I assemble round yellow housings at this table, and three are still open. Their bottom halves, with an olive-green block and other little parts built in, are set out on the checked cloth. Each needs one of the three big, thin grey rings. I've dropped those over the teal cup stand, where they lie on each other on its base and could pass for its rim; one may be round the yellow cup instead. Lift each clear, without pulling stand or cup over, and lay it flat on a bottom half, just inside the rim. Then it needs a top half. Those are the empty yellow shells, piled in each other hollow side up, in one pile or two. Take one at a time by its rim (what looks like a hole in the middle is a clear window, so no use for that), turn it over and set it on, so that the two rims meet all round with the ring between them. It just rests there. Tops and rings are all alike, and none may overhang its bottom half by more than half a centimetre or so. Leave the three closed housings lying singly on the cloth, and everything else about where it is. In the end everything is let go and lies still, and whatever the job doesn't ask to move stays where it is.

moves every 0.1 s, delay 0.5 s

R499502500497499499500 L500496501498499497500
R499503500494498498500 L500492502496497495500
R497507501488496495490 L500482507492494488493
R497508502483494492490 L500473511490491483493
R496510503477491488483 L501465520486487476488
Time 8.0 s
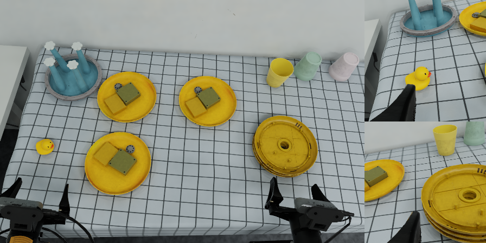C564 R580678300502531595599511494100 L427682298502531595597522491100

R496512504473489484487 L501462527483483471491
R496514507470487480481 L501463536482479469487
R497515509469486478487 L501466543481477468491
R497514512471486475481 L499475552480474470487
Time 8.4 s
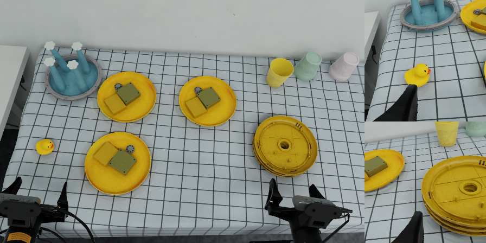C564 R579680300500541591600508496091 L427679299500538592599514494094

R498512514474487473487 L498481558480473471491
R497511518477487471481 L498494562480471472487
R496512521478486470486 L497503565479470473491
R493513524480485469481 L496516567479467475487
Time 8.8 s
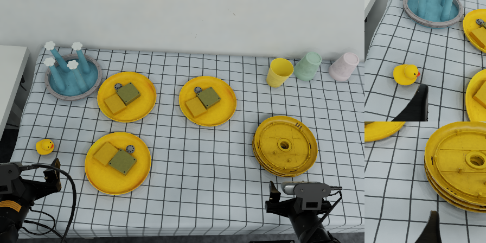C564 R577686301499572570598488515064 L428665311497559581596479519075

R491513525482485469488 L495525567479466477491
R490511523487486472486 L495536564480466479486
R491510521490488475491 L494543561481466481490
R494507516493491481492 L493551554481466483487
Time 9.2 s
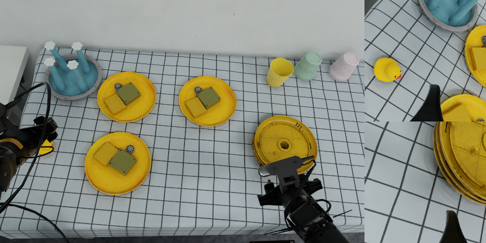C564 R576690306512586550589468534043 L428662329495575566579463549061

R496504513496494486500 L493556549482467485491
R499501508498497492500 L494554539484470488490
R501500504499499495500 L495549531486474490494
R502499502500500497500 L497536521489481493495
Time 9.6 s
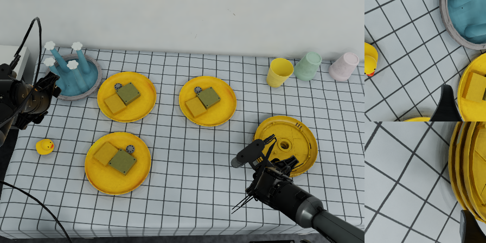C564 R572694313531587537568452555023 L426674351493590543547464581044

R502499502500499497500 L498525514492486495500
R502499502 L499513506496491497500
R502499502 L500504502498495498500
R501499502 L500500501499497498500
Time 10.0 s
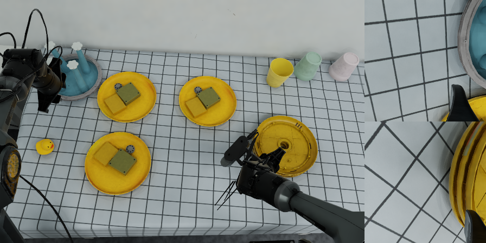C564 R570695316537586536561448560020 L424693367494597524513477596030

hold
hold
hold
hold
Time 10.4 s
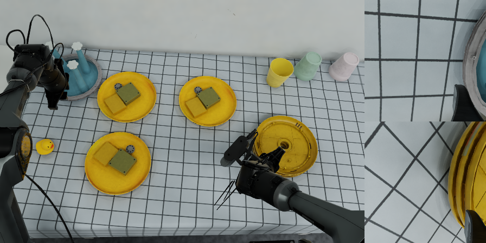C564 R571695316538585536559447561020 L423700370495598517502483599028

hold
hold
hold
L500504502
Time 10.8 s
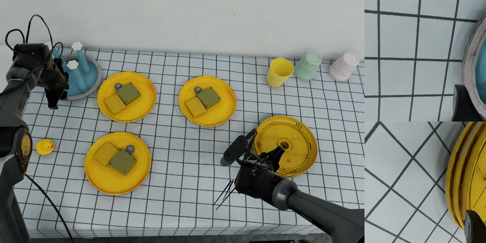C564 R571695316539585536559447561020 L423699370496598517500483599028

L500508503
L499518507
L499525510
L499527512
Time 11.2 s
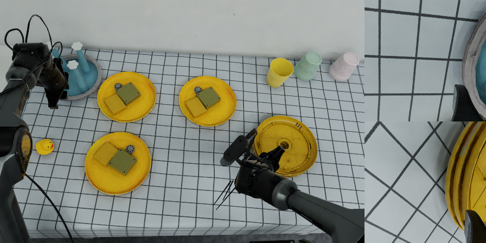C564 R571695316539585536559447561020 L423700370496599516500484599028

L500525513
L500517511503500500500
L500511508503501500500
L501505506503501501500
L501502505
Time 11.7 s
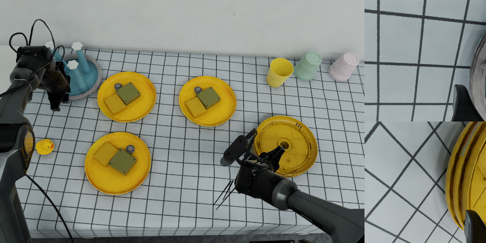C564 R571695316539585536559447561020 L423707371496599513499487599028

L501501503
L501501502
L501501502
L501501502
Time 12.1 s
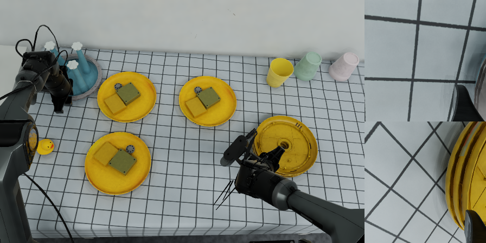C564 R571695316539585536559447561020 L423712373496599514499486599028

L501501502
hold
L500501500500500500472
L500501500500500500472
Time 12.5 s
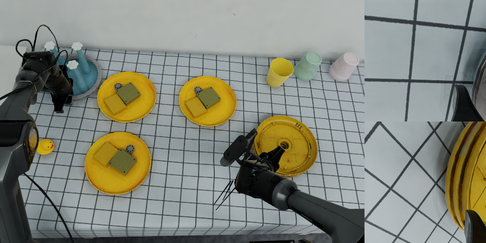C564 R571695316539585536559447561020 L423712373496599515499485599028

L500501499500500500487
L500500499500500500492
L500493499500500500492
L500486499501500500492
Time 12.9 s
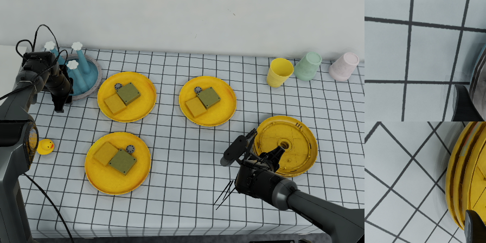C564 R571695316539585536559447561020 L423712374496599516499484599012

L501464498504500500492
L500442498507500500492
L502423497511501500492
L504415497514501501492
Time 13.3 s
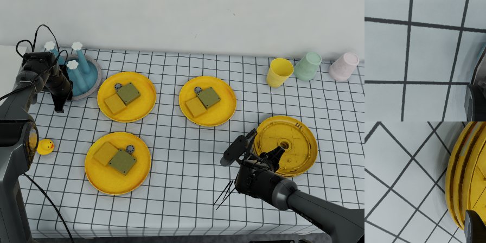C564 R571695316539585536559447561020 L423712374496599516499483599010

L516423494513504500492
L529433490511507500492
L548451484506512500492
L563463479502516500492
L564484476499516500492
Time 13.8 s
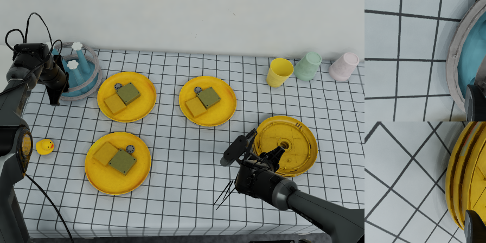C564 R571695316539585536559447561020 L423692374496596527500473596010

L559500476497515501492
L546522480494512501492
L537537484493510502492
L527554488492507502492
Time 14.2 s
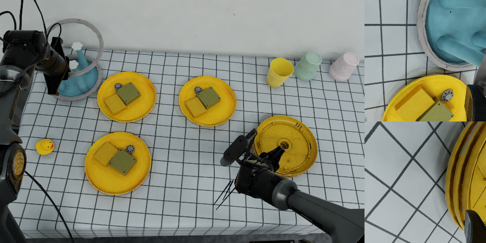C564 R571695316539585536559447561020 L440674371501593536512464593010

L521568490491506503492
L515566490491505503492
L512559490493504503492
L509541493495503502492
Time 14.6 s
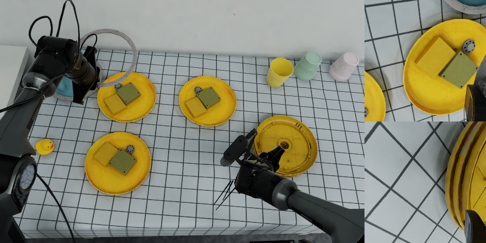C564 R571695316539585536559447561020 L456681363504596529525471592010

L506528495497502501492
L503513498
L502505500
L502500501
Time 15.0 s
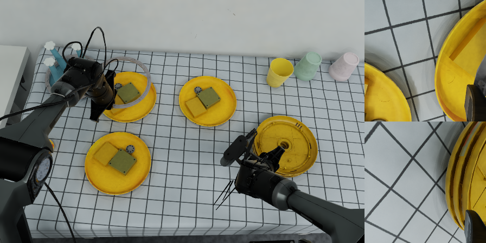C564 R571695316539585536559447561020 L460703358502598518531482593010

L502499501
hold
hold
L502502501
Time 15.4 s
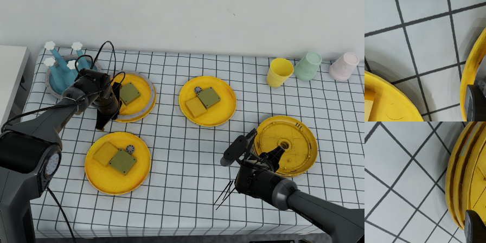C564 R571695316539585536559447561020 L461708356502599516532485593010

L502505501
L502506500
L501507500
L500505499
L500503499
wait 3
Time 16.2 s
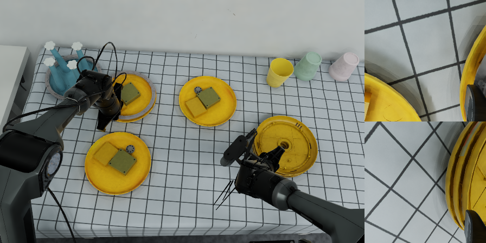C564 R571695316539585536559447561020 L462710357502599516533484593010

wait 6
L500500499500500500514
L499500500500500500506
hold
hold
L500494500
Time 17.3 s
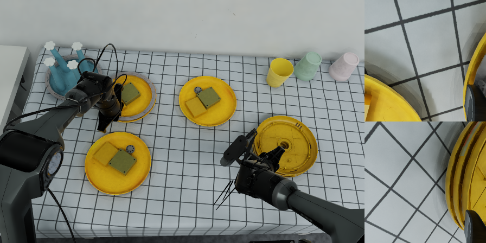C564 R571695316539585536559447561020 L462710356502599516532484593010

L500489499
L491476501500498500500
L482462504501496500500
L463458513501490500505
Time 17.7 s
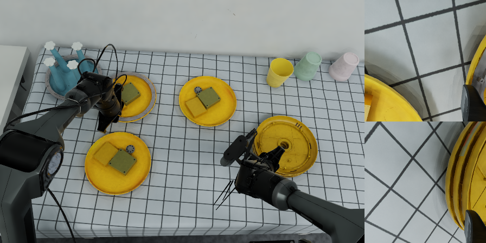C564 R571695316539585536559447561020 L462711356502599516532484593015

L445462520501486500505
L431476523500482500507
L426487522500481500500
L433498518499483500505
L441505514498486500500
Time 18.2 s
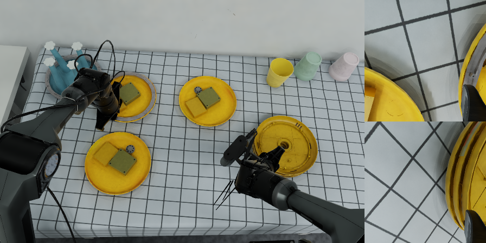C564 R571695316539585536559447561020 L459704358502599517529484594017

L458506508498490499500
L470505505499493499500
L484502502499496499500
L492499501
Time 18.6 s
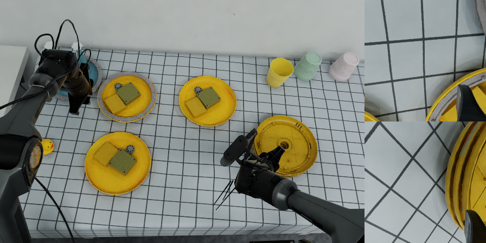C564 R571695316539585536559447561020 L433698368497598518508482598025

L497498500
L498497500
L498498499
L498498499
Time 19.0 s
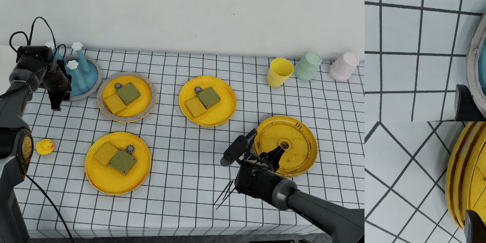C564 R571695316539585536559447561020 L424701369495598517500483599026

L499499499
hold
hold
hold
hold
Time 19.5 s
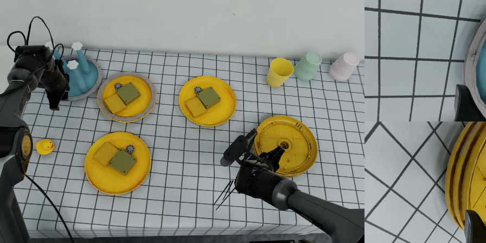C564 R571695316539585536559447561020 L423700370495598517499483599026

L500504502
L500508504
L499518508
L499525511
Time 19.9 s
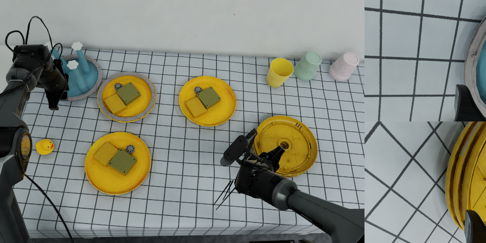C564 R571695316539585536559447561020 L423700370496599517499483599026

L499527512
L500525513
L500518511
L500511509503500500500
L501505507503500500500
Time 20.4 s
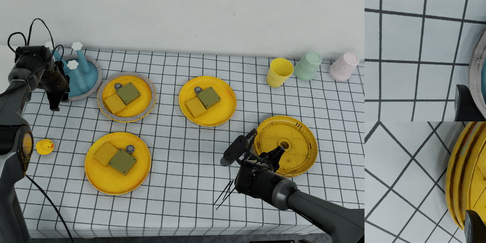C564 R571695316539585536559447561020 L423705370496599514499486599026

L501502506
L501502505
L501502504
L501501504
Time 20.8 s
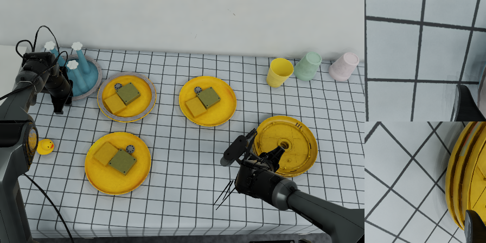C564 R571695316539585536559447561020 L423712372496599514499486599026

L501501504
L501501503
L501501502
L501501501500500500475
L501501500500500500475
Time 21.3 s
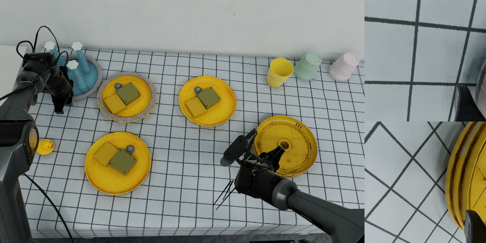C564 R571695316539585536559447561020 L423713373496599515499485599026

L501502498499500500488
L501503496
L501495497
L501487497500500500500
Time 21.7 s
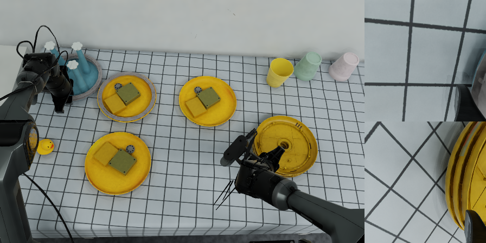C564 R571695316539585536559447561020 L423712374496598517499483599013

L501466497504500500500
L500445498507500500500
L501425498511500501500
L501416497513500501500
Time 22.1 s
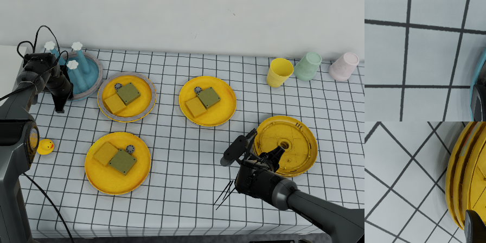C564 R571695316539585536559447561020 L423713374496599516499484599000

L508424490512502501500
L516436484510504500500
L529458470505508500500
L541477459501511500500
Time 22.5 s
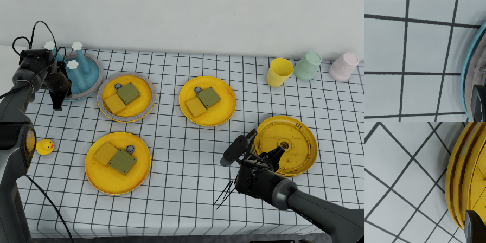C564 R571695316539585536559447561020 L423698374496597524500476597000

L548492448497514500500
L549500442496515501500
L544503439497515501500
L540505438497515501500
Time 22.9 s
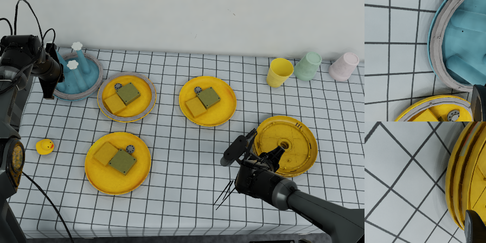C564 R571695316539585536559447561020 L427680371496594533502467594000

L533508436498515501500
L528511435498515501500
L521519438498514501500
L517526441499514502500
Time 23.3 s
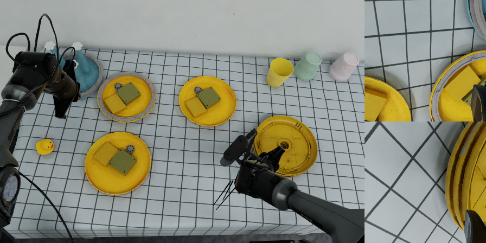C564 R571695316539585536559447561020 L445682348502597525519475595000

L511535446499513502500
L507541451500512502500
L502540461501509501500
L500536469502508501500
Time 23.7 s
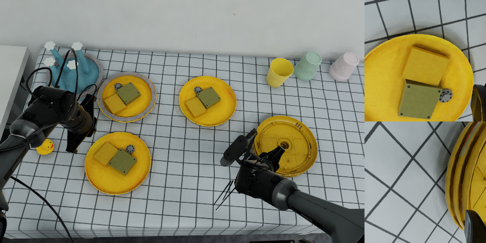C564 R571695316539585536559447561020 L454687327504598519532480593000

L500525479503506500500
L500516486503505500500
L500506495503503500500
L501500500503502500500
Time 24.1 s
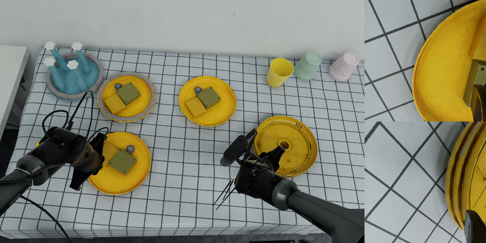C564 R571695316539585536559447561020 L456701308504599514544486589000

L501497502
L500497502
L500497502
L500497502
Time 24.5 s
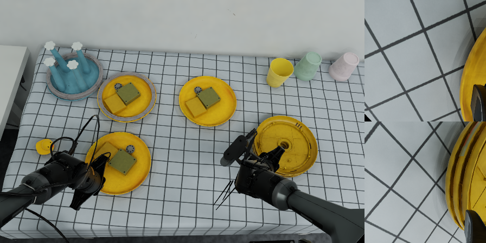C564 R571695316539585536559447561020 L456709301505599514548486586000

L500498502
L500498501
L500499501
hold
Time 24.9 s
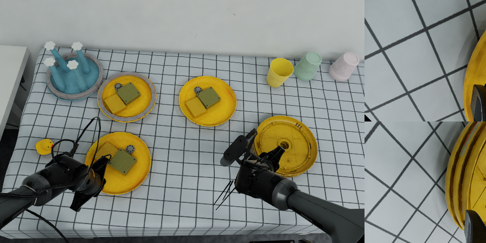C564 R571695316539585536559447561020 L456709301505599515549485586000

hold
hold
L500498507500499500514
L500495514500497500506
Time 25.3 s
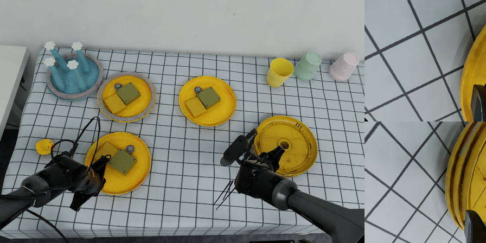C564 R571695316539585536559447561020 L456708301505599516550484585000

L498489530500494500500
L496486542499491500500
L490483555498488501506
L487480564497486501507
L479481569497485500509
L474483569497484500506
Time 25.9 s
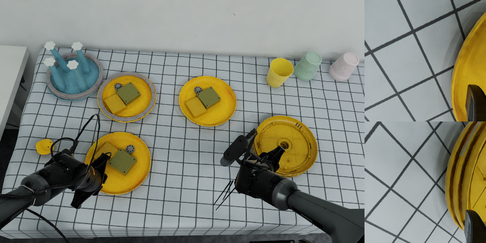C564 R571695316539585536559447561020 L457706306506598519548481586004

L465489567497484500507
L461494565496484500505
L454501561496484499508
L450506558497484499506
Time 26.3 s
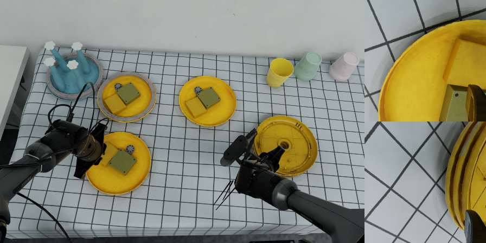C564 R571695316539585536559447561020 L454699328503598520534480592011

L452509547497485499506
L456510539497487499500
L467509526497491499500
L475508517497493498500
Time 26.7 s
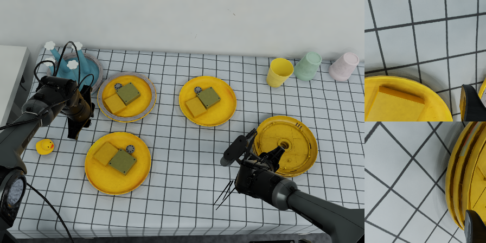C564 R571695316539585536559447561020 L441696352498598520517481597020

L486506507498496498500
L493504502498497498500
L497503499498498498500
L499502499
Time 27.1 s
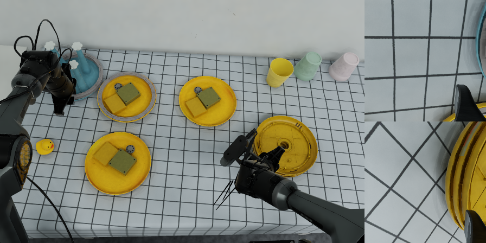C564 R571695316539585536559447561020 L427699368495598519504481598026

L499503499
L499503499
L499502499
L499501499
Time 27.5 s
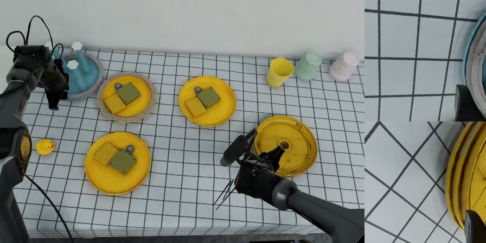C564 R571695316539585536559447561020 L423699370495598519501481598026

hold
hold
hold
hold
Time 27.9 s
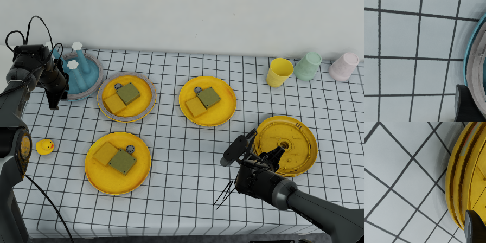C564 R571695316539585536559447561020 L423700370496598517500483599026

L500504504
L501509507
L501518513
L502526517
L502528517
L502527515
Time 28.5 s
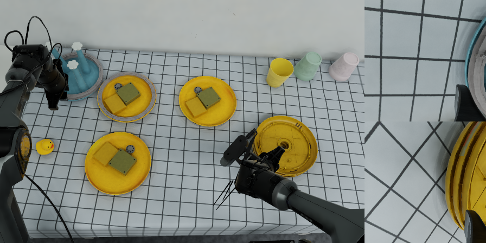C564 R571695316539585536559447561020 L423701370496599517499483599026

L503518511
L503511509
L503505507503501501500
L504501506503501501500
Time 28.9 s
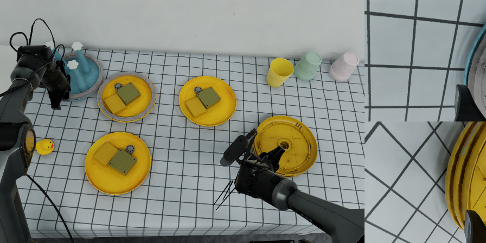C564 R571695316539585536559447561020 L423708373496599514499486599026

L503500505
L503500504
L503500503
L503500503
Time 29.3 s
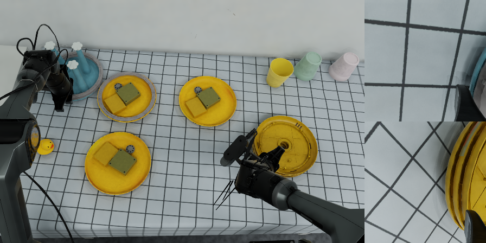C564 R571695316539585536559447561020 L422713374496599514499486599026

L503500502
L502501501
L501501499500500500475
L499500499500500500475
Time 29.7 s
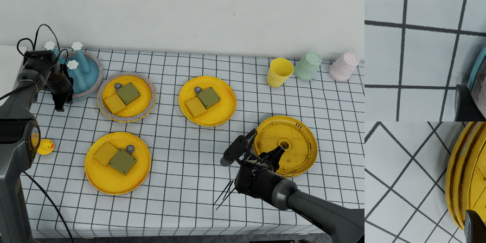C564 R571695316539585536559447561020 L422713375496599515498485599026

L499500499500500500488
L500500499500500500492
L500500499499500500492
L500500499499500500492
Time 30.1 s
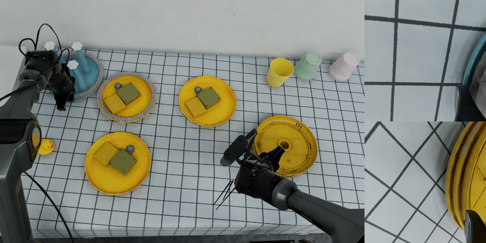C564 R571695316539585536559447561020 L423713376496599516499483599013

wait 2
L499493500
L499487500501500500492
L499467498504500500492
L499447497507500500492
L499428496510501501492
L499419495513501501492
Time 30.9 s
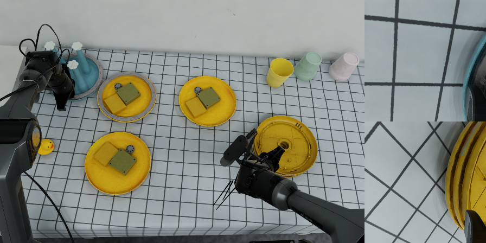C564 R571695316539585536559447561020 L423713376496599516499483599009

L507428488512502500492
L514440482510504500492
L528464469504508500492
L540481460500511500492
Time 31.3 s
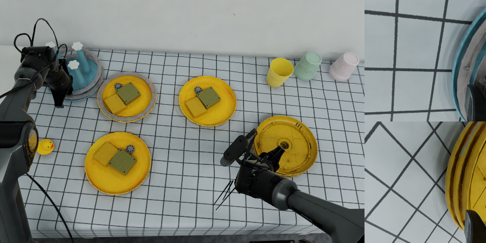C564 R571695316539585536559447561020 L424701376496597522499478598009

L548495449496514500492
L550502443496515500492
L545506439496516501492
L541508438497516501492
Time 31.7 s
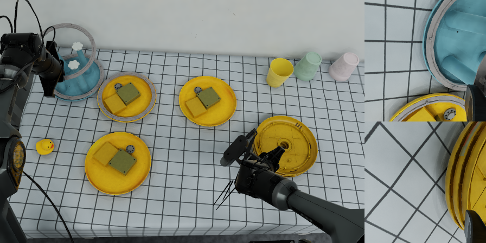C564 R571695316539585536559447561020 L429679370497594533503467594009

L533512436497516501492
L528514435498516501492
L521522438498515501492
L517528441498514501492
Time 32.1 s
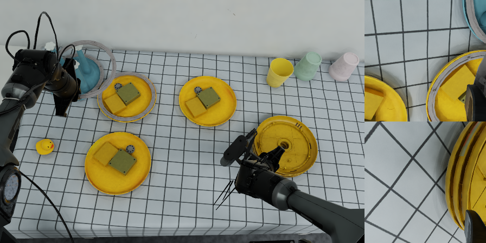C564 R571695316539585536559447561020 L443681351501596526516474595009

L511537447499513502492
L508543450499512502492
L504542460500510501492
L502539467501508500492
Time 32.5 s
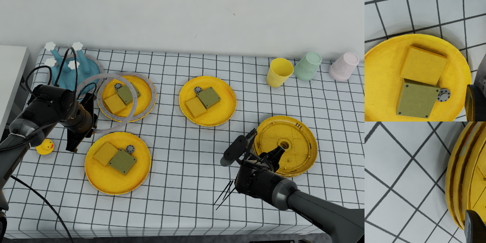C564 R571695316539585536559447561020 L454688325504598519533481592009

L501527479502506500492
L501519486502504499492
L502508495503503499492
L502503499503502499492
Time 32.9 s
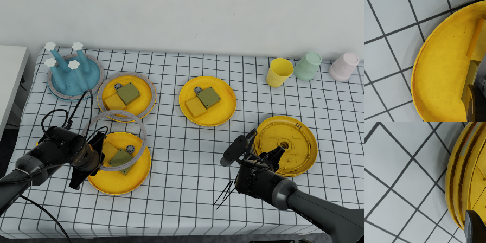C564 R571695316539585536559447561020 L456700308504599514545486588009

L502500502
L501498503
L501498502
L501498502
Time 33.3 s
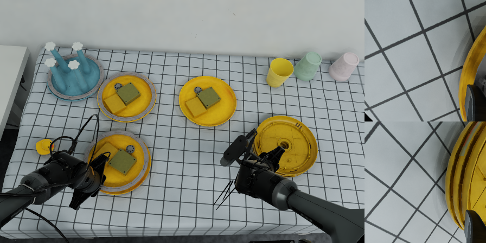C564 R571695316539585536559447561020 L456708301504599514548486586009

L501499502
hold
hold
hold
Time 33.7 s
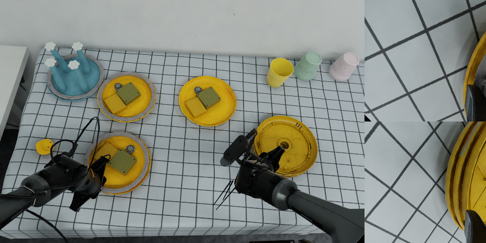C564 R571695316539585536559447561020 L456708301505599515549484586009

hold
L500502499
L501504499
L501506499
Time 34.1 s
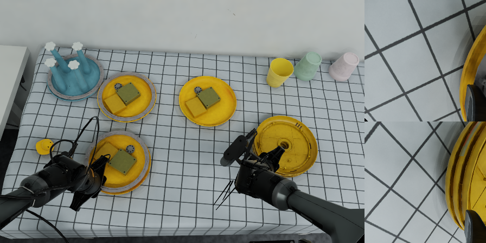C564 R571695316539585536559447561020 L456708301505599516549483586009

L501507499
L500506499
L499505499
L499505498
L499504498
L499504498
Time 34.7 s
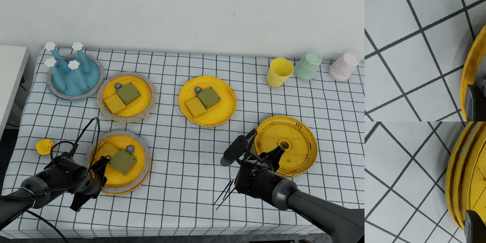C564 R571695316539585536559447561020 L457709301506598518550482585009

L499504499
L499503499
L500502499
hold
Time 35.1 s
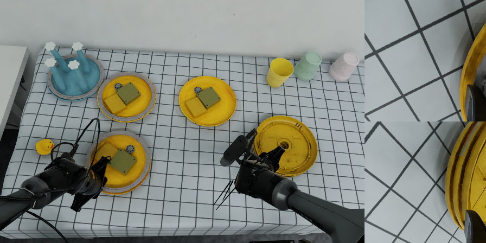C564 R571695316539585536559447561020 L457709301506598518550482585009

hold
hold
hold
R502503501 L500500501500500500514
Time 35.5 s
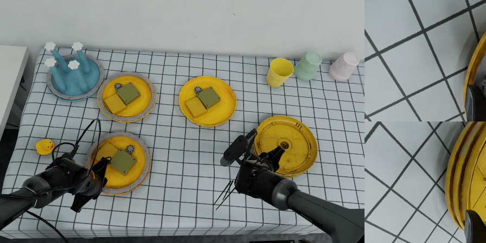C564 R571695316539585536559447561020 L456710301505599516550483585009

R504506503 L500500501500500500506
R507512506
R510517508
R510518507 L500495500
R509517507 L500490500
R507515506 L499477506500498500500
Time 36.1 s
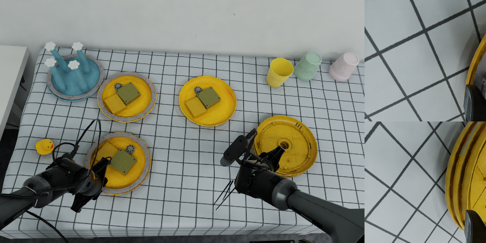C564 R571696317539585536559447561020 L456710301505599516550483585016

R507514505 L498464513501497500500
R507513503 L495464533502492499500
R507513503 L493469549503488499500
R505511501 L488479564504485498504
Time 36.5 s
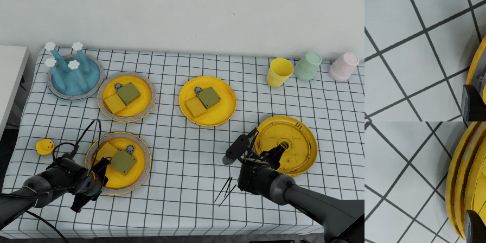C564 R574700319539584536558447561020 L457710301505599516550483585015

R503509500 L485487571504484498500
R502506498 L477494572503484499505
R501505497 L473496571503484499500
R501504497 L466499568504484499500
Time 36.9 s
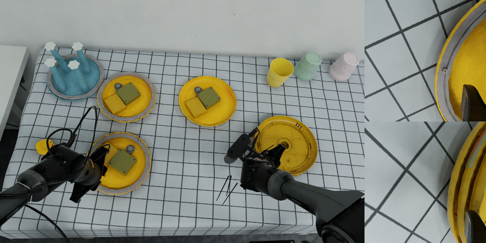C564 R576704321539584537558446561020 L456700311505598519544480588015

R501504497 L462500566504484498500
R501504497 L456502563504485498505
R501503497 L453504560504485498505
R501502498499500500481 L456504549503487499500
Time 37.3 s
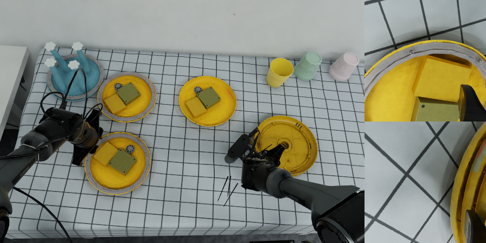C564 R576705322539584537558446561020 L449697339502596527526474593020

R501501499500501500481 L460504540503489499500
R501501500500500500492 L471502527502492499500
R500501500500500500493 L478501518501494499500
R500496499499500500493 L488499509500496499500
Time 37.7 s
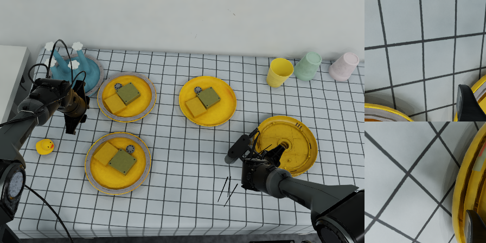C564 R576706322539585537558447561020 L437699359498595531511469594025

R500490499 L494498503
R496477502502501502493 L497497500
R491465507505502504493 L498497499
R478452516511504511493 L498497499
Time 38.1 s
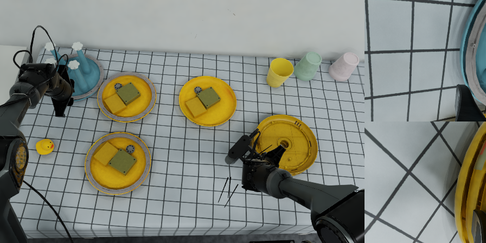C564 R576706321539585537559447561009 L426701371495594534502466594025

R467446522515505516493 L498497499
R456442524519506522493 L498497499
R451440523520507526493 L499498500
R447440521519507529493 L500498500
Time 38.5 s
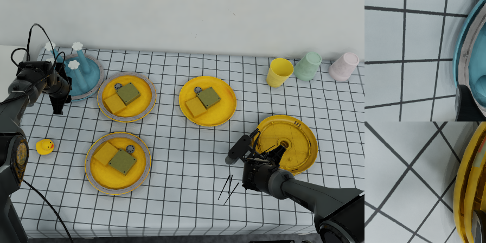C564 R575702322538585536559448561008 L425702372495594534502466594025

R445441519517507531493
R441448519514506534493
R438453520512506536493
R431460523509504540493
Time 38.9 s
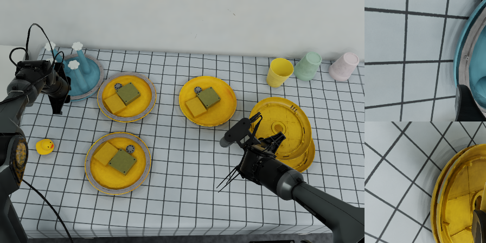C564 R563686330523583550572451549008 L424701371495594533500467594025

R425466526507503542493
R423470528504503543493
R422470528503503544493
R424466528503503545493
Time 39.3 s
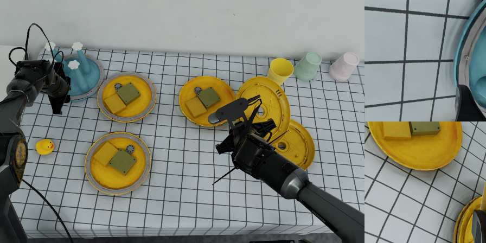C564 R542671337497577563590475535008 L424701371495594533500467594025

R426462528503503545493
R430456528502503546493
R434453528502503546493
R439450527501503547493
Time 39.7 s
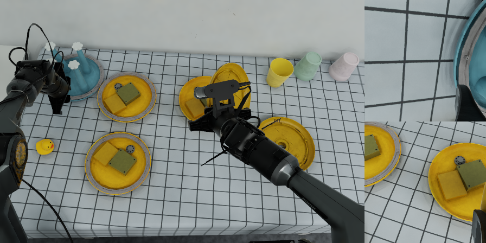C564 R518665347468567567594516529008 L424701371495594533500467594025

R444449526501502547493
R450456524501501546493
R454464523501501547493
R461481521501500546493
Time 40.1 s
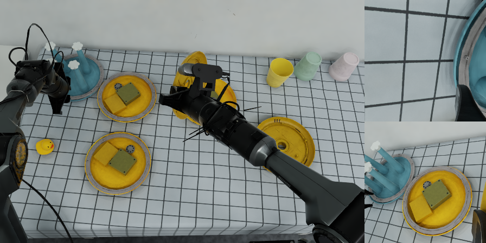C564 R498659355448550569582552525008 L424701371495594533500467594025

R467494520502500545493
R477508516503501543493
R485518513503501541493
R493521508504502534493
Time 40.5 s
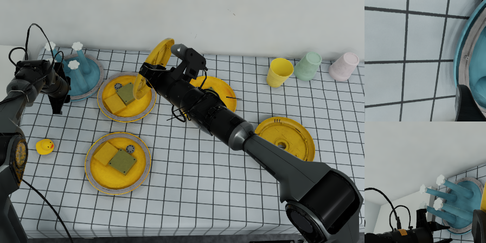C564 R477650365433519571545587520008 L424701371495594533500467594025

R499522505504502527493
R502516501504502518493
R502511499504501511493
R501503499504501507493
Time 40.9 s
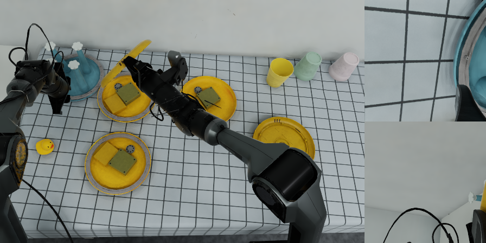C564 R468657371431493572510598518008 L424701371495594533500467594025

R500498499504501505493
R500492499504501504493
R500488499503501504493
R499485499503501504493
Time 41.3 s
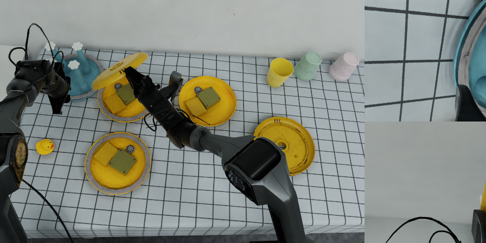C564 R468669372436480574490598518008 L424701372495594533500467594025

R499484499503501504493
R499485499503501504493
R499485499503501503493
R500486499503500503493
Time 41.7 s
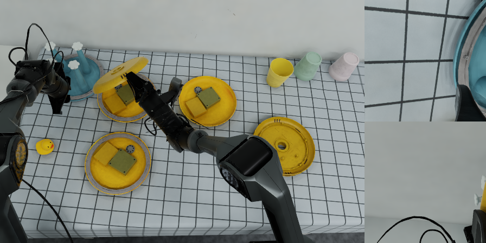C564 R468672372436479574489598519008 L424701372495594533500467594025

R500488500503500502493
R500489500503500502493
R500491500
R500494500
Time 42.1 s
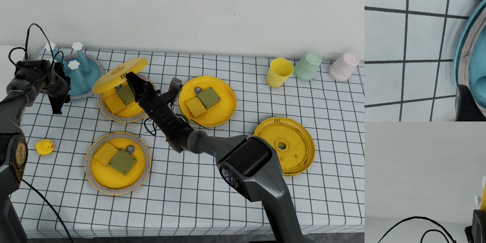C564 R468672372437478574488597519008 L424701372495594533500467594025

R500496500
R500498500
hold
hold
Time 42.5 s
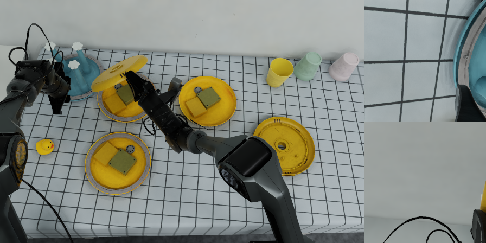C564 R468670372437475574486597521008 L424701372495594533500467594025

hold
R500504500
R500507499
R499514499
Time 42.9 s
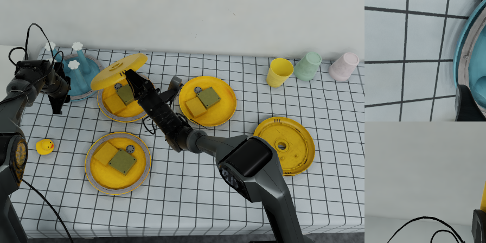C564 R468669372437475574486597522008 L424701372495594533500467594025

R498523498
R497528498
R498528498
R498522499
R499518499
R499514500
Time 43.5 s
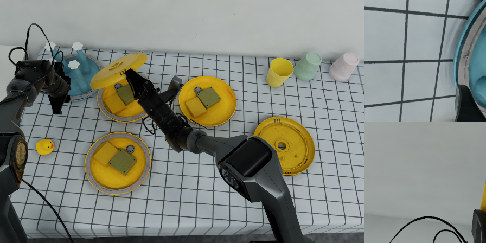C564 R468669372437473573485596523008 L424701372495594533500467594025

R499511500
R499510500
R499510500
R499510499
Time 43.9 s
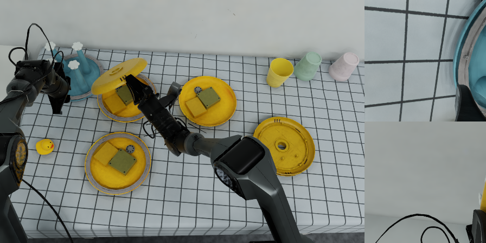C564 R467674371437473573485596523008 L424701372495594533500467594025

R499510500
R499508500498500499514
R500506500
R500503500
R500503500499499499491
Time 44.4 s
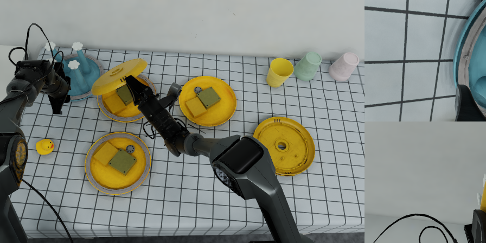C564 R467675371437473573485596523008 L424701372495594533500467594025

R500503500499499499491
R500502500499500499495
R501502500
R500502500
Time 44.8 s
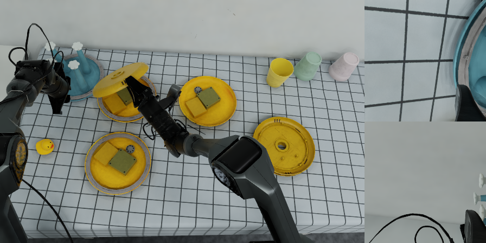C564 R467676371437474573486596522020 L424701372495594533500467594025

R500502500
R501506499495500496500
R503510498492500493500
R506517495485500487500
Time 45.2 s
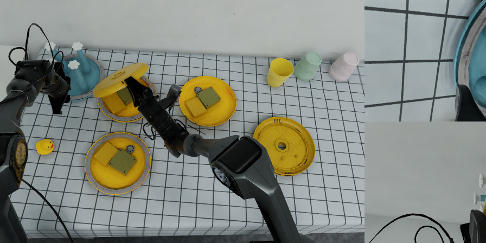C564 R467676371437474573486596522012 L424701372495594533500467594025

R509520492480500482500
R510524491475500478508
R510528491473500476508
R509530492472500475512
R508530493471500475509
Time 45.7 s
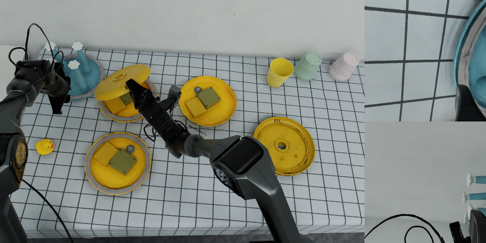C564 R468683370435489575496599510012 L424701372495594533500467594025

R506525495474500477516
R506520496477500480512
R506518495483499485518
R506518495488499490513
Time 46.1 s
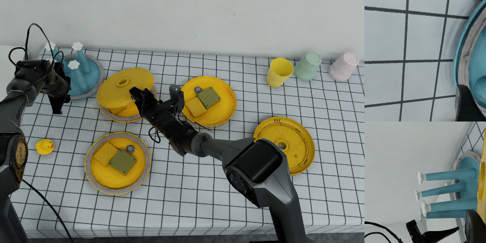C564 R472695365437530572523595480025 L424701372495594533500467594025

R505519495494500494514
R505519496497500497508
R505517497499501499505
R505516497
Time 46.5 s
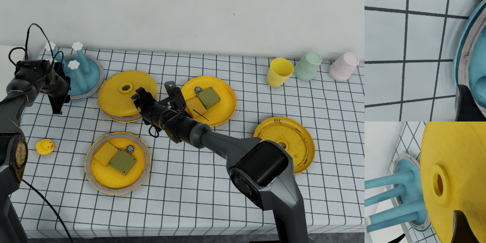C564 R474701362446557562540582459044 L424701372495594533500467594025

R506511496500500499500
R507506494
R504500498494500494500
R501493502489500489500
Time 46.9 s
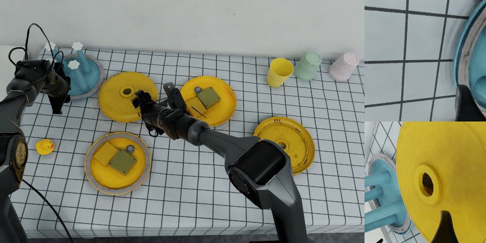C564 R476707360448563558544577455058 L424701372495594533500467594025

R499488504487499488507
R501491502488499488507
R503500499491499491500
R504505498494500495500
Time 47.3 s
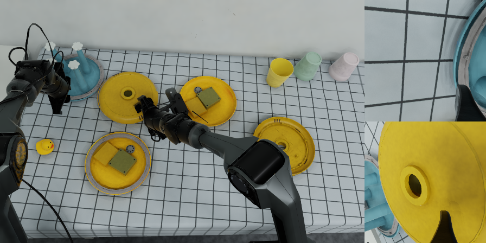C564 R478711358450566556546575453058 L424701372495594533500467594025

R503507498497500497500
R502505500
R502504501
R502503501
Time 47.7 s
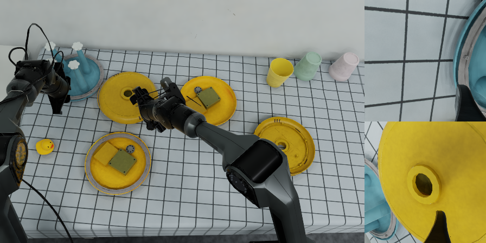C564 R477705359457577548554564445064 L424701372495594533500467594025

R502502501
hold
hold
hold
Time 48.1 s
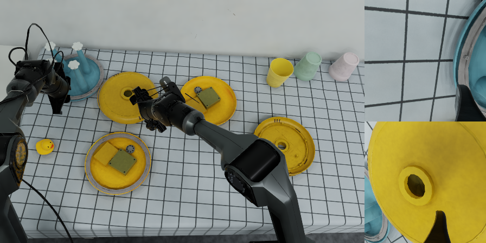C564 R478706358459579546555562444064 L424701372495594533500467594025

hold
hold
hold
R502501503500501500500 L500504502
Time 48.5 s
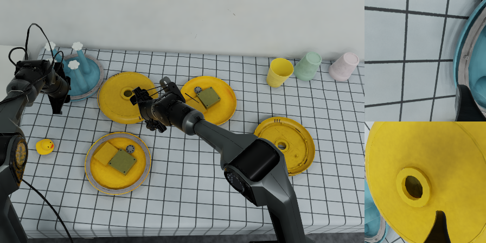C564 R478707358459579546555561443064 L424701372495594533500467594025

R504502506 L500509504
R509503513500503500500 L500519508
R512504518500505500500 L500528512
R513505520500505500505 L500533513
R512504519500505501505 L500533511
R506501515500503500500 L501525509
R499498511 L502518507
R495496506 L502511505
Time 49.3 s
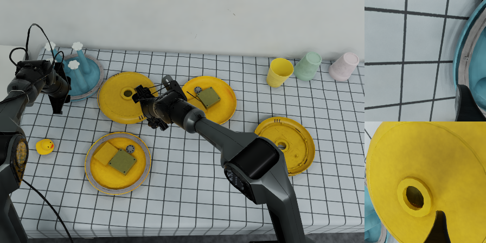C564 R481708362461579547554561442064 L424704373495594533500467594025

R494496504 L502508504
R496497501 L502506503
R497499500 L502506503
R498499499 L502506502
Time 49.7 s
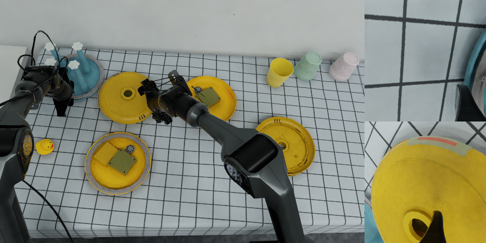C564 R483709368462579549551561440069 L424712375495595532500468595025

L502506502
L502505502
L501503501
R501499497 L501502501500500500475
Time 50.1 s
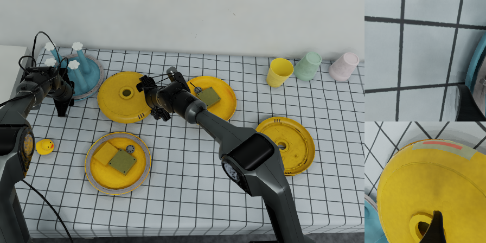C564 R482708369463579548552561440069 L423712375495594533500467595025

R504497495 L501500500500500500475
R503488486500499500500 L501500500500500500488
R501477479501497501500 L500500500500500500488
R495466475502496501500 L500500500500500500488
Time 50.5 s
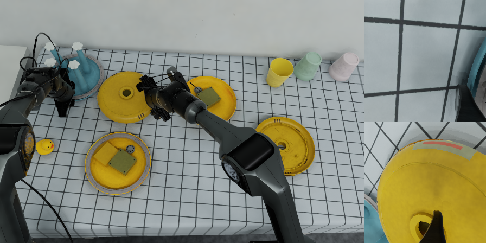C564 R482708369463579548551561439069 L423714375495594533499467594019

R490462473502495501500
R490469477501495501500
R494478481501496500500
R499489488
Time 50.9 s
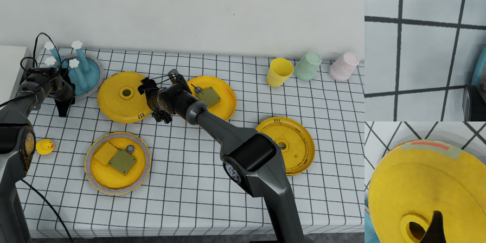C564 R484706365463580547552560439069 L424714376495594533500467594013

R500494493
R500497495
R500496496
R500496497
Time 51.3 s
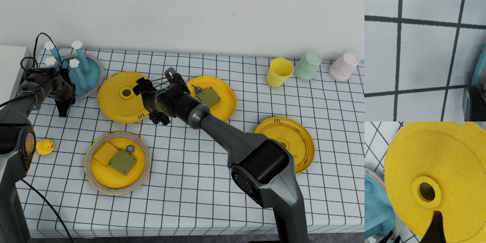C564 R481697359460579547553561442069 L424714376495594533500467594013

R500496497
R500496497
R500498498
hold
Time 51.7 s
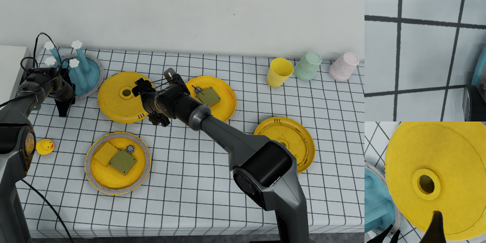C564 R481696358460579546554561442069 L424714376495594533500467594013

hold
hold
hold
R495504500 L500500499500500500514
R491509500500499500500 L500500499500500500505
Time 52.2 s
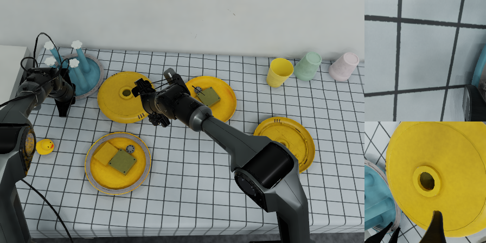C564 R481696357460579546554561443069 L424714376495594533500467594013

R482520500500498501500
R475530502499497501500
R475532504
R480530504 L500500498
R485519507 L500499498
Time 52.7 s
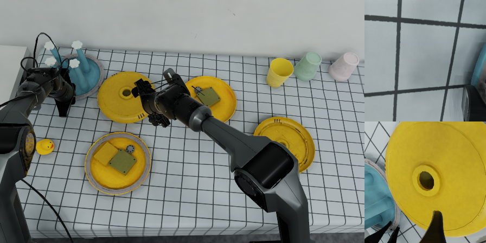C564 R480696357460579546555561444069 L424714376495594533500467594021

R489510509 L500499498
R491504510 L500498499
R493502509 L500498499
R496503506 L500498499
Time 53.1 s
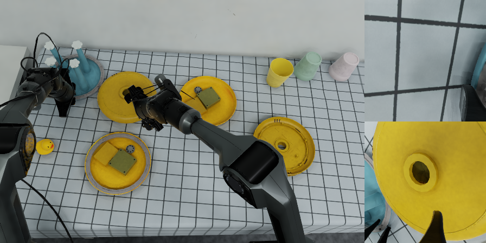C564 R474705356459580544558560445069 L424714376495594533500467594018

R498505504 L501498499
R499506502 L500498499500500500483
R500506502 L500498499500500500483
R500506502 L500499498500500500491
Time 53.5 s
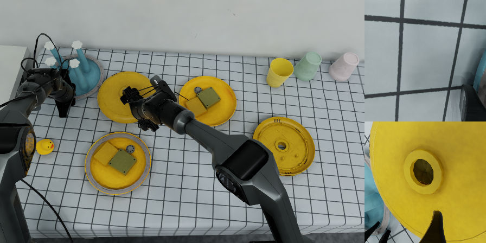C564 R472707359458579545558561446069 L424714375495594533500467594018

R500506502 L501499499500500500491
R502505498 L500499500500500500491
R505504494
R512495491
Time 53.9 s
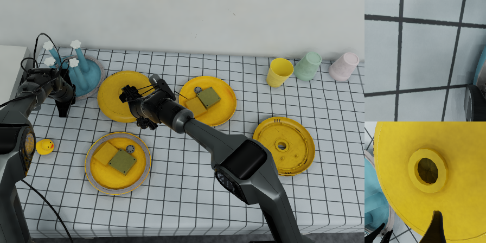C564 R471706359458579545557562446069 L424714375495594533500467594010

R518484492
R519466497502503502500
R521458503503504503500
R519465503502504502500
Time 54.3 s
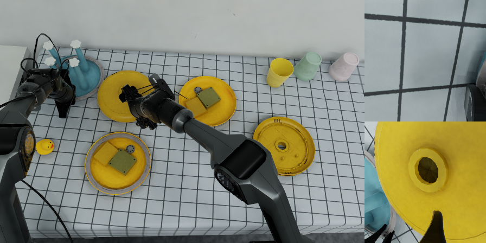C564 R471707359458579545558561446069 L424714375495594533500467594010

R517474502
R511485500
R507492500
R505494500
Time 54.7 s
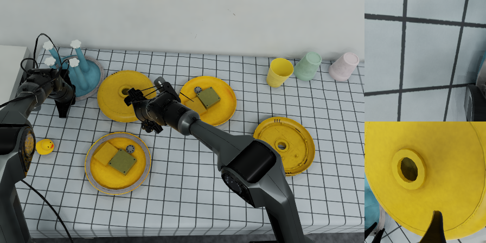C564 R477701356459579545556561444069 L424714375495594533500467594010

R504495500
R504495500
R504494500
R503495501
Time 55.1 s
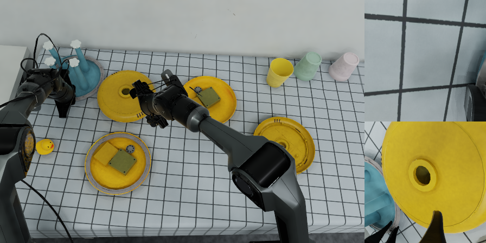C564 R479697357459579545555561443069 L424714375495594533500467594010

R502496501
R501498500
hold
hold
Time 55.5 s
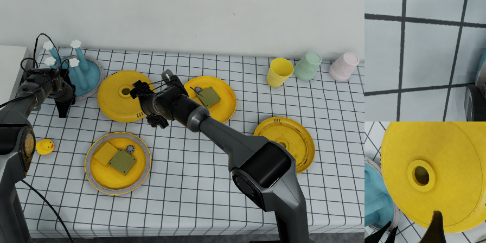C564 R480696357459579546555561443069 L424714375495594533500467594010

hold
hold
R504495499 L500494500
R508490499501501500500 L500488501
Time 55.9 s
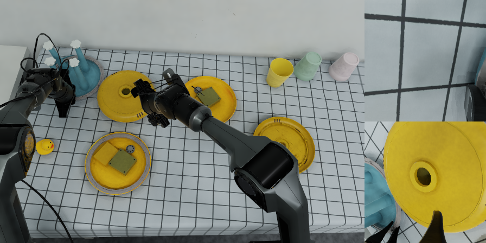C564 R480695357459579546554561443069 L424714375495594533500467594010

R518479497502502501500 L498468500
R526470495503504502500 L497450500
R537459492505505503500 L497433499
R544451489506506504500 L496425497
R549449485507507505500 L503428498501501500491
R552449481507507505500 L510434499501503500491
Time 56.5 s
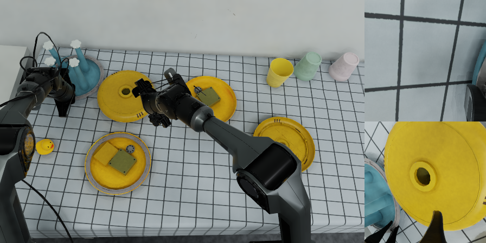C564 R483693356459579546554562443069 L424711375495594533500467594010

R553454476508508505500 L528448503503507500491
R554457473508508505500 L543458505505510501492
R555464467508508505500 L559474506505514501492
R556468464508508505500 L567486507504515500492
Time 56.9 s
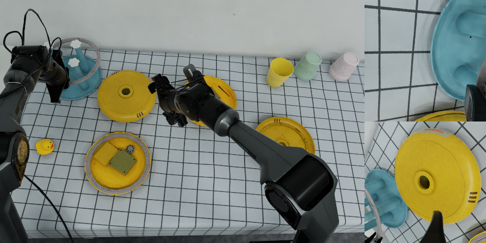C564 R496678352460575552549566443069 L425687376496594534501466594010

R555475460509508505500 L569500505502515501492
R555480457509508505500 L570512503500515501492
R553490454509509505500 L570524499498515502492
R552496452510509504500 L570529496497515502492
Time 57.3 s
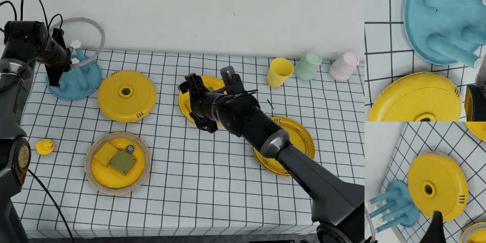C564 R517662341462568562540573444069 L440671379501592540511460591010

R548507451510509504500 L569529492497515502492
R546514452510510504500 L569528489498515502492
R541523455510510504500 L567529486498514503492
R537528457511510504500 L566531484498514503492
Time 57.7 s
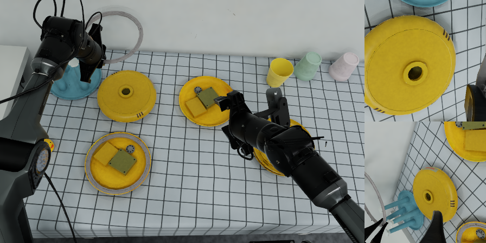C564 R534656328465561571532579448069 L462671379509591541525458587010

R529528466510509503500 L563536482499513503492
R524525473509508503500 L560541481499513502492
R515518483507506502500 L555546481499512502492
R510514488505504501500 L551550481499511502492
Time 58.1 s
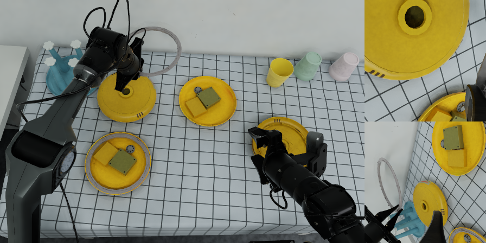C564 R550660310470552580523585453069 L486679374515592536541462583010

R504508494 L542548483500509502492
R500503498 L535543485500508502492
L524533490501506502492
L516526494501504501492
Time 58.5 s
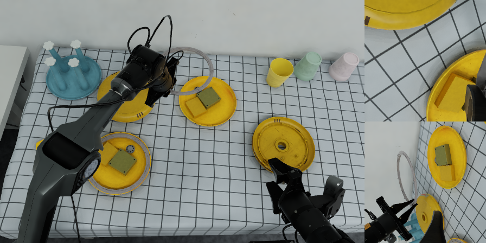C564 R560669300477542588517591461069 L507691366518594530554465576010

L508516499
L502511501
L500509501
L499508501
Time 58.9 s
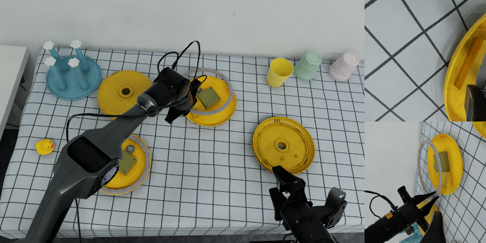C564 R561671299478540589516591463069 L519704359519594526562467571010

L499507502
L499506502
L500506501
L500505501
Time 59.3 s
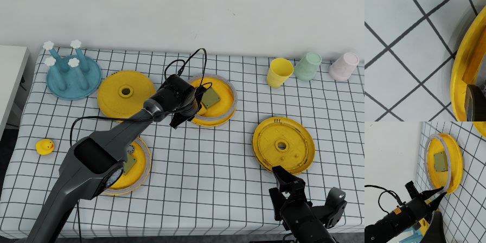C564 R560671299478540589516591463069 L521707358520594527563467570010

L500503500
hold
hold
hold
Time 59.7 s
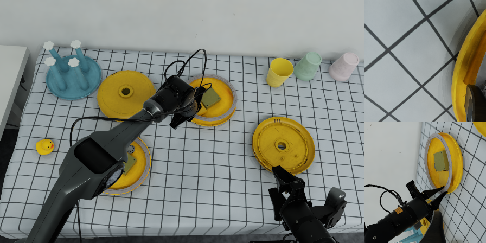C564 R560671299478540589516591463069 L521707358520594527563466570010

L500500499500500501492
L500501499501500502492
L500502498502500504492
L500502498502500505492
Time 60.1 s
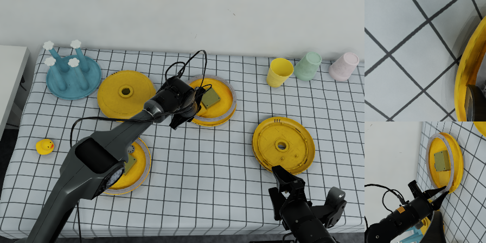C564 R560671299478540589516591463069 L521708358519594528563467570010

L499503498502500505492
L499504498501500504492
L498503499
L498503499
L498501499
hold
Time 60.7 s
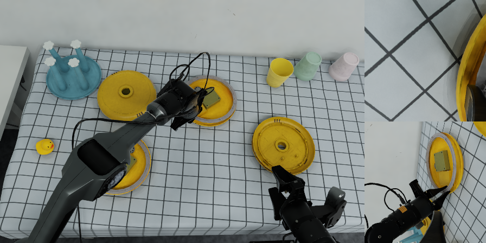C564 R560670299478540589516591463069 L522709358515594530566467568010

hold
hold
hold
L498501499
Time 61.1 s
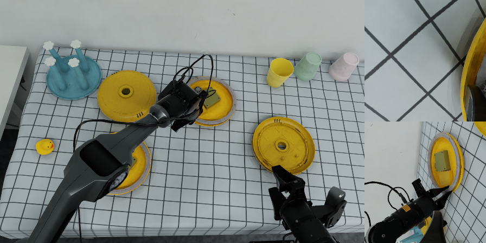C564 R560670299478540589515592463069 L521710357514594531566468568010

L498501498
L499500498
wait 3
L499500499500500500514
L499500499500500500506
hold
hold
L501494501
L501489500
L508477494499502496500
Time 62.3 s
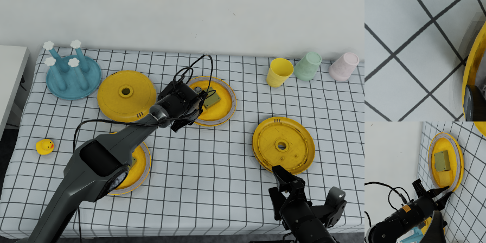C564 R560670299478540589515592463069 L521710357514594530566469568018

L516466488499503492500
L537466477502508489500
L555471467504513487500
L568482457506517487500
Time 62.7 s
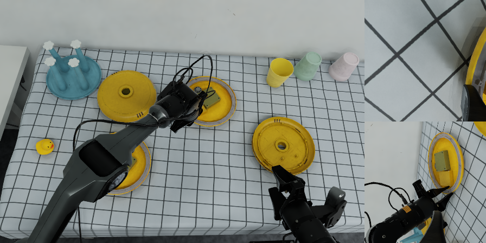C564 R560670299478540589515592463069 L520710357513595530566470569015

L573489452507518487500
L571490450508517487500
L568489449508517487500
L559488453507515488504
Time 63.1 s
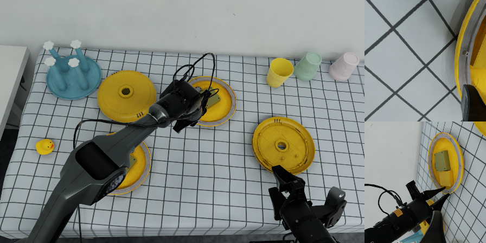C564 R560670299478540589515592463069 L528702351521594529568465565015

L550487459506513489500
L536489471504509491500
L526492480503506493500
L516494491502503495500
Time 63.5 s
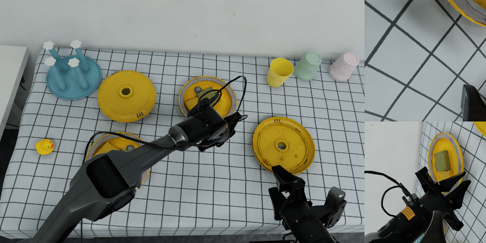C564 R560670299478540589515592463069 L550702332536589528574454549015

L509496497502502497500
L506497501501501497500
L505497502
L505497502
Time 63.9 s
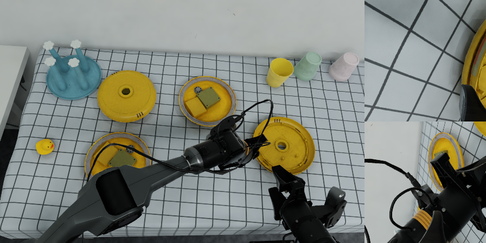C564 R560670299478540589515592463069 L563699320546584527576446537018

L505497502
L504498502
L503499501
L501499501
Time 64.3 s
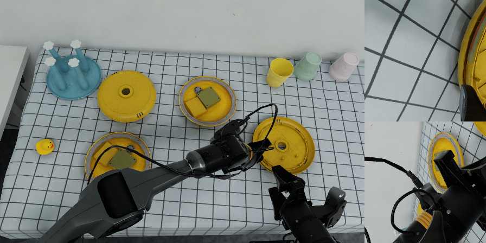C564 R560670299478540589515592463069 L564699319547584527575445536018

hold
hold
hold
hold
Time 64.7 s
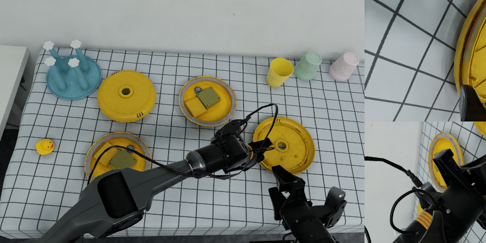C564 R560670299478540589515592463069 L565698319549583527575444536018

L502502502
L504505504
L509510506
L511514507
L510514507
L508514506
L505513504
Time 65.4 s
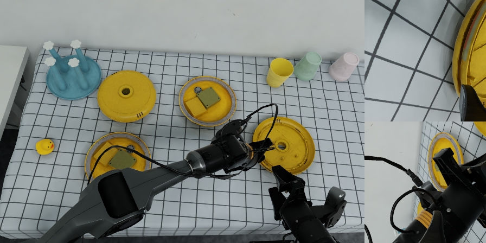C564 R560670299478540589515592463069 L566699319550582528574443535018

L504512504
L503511503
L503511503
L501509502
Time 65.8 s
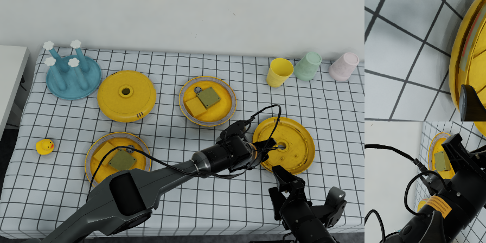C564 R560670299478540589515592463069 L571704321551581528574442535018

L500507502
L498505501
L497503500
L497503500
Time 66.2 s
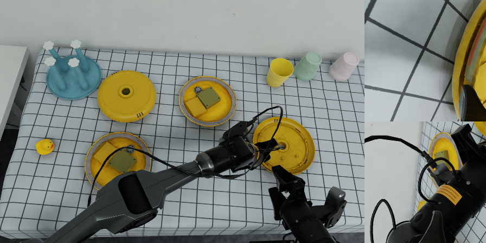C564 R560670299478540589515592463069 L573707322551582528574442535018

L497504500
L496504500
L496504500
L497503499500500502482
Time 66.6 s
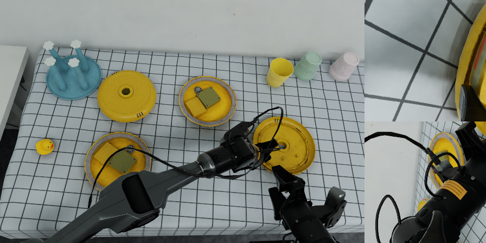C564 R560670299478540589515592463069 L573708323551582528574442535018

L497503499500500502482
L498501500500500501493
L498501500500499501493
L498496500500499501493
L498490500
L498480505503502500493
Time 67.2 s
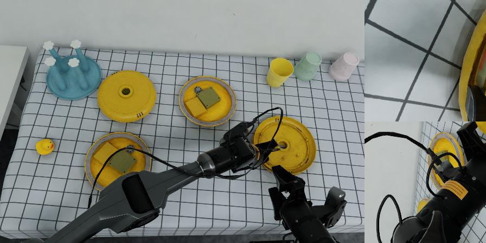C564 R560670299478540589515592463069 L573708322550582528574443535008

L498469509506505500493
L500462518515512499493
L502456527524518497493
L503452534531523496493
L503452538536525496493
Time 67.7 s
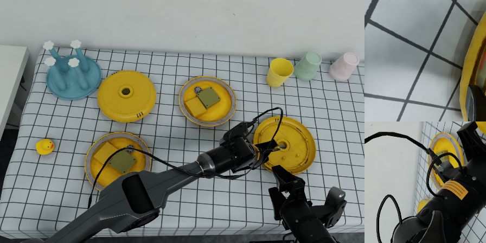C564 R560670299478540589515592463069 L572708322549583527575444535008

L502453538539525497493
L501454537540524498493
L499453536541523500493
L497452534542522501493
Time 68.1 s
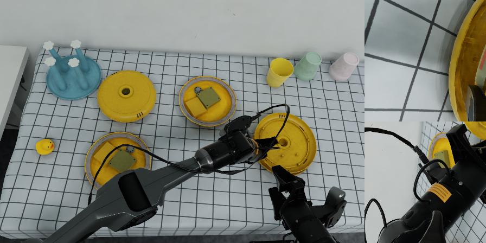C564 R560670299478540589515592463069 L571702327552579531581442513008

L494451532543520502493
L492449531543519503493
L490448530544517504493
L488448528544515504493
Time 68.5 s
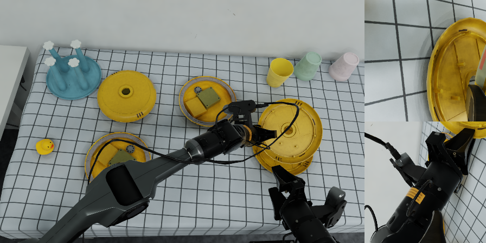C564 R560670299478540589515592463069 L569695338562567542579447469008

L487447526544513505493
L485447524545512506493
L483446521545510508493
L481446519545508508493
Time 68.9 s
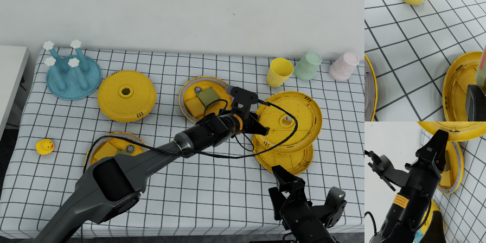C564 R560670299478540589515592463069 L564686349569551552569478431008

L479446517544505509493
L477446516543503509493
L475448515543501510493
L474449513544501510493
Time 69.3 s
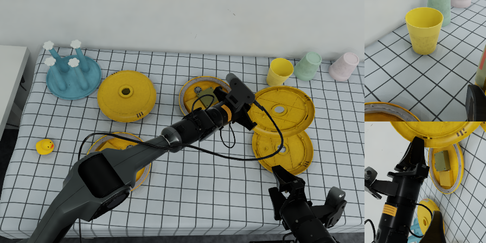C564 R560670299478540589515592463069 L557677358573535559556521419008

L472456511544499512493
L471461509543498512493
L470470506543496514493
L470476504543495514493
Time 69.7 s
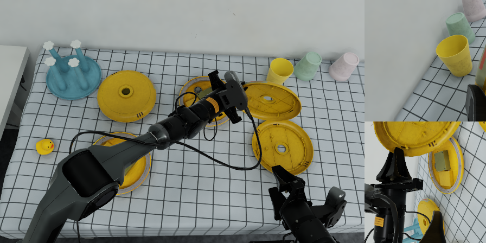C564 R560670299478540589515592463069 L549668364573519565543561434008

L470481501542494514493
L470484499540493513493
L475491497533494509493
L480497497527495507493
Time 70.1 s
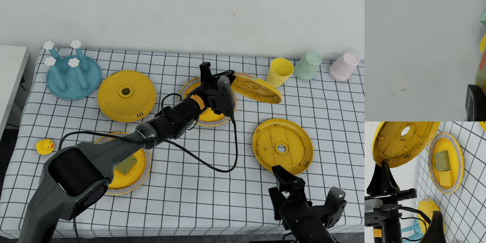C564 R560670299478540589515592463069 L540663369571506570530587462008

L489506497517497503493
L496512498511499500493
L500509498506500498493
L501504498505500497493
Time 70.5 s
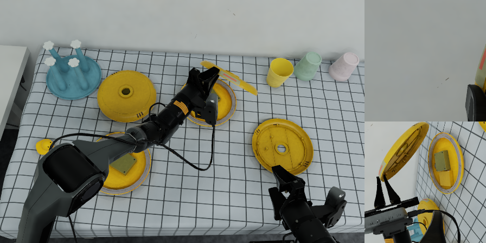C564 R560670299478540589515592463069 L529661371568490573513599501008

L501496498504500496493
L501490498504501496493
L501488498504501496493
L501487498504501496493
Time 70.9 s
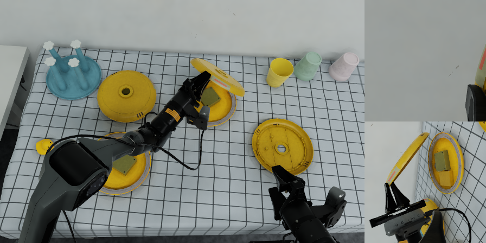C564 R560670299478540589515592463069 L526668371567486573508599512008

L501487498504501496493
L501488498504501496493
L501490498503501497493
L501493499
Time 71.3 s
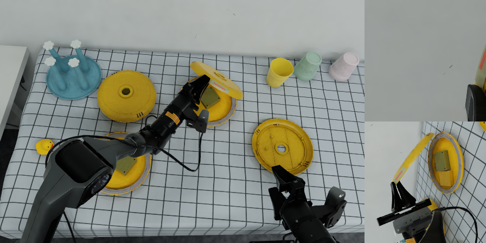C564 R560670299478540589515592463069 L526670370567486573507599513008

L501495500
L501497500
L500497500
L500498500
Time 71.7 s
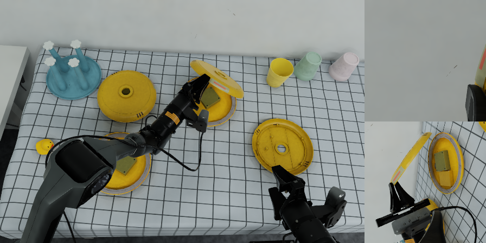C564 R560670299478540589515592463069 L526667370567482572509598516008

hold
hold
L500502501
L499506501
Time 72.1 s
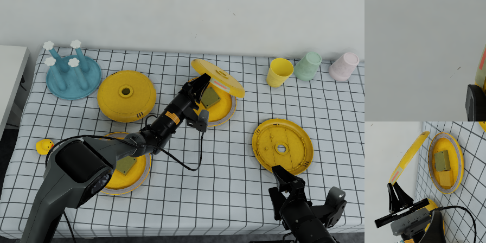C564 R560670299478540589515592463069 L527667370567481572510598516008

L499514502499499500493
L498521503
L498523503498499502493
L498520503
L498514503
L498510502
L499507501
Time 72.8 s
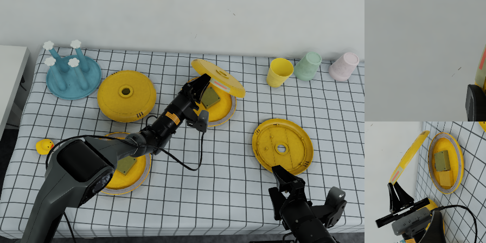C564 R560670299478540589515592463069 L527669370567481572511598516008

L499504501
L499503501
L499503501
L499503501
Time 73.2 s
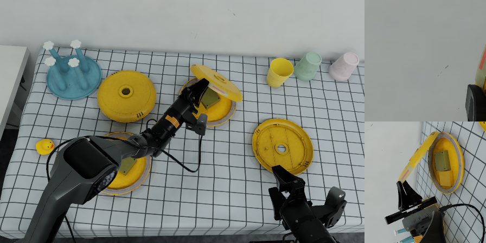C564 R560670299478540589515592463069 L526674371567483572509598515008

L499503501
L499502501500499500514
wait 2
L500503500499500501491
L500503500499500501491
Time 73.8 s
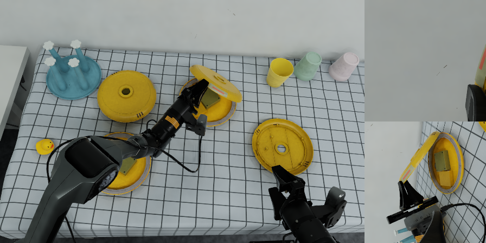C564 R560670299478540589515592463069 L526675371567483572509598515009

L499503501499500501495
L500503500
L500503500
L500503500
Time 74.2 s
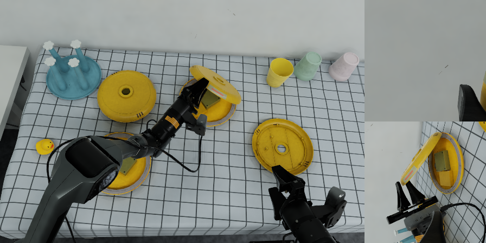C564 R560670299478540589515592463069 L526674371567482572510598516017

L499505499496500504500
L498508498492500507500
L494514494487500511500
L491515491485500513500
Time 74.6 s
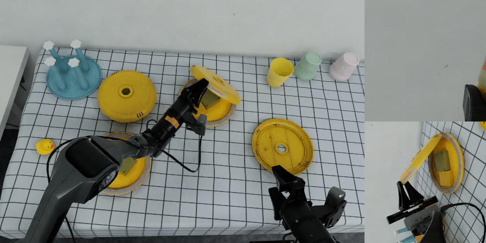C564 R560670299478540589515592463069 L526675371567482572510598515012

L490519490484500513507
L491522490484500513507
L492525491480500516508
L493527491476500520505
L494527493474500522510
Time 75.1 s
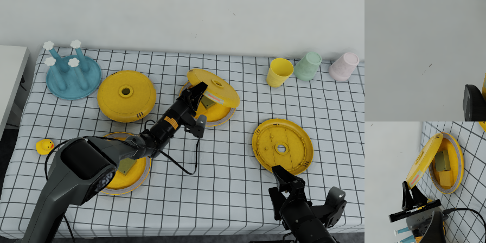C564 R560670299478540589515592463069 L525680369568498573500600504012

L495525494473500522508
L495521495476500520516
L495519494479500517512
L495517494486500512517
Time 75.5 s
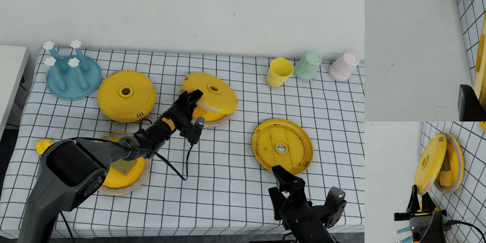C564 R560670299478540589515592463069 L521692365565531570478595479024

L495516495491500507512
L496517496495500504512
L497518496497500502507
L496516496
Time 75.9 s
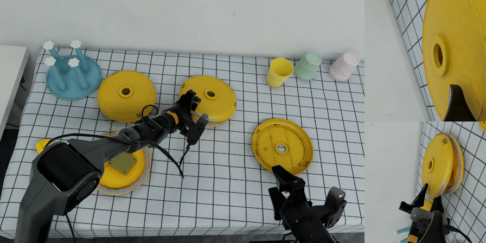C564 R560670299478540589515592463069 L519700363555558559460581457041

L496515495
L494509494
L493504493499500501500
L496499496493500506500
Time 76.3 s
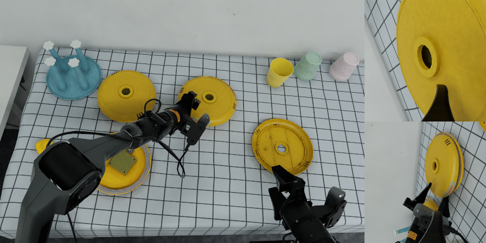C564 R560670299478540589515592463069 L518704362552566555456575452058

L500492500487500510500
L502488502486500511507
L501490500487500510507
L498499497491500507500
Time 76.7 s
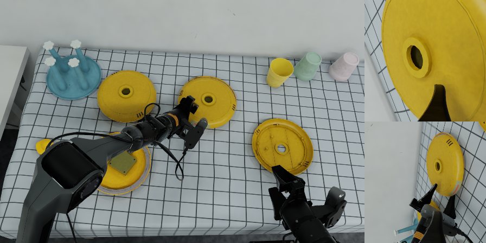C564 R560670299478540589515592463069 L516709360551567554454574450058

L496505495494500505500
L497506496497500503500
L498505498
L499503499
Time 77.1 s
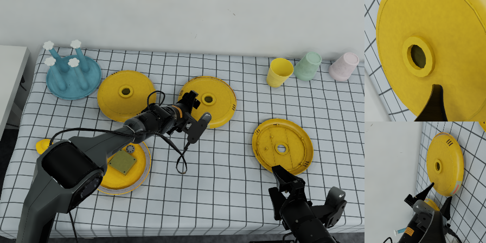C564 R560670299478540589515592463069 L517704361544577546448564443064

L499503499
L499502499
hold
hold
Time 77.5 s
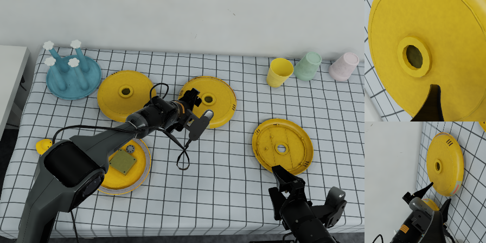C564 R560670299478540589515592463069 L516705360541580543446559441065

hold
hold
L505500498
L508501496500501500500
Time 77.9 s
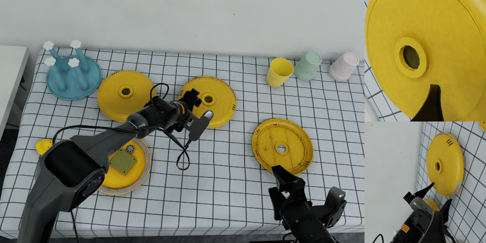C564 R560670299478540589515592463069 L516705360541581542445558440065

L515501492499503500500
L523502487499505500500
L528501484500507500500
L529501482500507499500
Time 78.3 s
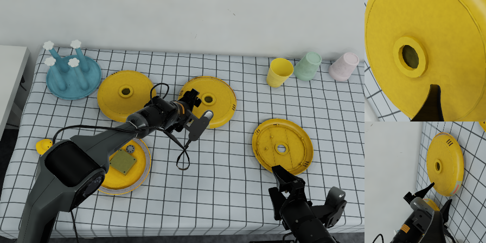C564 R560670299478540589515592463069 L516705360540581542446558439065

L524501487500506499505
L519501493500504500505
L513501500
L509500504
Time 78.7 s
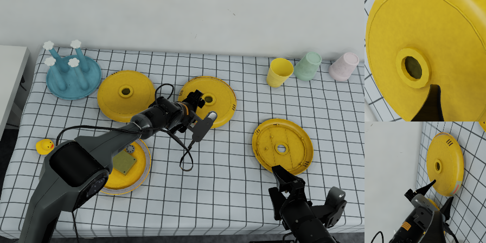C564 R560670299478540589515592463069 L520706358541581541444558441065

L506500505
L505500504
L503500502
L502501501
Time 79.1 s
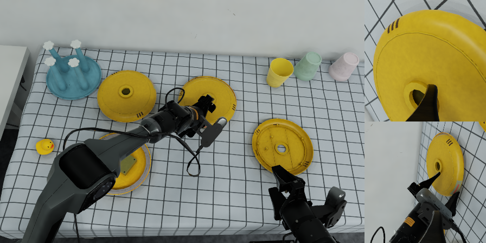C564 R560670299478540589515592463069 L527706356543581539441558444069

L502501500
L502501500
L502501499
hold
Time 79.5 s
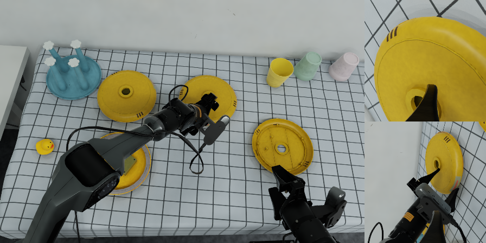C564 R560670299478540589515592463069 L528706357543581539441558444069

L500500497
L499499494
L497499492
L497496492
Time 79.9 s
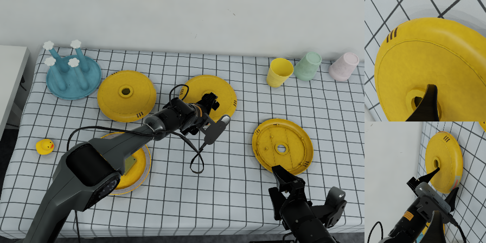C564 R560670299478540589515592463069 L528706357543581539441558444069

L500491494
L503489497502500497500
L504489498502500497500
L504491498
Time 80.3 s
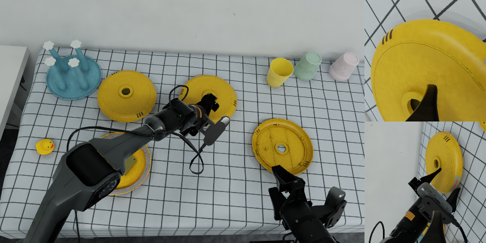C564 R560670299478540589515592463069 L527708356542583537440556443069

L503491498
L503491498
L503492499
L503495499
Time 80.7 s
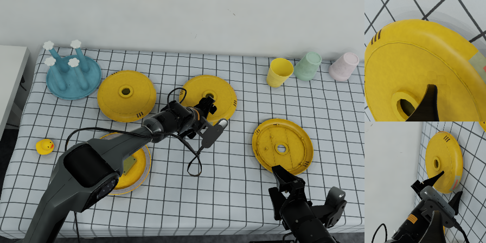C564 R560670299478540589515592463069 L526708355542583537440556443069

L501498499
hold
hold
hold
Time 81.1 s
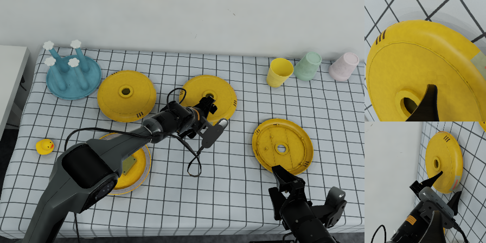C564 R560670299478540589515592463069 L527707355543582538440558444069

hold
L497500504500499500500
L493500507500498500500
L486501514500496500500
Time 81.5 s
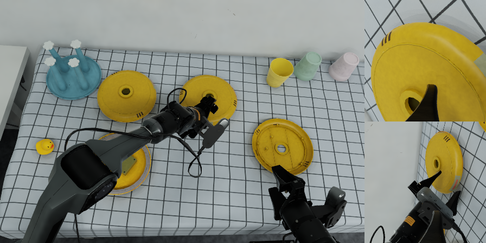C564 R560670299478540589515592463069 L527706355544581538441558444069

L480501520500494500500
L475501524500493501500
L474501524500493501500
L482500519500495501500
L490500516
L496499511
L498502508
L497507504
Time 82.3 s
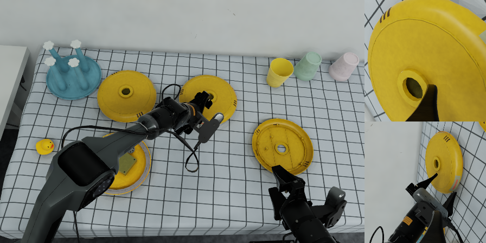C564 R560670299478540589515592463069 L521706361541581541445558440069

L496509503
L495509502
L495509502
L495509502
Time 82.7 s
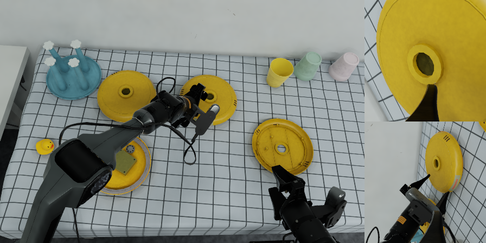C564 R560670299478540589515592463069 L521703364542580543447560440069

L495509501
L493508499
L492507497
L492506495
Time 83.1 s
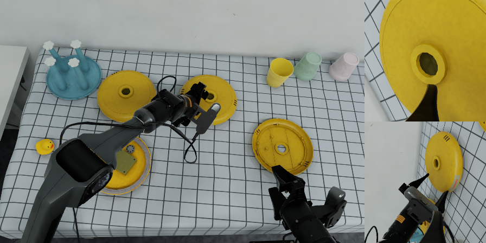C564 R560670299478540589515592463069 L521703364542580543447560440069

L491506494
L494500497
L497494500
L500489503503500498500
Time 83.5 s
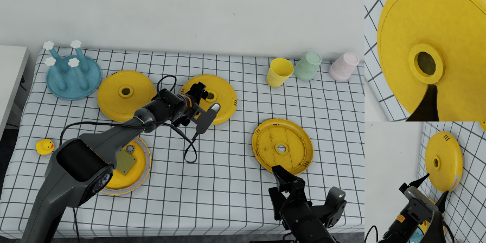C564 R560670299478540589515592463069 L520704364541581543447559440069

L500489503503500498500
L501490503503500498500
L500490503503500498500
L500492503
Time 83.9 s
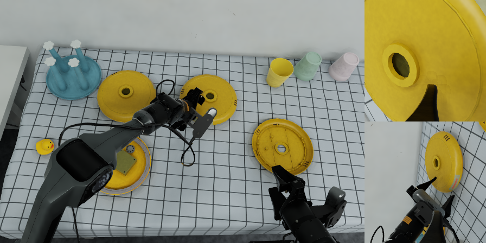C564 R560670299478540589515592463069 L518708361538583539445555437069

L500495502
L500498501
hold
hold
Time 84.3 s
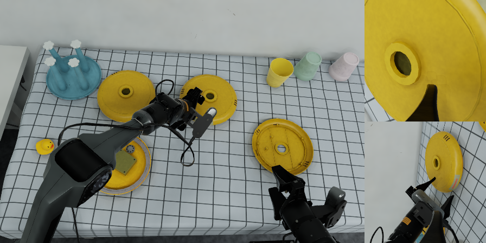C564 R560670299478540589515592463069 L518707362539582541446557438069

hold
R500503500498499497500 L499494497
R500505501496498494500 L498488495
R500511503492494487500 L493473488
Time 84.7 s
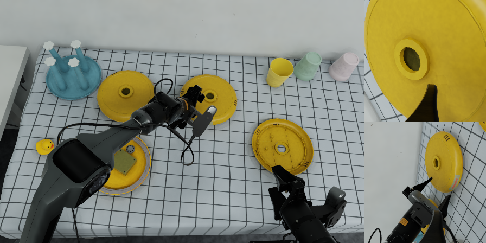C564 R560670299478540589515592463069 L518705363540581542446558439069

R500516504489492482500 L488461482
R501521505484488475491 L478451476500500501500
R503525505482484469491 L471446474500499500500
R504526506481481465490 L464445470501498500500
R505527506481480464495 L459446468501498499500
R506525507482479464492 L455450464501497499500
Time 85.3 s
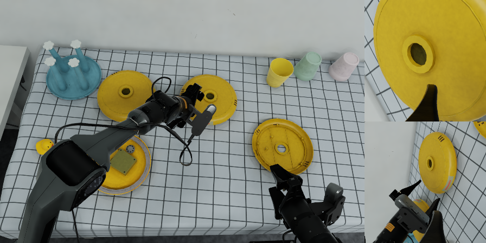C564 R561673300479548585525587457069 L516698361541580543447560440069

R508523508483479464494 L453454462501497499500
R508521509483478464492 L452460457501497499500
R508521509483477464495 L450464454501497499500
R507520510483476465492 L449470450501497499500
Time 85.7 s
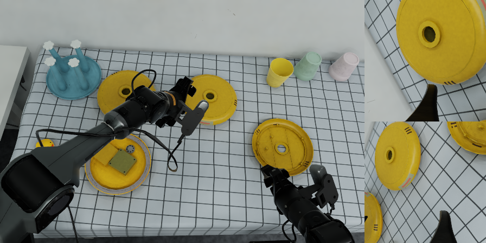C564 R562681301485571569560562450057 L506677352542578546449563441069

R507519511483476465494 L449475448501497499500
R506518512484475465492 L449483445501496499500
R505518513485475465495 L449489443501496499500
R505518514485475464492 L449498442501496499500
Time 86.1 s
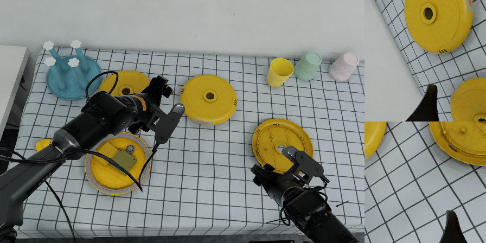C564 R566688304500586551588524459047 L491660339543575551452567443069

R503516516485474465494 L448505441501495499500
R501515517486474466492 L450516442501495499500
R499515518487474466495 L452524443501495499500
R498512516489477470494 L457533447501495499500
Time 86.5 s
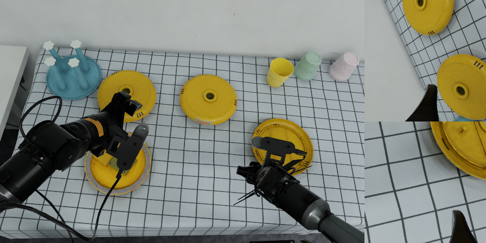C564 R568695308521591537598483485038 L474651322543571556456571445069

R498510515491479473500 L460538449501495498500
R500505511494485479500 L467537458501495498500
R501502508496489484500 L473536465500496499500
R502498504498494490500 L483529475
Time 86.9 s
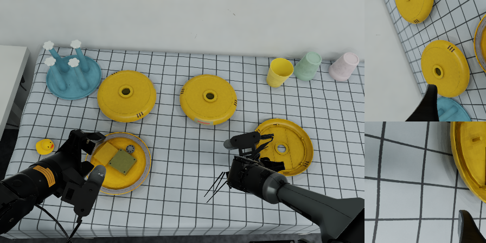C564 R567700314543585531585450519028 L457652302543566561460575447069

R503496502500497494500 L490522482499499500500
R503495500500499496500 L495514490
R504495500501499496500 L498508494
R504495500501500496500 L500504497497500500500
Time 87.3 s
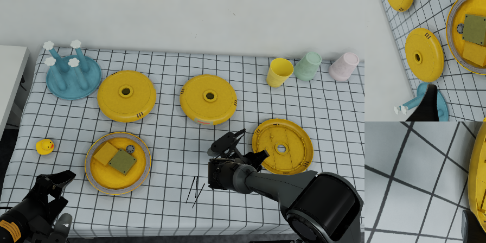C564 R566703319555577533565436540025 L444664287541561568466579449069

R504496500501500496500 L501503497497500500500
R503497499 L501503497497500500500
R502498500 L501504498497500500500
L501503498
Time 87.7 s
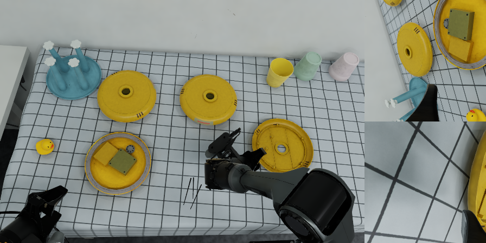C564 R566703320556576534563435542025 L442667284540560569466580450069

L500502499
hold
hold
hold
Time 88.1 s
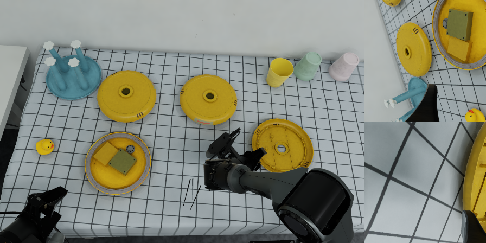C564 R567702320558574534561433542025 L442668284540561568466579449069

hold
R502503501
R505505503
R509511506
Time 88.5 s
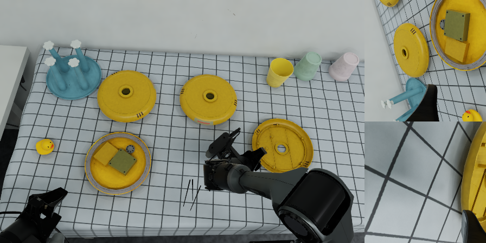C564 R567702320558574534561433542025 L442668283540561568467579448069

R512515509
R512517509
R511516508
R509514506
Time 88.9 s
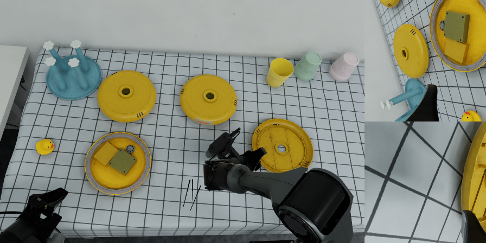C564 R567702320558573535561432542025 L442668283541561568467579448069

R508513505
R508512504
R508512504
R506510503
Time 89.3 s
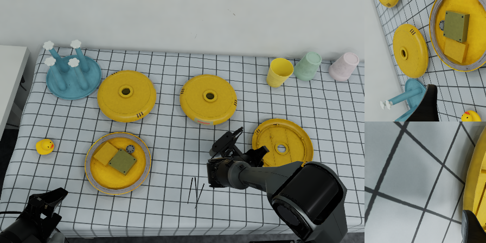C564 R571706323559573535560432542025 L442668283540562568467579448069

R504509501
R502506500499500502494
R500505499499500502494
R500504499
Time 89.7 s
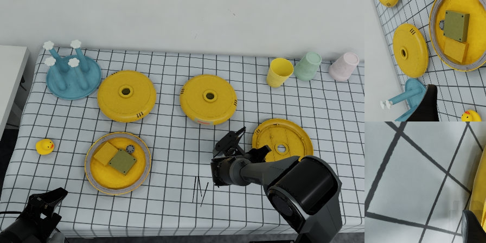C564 R573710325559573535560432542025 L442668283540562568467579448069

R500503498
R500503498
R500503499
R500502499500500501481
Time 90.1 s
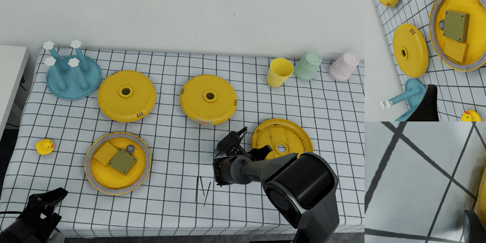C564 R574711326558573535560432542020 L442668283540562568467579448069

R500501500500500501481
R501501500500500500491
R501500499500500500492
R501495499500500500492
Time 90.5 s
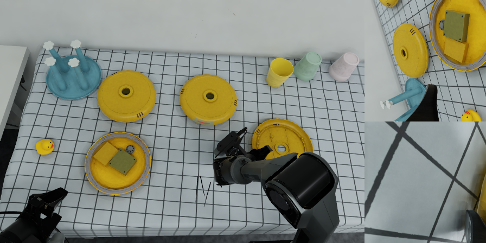C564 R574712325558574535561433542020 L442668283540562568467579448069

R501489499
R497474497502500502492
R493461495504499505492
R483449487510498512492
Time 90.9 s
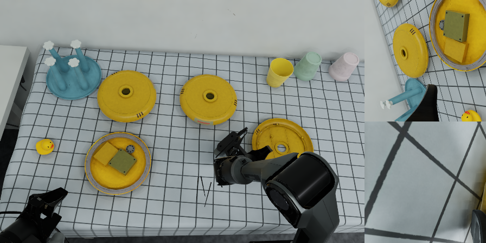C564 R574712325557574535561433542010 L442668283540562568467579448069

R474443479514496518492
R467444470516494526492
R465446464517493531492
R462455463513494535492
R459463464509495538492
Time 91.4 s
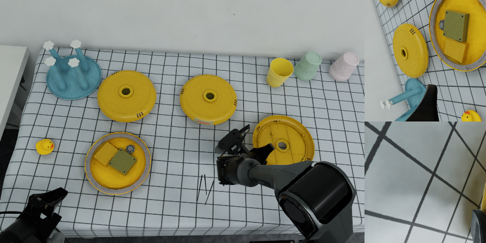C564 R572703325552576539565435540010 L442668283540562568467579448069

R452472470503498540492
R444478475499498542492
R433479484494500544492
R424475490492501546492
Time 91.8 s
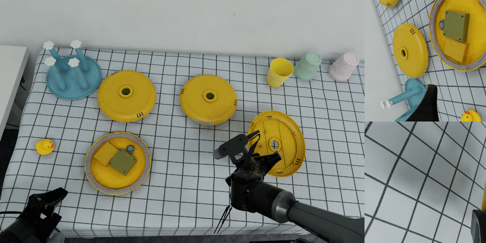C564 R559686316522579557580452536010 L442668283540562568467579448069

R420467495491502547492
R421463496491502547492
R425457499490503546492
R429451501490504546492
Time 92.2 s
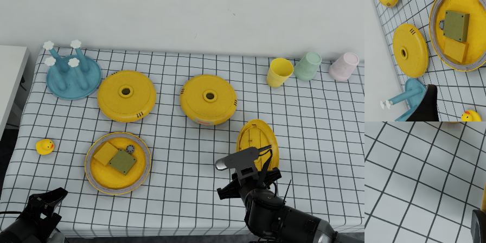C564 R540681307484580557594494535010 L442668283540562568467579448069

R433445505491505545492
R436441507491505546492
R438447511491505545492
R439454513492504544492
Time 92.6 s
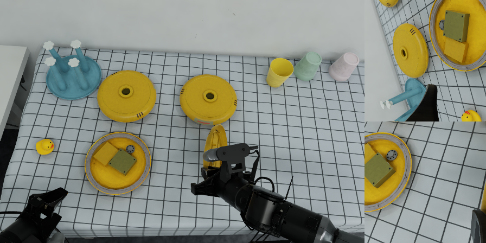C564 R517674305452572551588537530010 L442668283540562568467579448069

R440470517492503542492
R442481520494503540492
R449494521496503538492
R457501522497505536492
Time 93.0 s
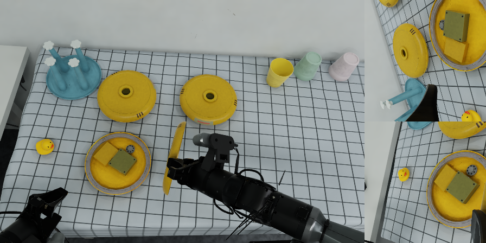C564 R495661306427549548563575518010 L442668283540562568467579448069

R470508519498505530492
R480512516500505524492
R489513509501504516492
R494513504502502511492
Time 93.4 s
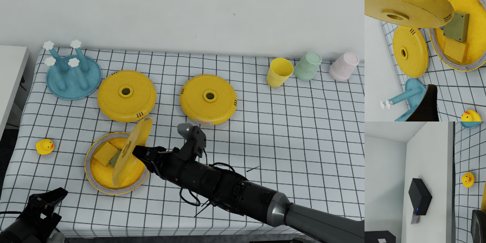C564 R473660312414519548526596507010 L442668283540562568467579448069

R497508501502501507492
R498503500503501506492
R498496500503501505492
R498491501503501504492
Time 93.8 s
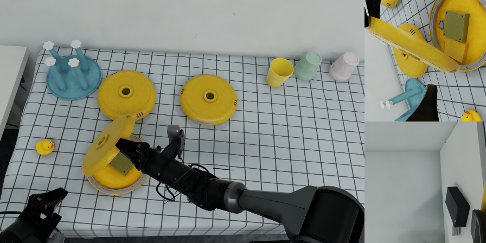C564 R466668317415504552506600502010 L442668283540562568467579448069

R498489500503500504492
R498489500503500504492
R498489500503501504492
R498489501502501504492
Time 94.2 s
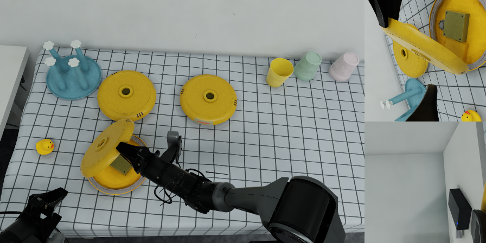C564 R466672317415502552503600502010 L442668283540562568467579448069

R498491500502501503492
R499493501
R499494501
R499496500
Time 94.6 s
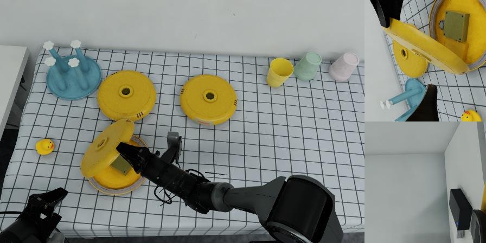C564 R466672317415501552502600503010 L442668283540562568467579448069

R499496500
R499498500
hold
hold
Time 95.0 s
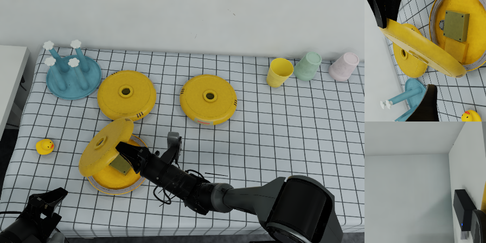C564 R466670317415498553501600504010 L442668283540562568467579448069

hold
hold
R500503500
R500506500
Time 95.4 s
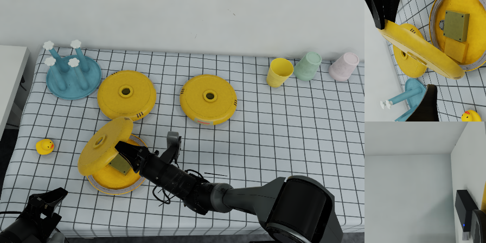C564 R466670317415498553500600505010 L442668283540562568467579448069

R500512500
R499519500
R500520500
R501519499
R501515499
R502514499
R502511499
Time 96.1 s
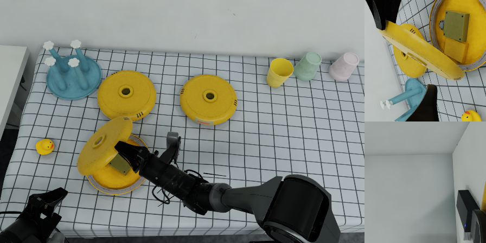C564 R465672318415496553499600505010 L442668283540562568467579448069

R502509498
R502508499
R503507499
R503507499
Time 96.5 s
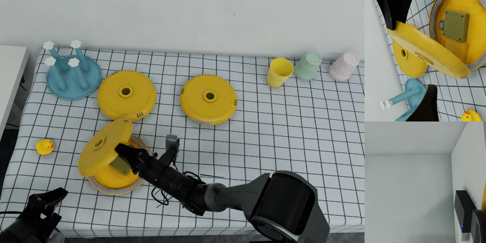C564 R465675318415496553499600506010 L442668283540562568467579448069

R503507499
R502506499499500498514
R501504500
R501503500
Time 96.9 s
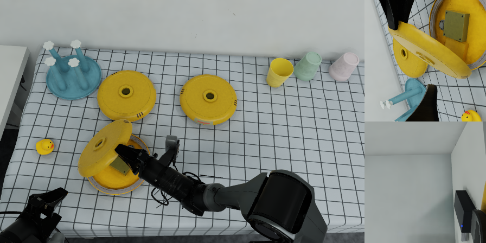C564 R465675318415496553499600506010 L442668283540562568467579448069

R501503500499500499491
R501502500499500499491
R500502500500500500495
hold
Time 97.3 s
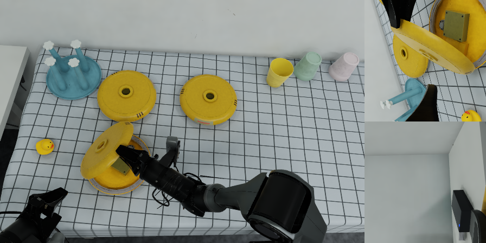C564 R465676317415497553499600505021 L442668283540562568467579448069

hold
hold
R502502499498500498500
R504506498497500495500
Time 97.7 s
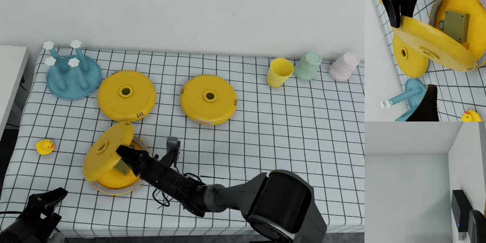C564 R465676317415497553500600505014 L442668283540562568467579448069

R509513495494500491500
R513517493492500488500
R514522492491500486507
R514526492490500485507
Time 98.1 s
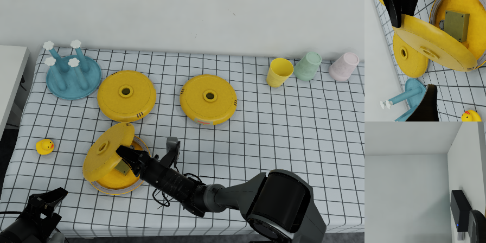C564 R465677317415498553500600505014 L442668283540562568467579448069

R512529493487500479509
R511531494484499474506
R510531495482499472513
R508529497482500473511
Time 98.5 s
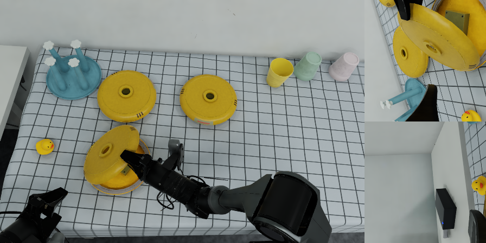C564 R469684315416512552512599497016 L442668283540562568467579448069

R507525497487500479519
R506521497491500485514
R506517498495500492516
R505517498497500496510
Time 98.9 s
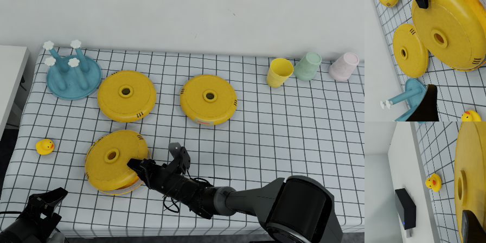C564 R475696311423542547538591481030 L442668283540562568467579448069

R504516499499500498507
R504515498
R507510497
R509505495500500499500
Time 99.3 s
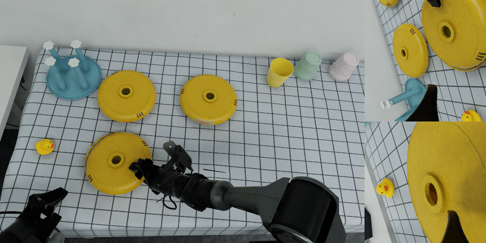C564 R478705309433562541555578471054 L442668283540562568467579448069

R505499498495500493500
R500494501491500486500
R498490502490500484507
R499487502491499485507
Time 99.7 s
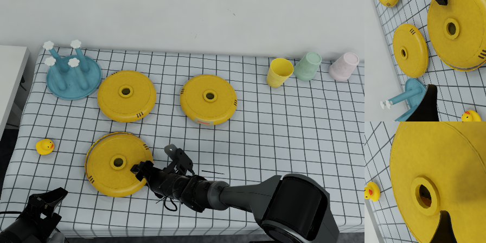C564 R480709308434563540555578470059 L442668283540562568467579448069

R502491501494500490500
R502493500497500495500
R502495501
R501494501
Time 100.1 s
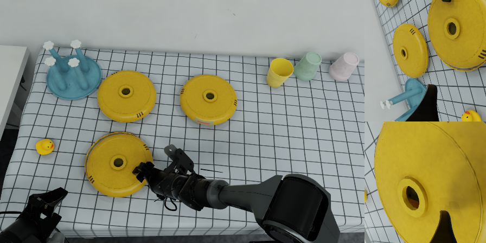C564 R481710308441573535563569464062 L442668283540562568467579448069

R500494502
R500494502
R500495502
R500496501
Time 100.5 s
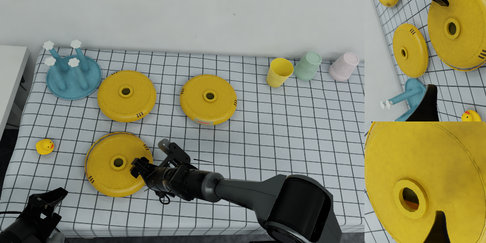C564 R482709307448579531569561461065 L442668283540562568467579448069

R500498500
hold
hold
hold
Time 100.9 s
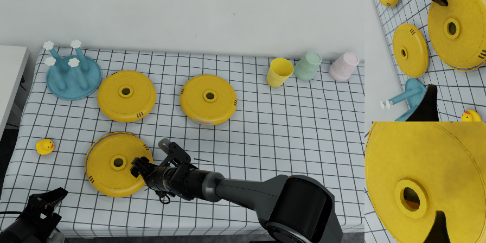C564 R482708307448579531569561461065 L442668283540562568467579448069

R496500497500498500500
R492501494
R485503487500495500500
R481505481500494500500
R482507482500493499505
R484508488500495498505
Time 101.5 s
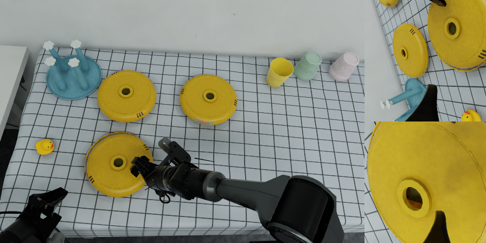C564 R482707307447579531569561462065 L442668283540562568467579448069

R488507496500497498500
R492506500
R494506501
R495506501
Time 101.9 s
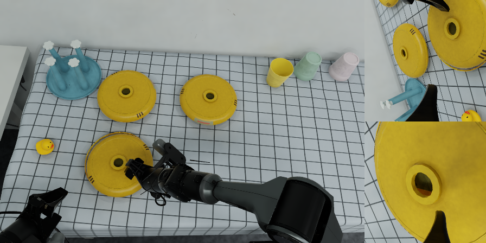C564 R476706304445578529570563465068 L442668283540562568467579448069

R497507500
R498507499
R499508498
R500508498
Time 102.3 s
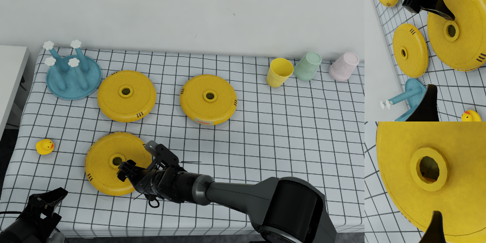C564 R473706305445578529571562467069 L442668283540562568467579448069

R500508498
R500508498
R501507496
R503506494
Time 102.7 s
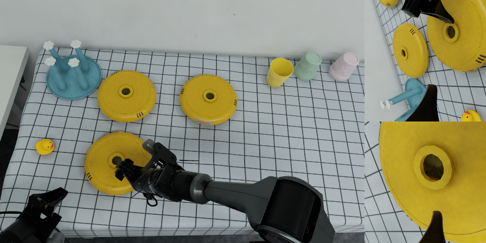C564 R473706305445578529571562467069 L442668283540562568467579448069

R506506493
R507505492
R507505493
R504502495
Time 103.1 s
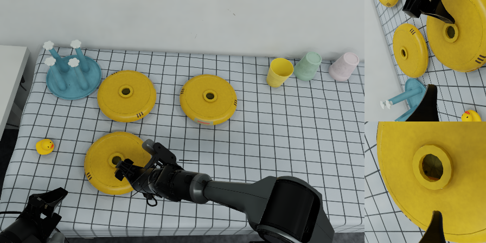C564 R472706305445578529571562467069 L442668283540562568467579448069

R501498497
R500497498
R500497498
R500497498
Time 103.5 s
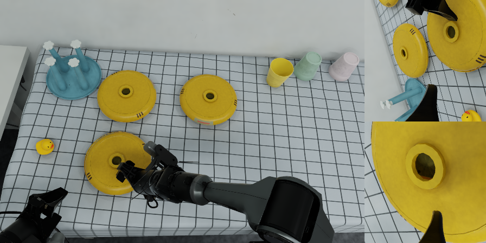C564 R474708303446580528572560465069 L442668283540562568467579448069

R499497498
R499496499
R499496500
R500498500
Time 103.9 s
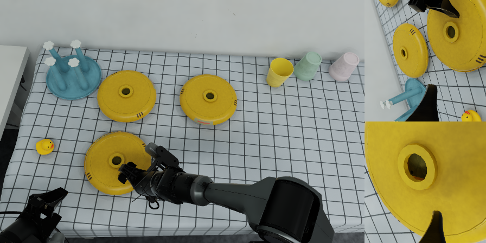C564 R475708303447580528572560465069 L442668283540562568467579448069

hold
hold
hold
R500501503
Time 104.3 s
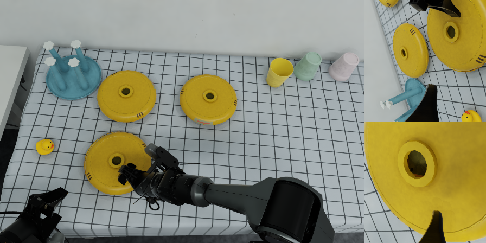C564 R474708302446579528572561466069 L442668283540562568467579448069

R500503507500501500500
R498502509
R496501509
R495501509
R496502508
R499504506
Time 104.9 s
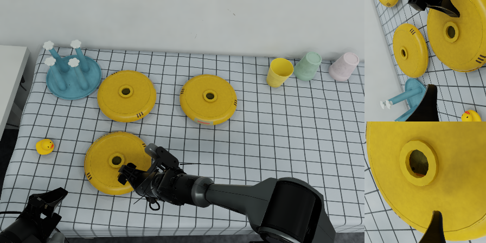C564 R474708303446579528572561468069 L442668283540562568467579448069

R501505504498502499500
R501506503498502499500
R501506503498502499500
R502506503
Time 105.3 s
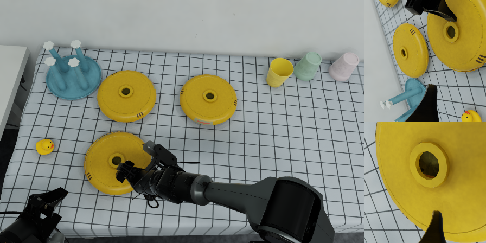C564 R472706304444578529571563468069 L442668284540562568467579448069

R501505503
R503503500
R504501497
R506500495
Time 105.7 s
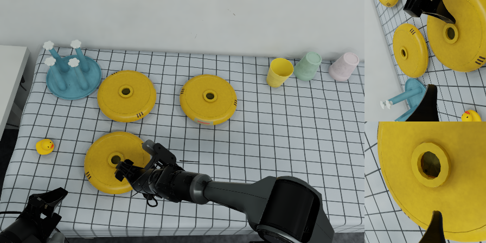C564 R472706305444578529571563468069 L442668284540562568467579448069

R508500493
R506498494
R503496496
R501495498
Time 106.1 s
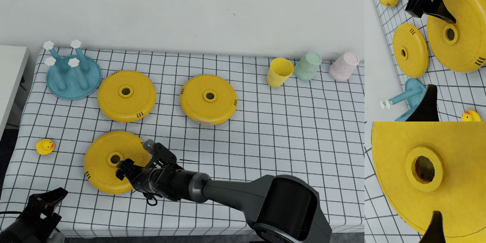C564 R473708305445579528571562466069 L442668284540562568467579448069

R500495498
R500495499
R500495499
R500496499
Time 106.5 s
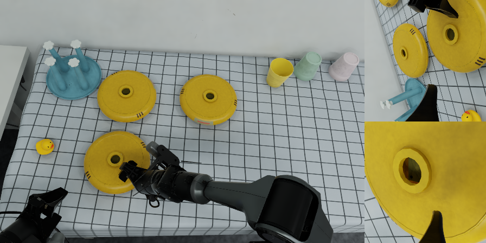C564 R475709304447580528571560464069 L442668284540562568467579448069

R499497499
hold
hold
hold
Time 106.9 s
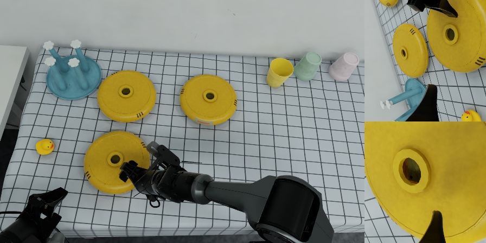C564 R475708304446579528571561464069 L442668284540562568467579448069

hold
hold
hold
R503495501 L501494503498498499500
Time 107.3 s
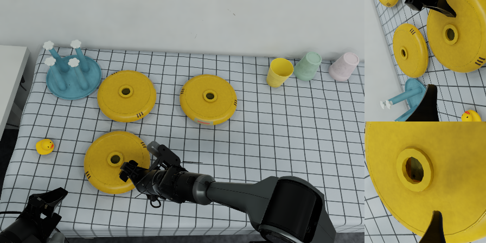C564 R475708304446579529571561465069 L442668284540562568467579448069

R507490503 L502488507497496498500
R517479506500503499500 L505475516494491494500
R526472508499505499500 L508465524492488492500
R539467514499509499500 L511455538490483489500
R546464519500511500500 L514449548489479487500
R555465521501514501500 L515451558489477486500
R560466523502515502500 L517454563489477485500
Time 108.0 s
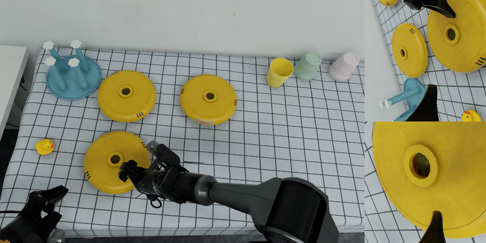C564 R475704304444577529570563467069 L443666285539564566469577444069

R565468521503517503500 L518465568488477485500
R568469518504517503500 L518473571488477485500
R570472512504518503500 L516486574488477486500
R572474508505518503500 L515494574488477487500
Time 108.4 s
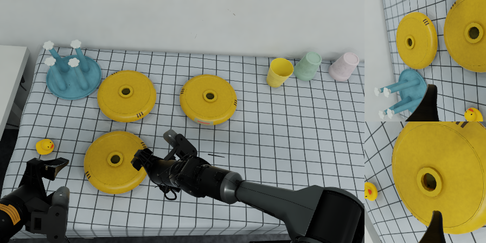C564 R488690310446576537564566460069 L447651298533569565490571430069

R573478501505519503500 L512504575489477487500
R574481496506520503500 L510510574489477488500
R574486489507521503500 L505518573490477488500
R574489485507522503500 L503523572491478489500
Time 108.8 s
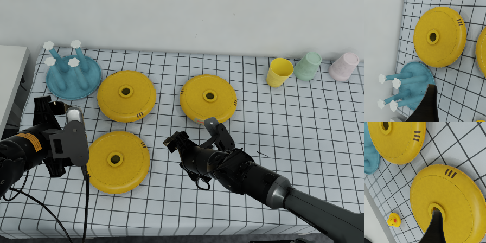C564 R511676317450569553550572452069 L454641325526573563521559422069

R572496479507524502500 L499532569491478490500
R571501474508525502500 L498536567492478490500
R566507470508526502500 L495542562492478490500
R563510468509526501500 L493545560492479491500
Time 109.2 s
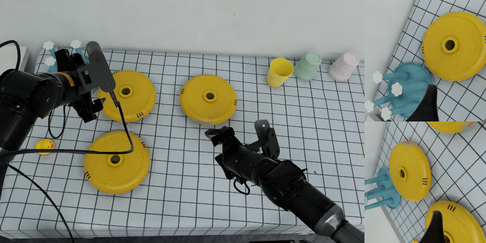C564 R535668316461560569534580450069 L459647350521578558546545424069

R552512471508523500500 L490550555493479491500
R543513475507521499500 L488552550493480491500
R529512482504515499500 L487548541494482492500
R519510486502511499500 L487541535496484494500
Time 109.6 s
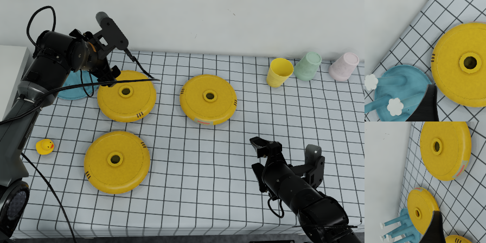C564 R557666309479549585517587454069 L461662372515582554567532433069

R508507492500506500500 L490528524497488495500
R503505496499503500500 L492518516498491496500
R500504498 L493505508499494498500
R499503499 L494497504501496498500
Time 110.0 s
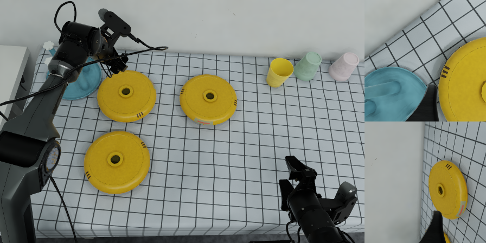C564 R571669302497540592508591460069 L459679387511586550581522445069

R500503499 L495493501
R500503499 L495492501
R500503499 L495492501
R500502500 L496490502
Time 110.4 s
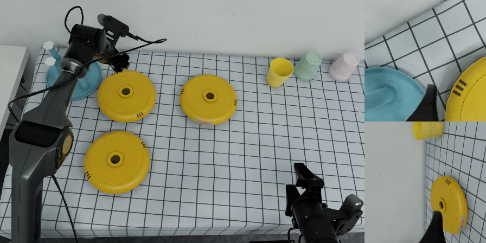C564 R573670301502539592506592461069 L457690393509587548587517453069

L497491502
L498492501
L500494501
L500497501
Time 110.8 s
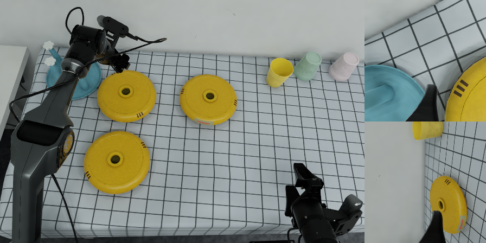C564 R573670301502539592506592461069 L457691393509588547587516454069

hold
hold
hold
hold
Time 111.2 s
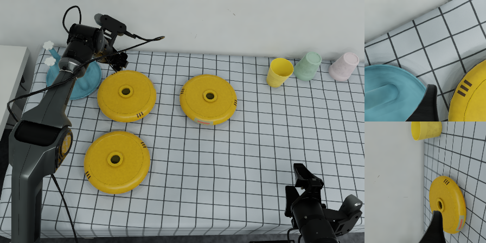C564 R573670300502539592506592461069 L456688393509587549588516455069

hold
hold
hold
hold
L500502499
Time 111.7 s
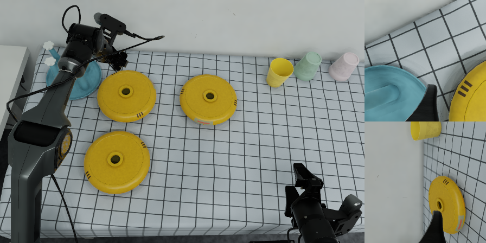C564 R573670301502540592506592460069 L456688393509586549588517455069

L501502499
L498496496
L496489493500500500500
L492476485502499500500
L488463479504499500500
L483449470507498499500
L480440465510498499500
L477439456511497499500
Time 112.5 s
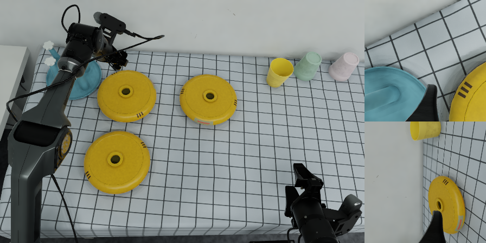C564 R573670301502540592506592460069 L456687393509586550588516456069

L477441451511497499500
L477448444511497499500
L477454440511497499500
L478464435511497499500
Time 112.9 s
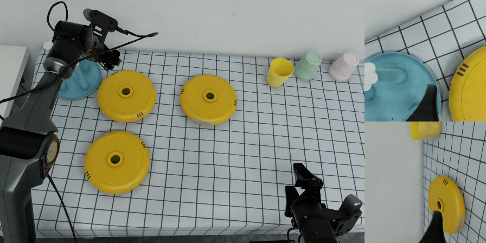C564 R573670301502540592506592460069 L451673384509584553589517458069

L478470432512497500500
L479481429512497500500
L480488428512496500500
L481499428512496500500
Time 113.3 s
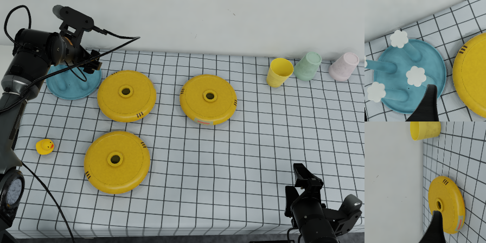C564 R573670301502540592506592460069 L443655367508577563591520464069

L481507428512496500500
L482519430513496500500
L483527432513496501500
L485538439512496501500
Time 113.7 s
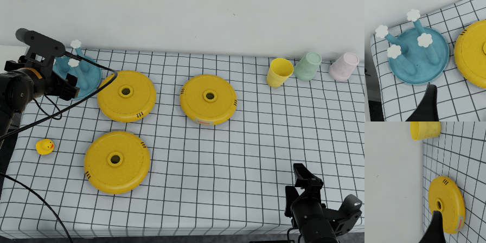C564 R573670301502540592506592460069 L436646340506568573593523471069

L486545444512496501500
L488545455511496501500
L491542464510497502500
L493532477508498502500
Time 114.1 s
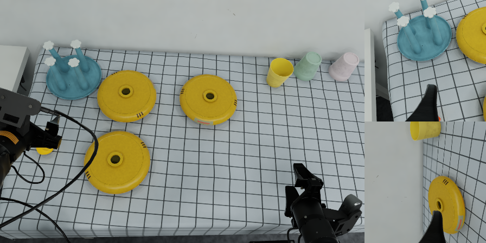C564 R573670301502540592506592460069 L431650319503559581594525478069

L495523485506499502500
L497512494504499502500
L498505498
L498501501
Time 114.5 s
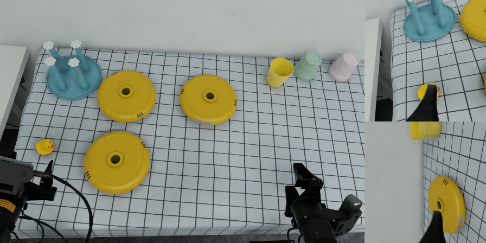C564 R573670301502540592506592460069 L427664302500548588595527486069

hold
hold
hold
hold
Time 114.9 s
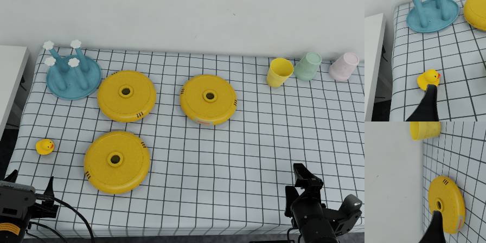C564 R573670301502540592506592460069 L425670298497544590595529489069

hold
hold
hold
hold
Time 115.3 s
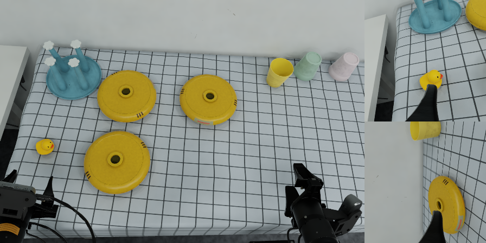C564 R573670301502540592506592460069 L425670298497543590595529489069

hold
hold
hold
hold
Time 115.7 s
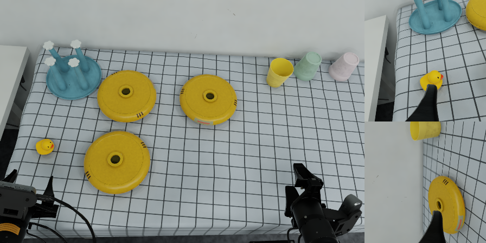C564 R573670301502540592506592460069 L425670298497543590595530489069

hold
hold
hold
hold
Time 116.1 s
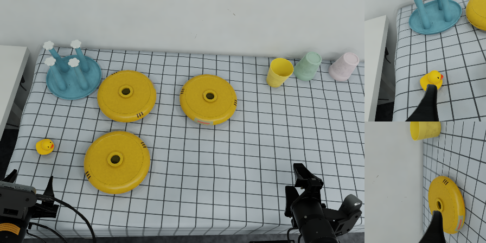C564 R573670301502540592506592460069 L425670298497543590595530489069

hold
hold
hold
hold
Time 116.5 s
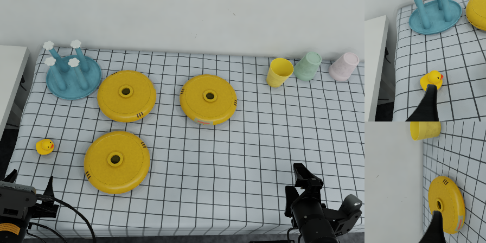C564 R573670301502540592506592460069 L425670298497543590595530489069

done
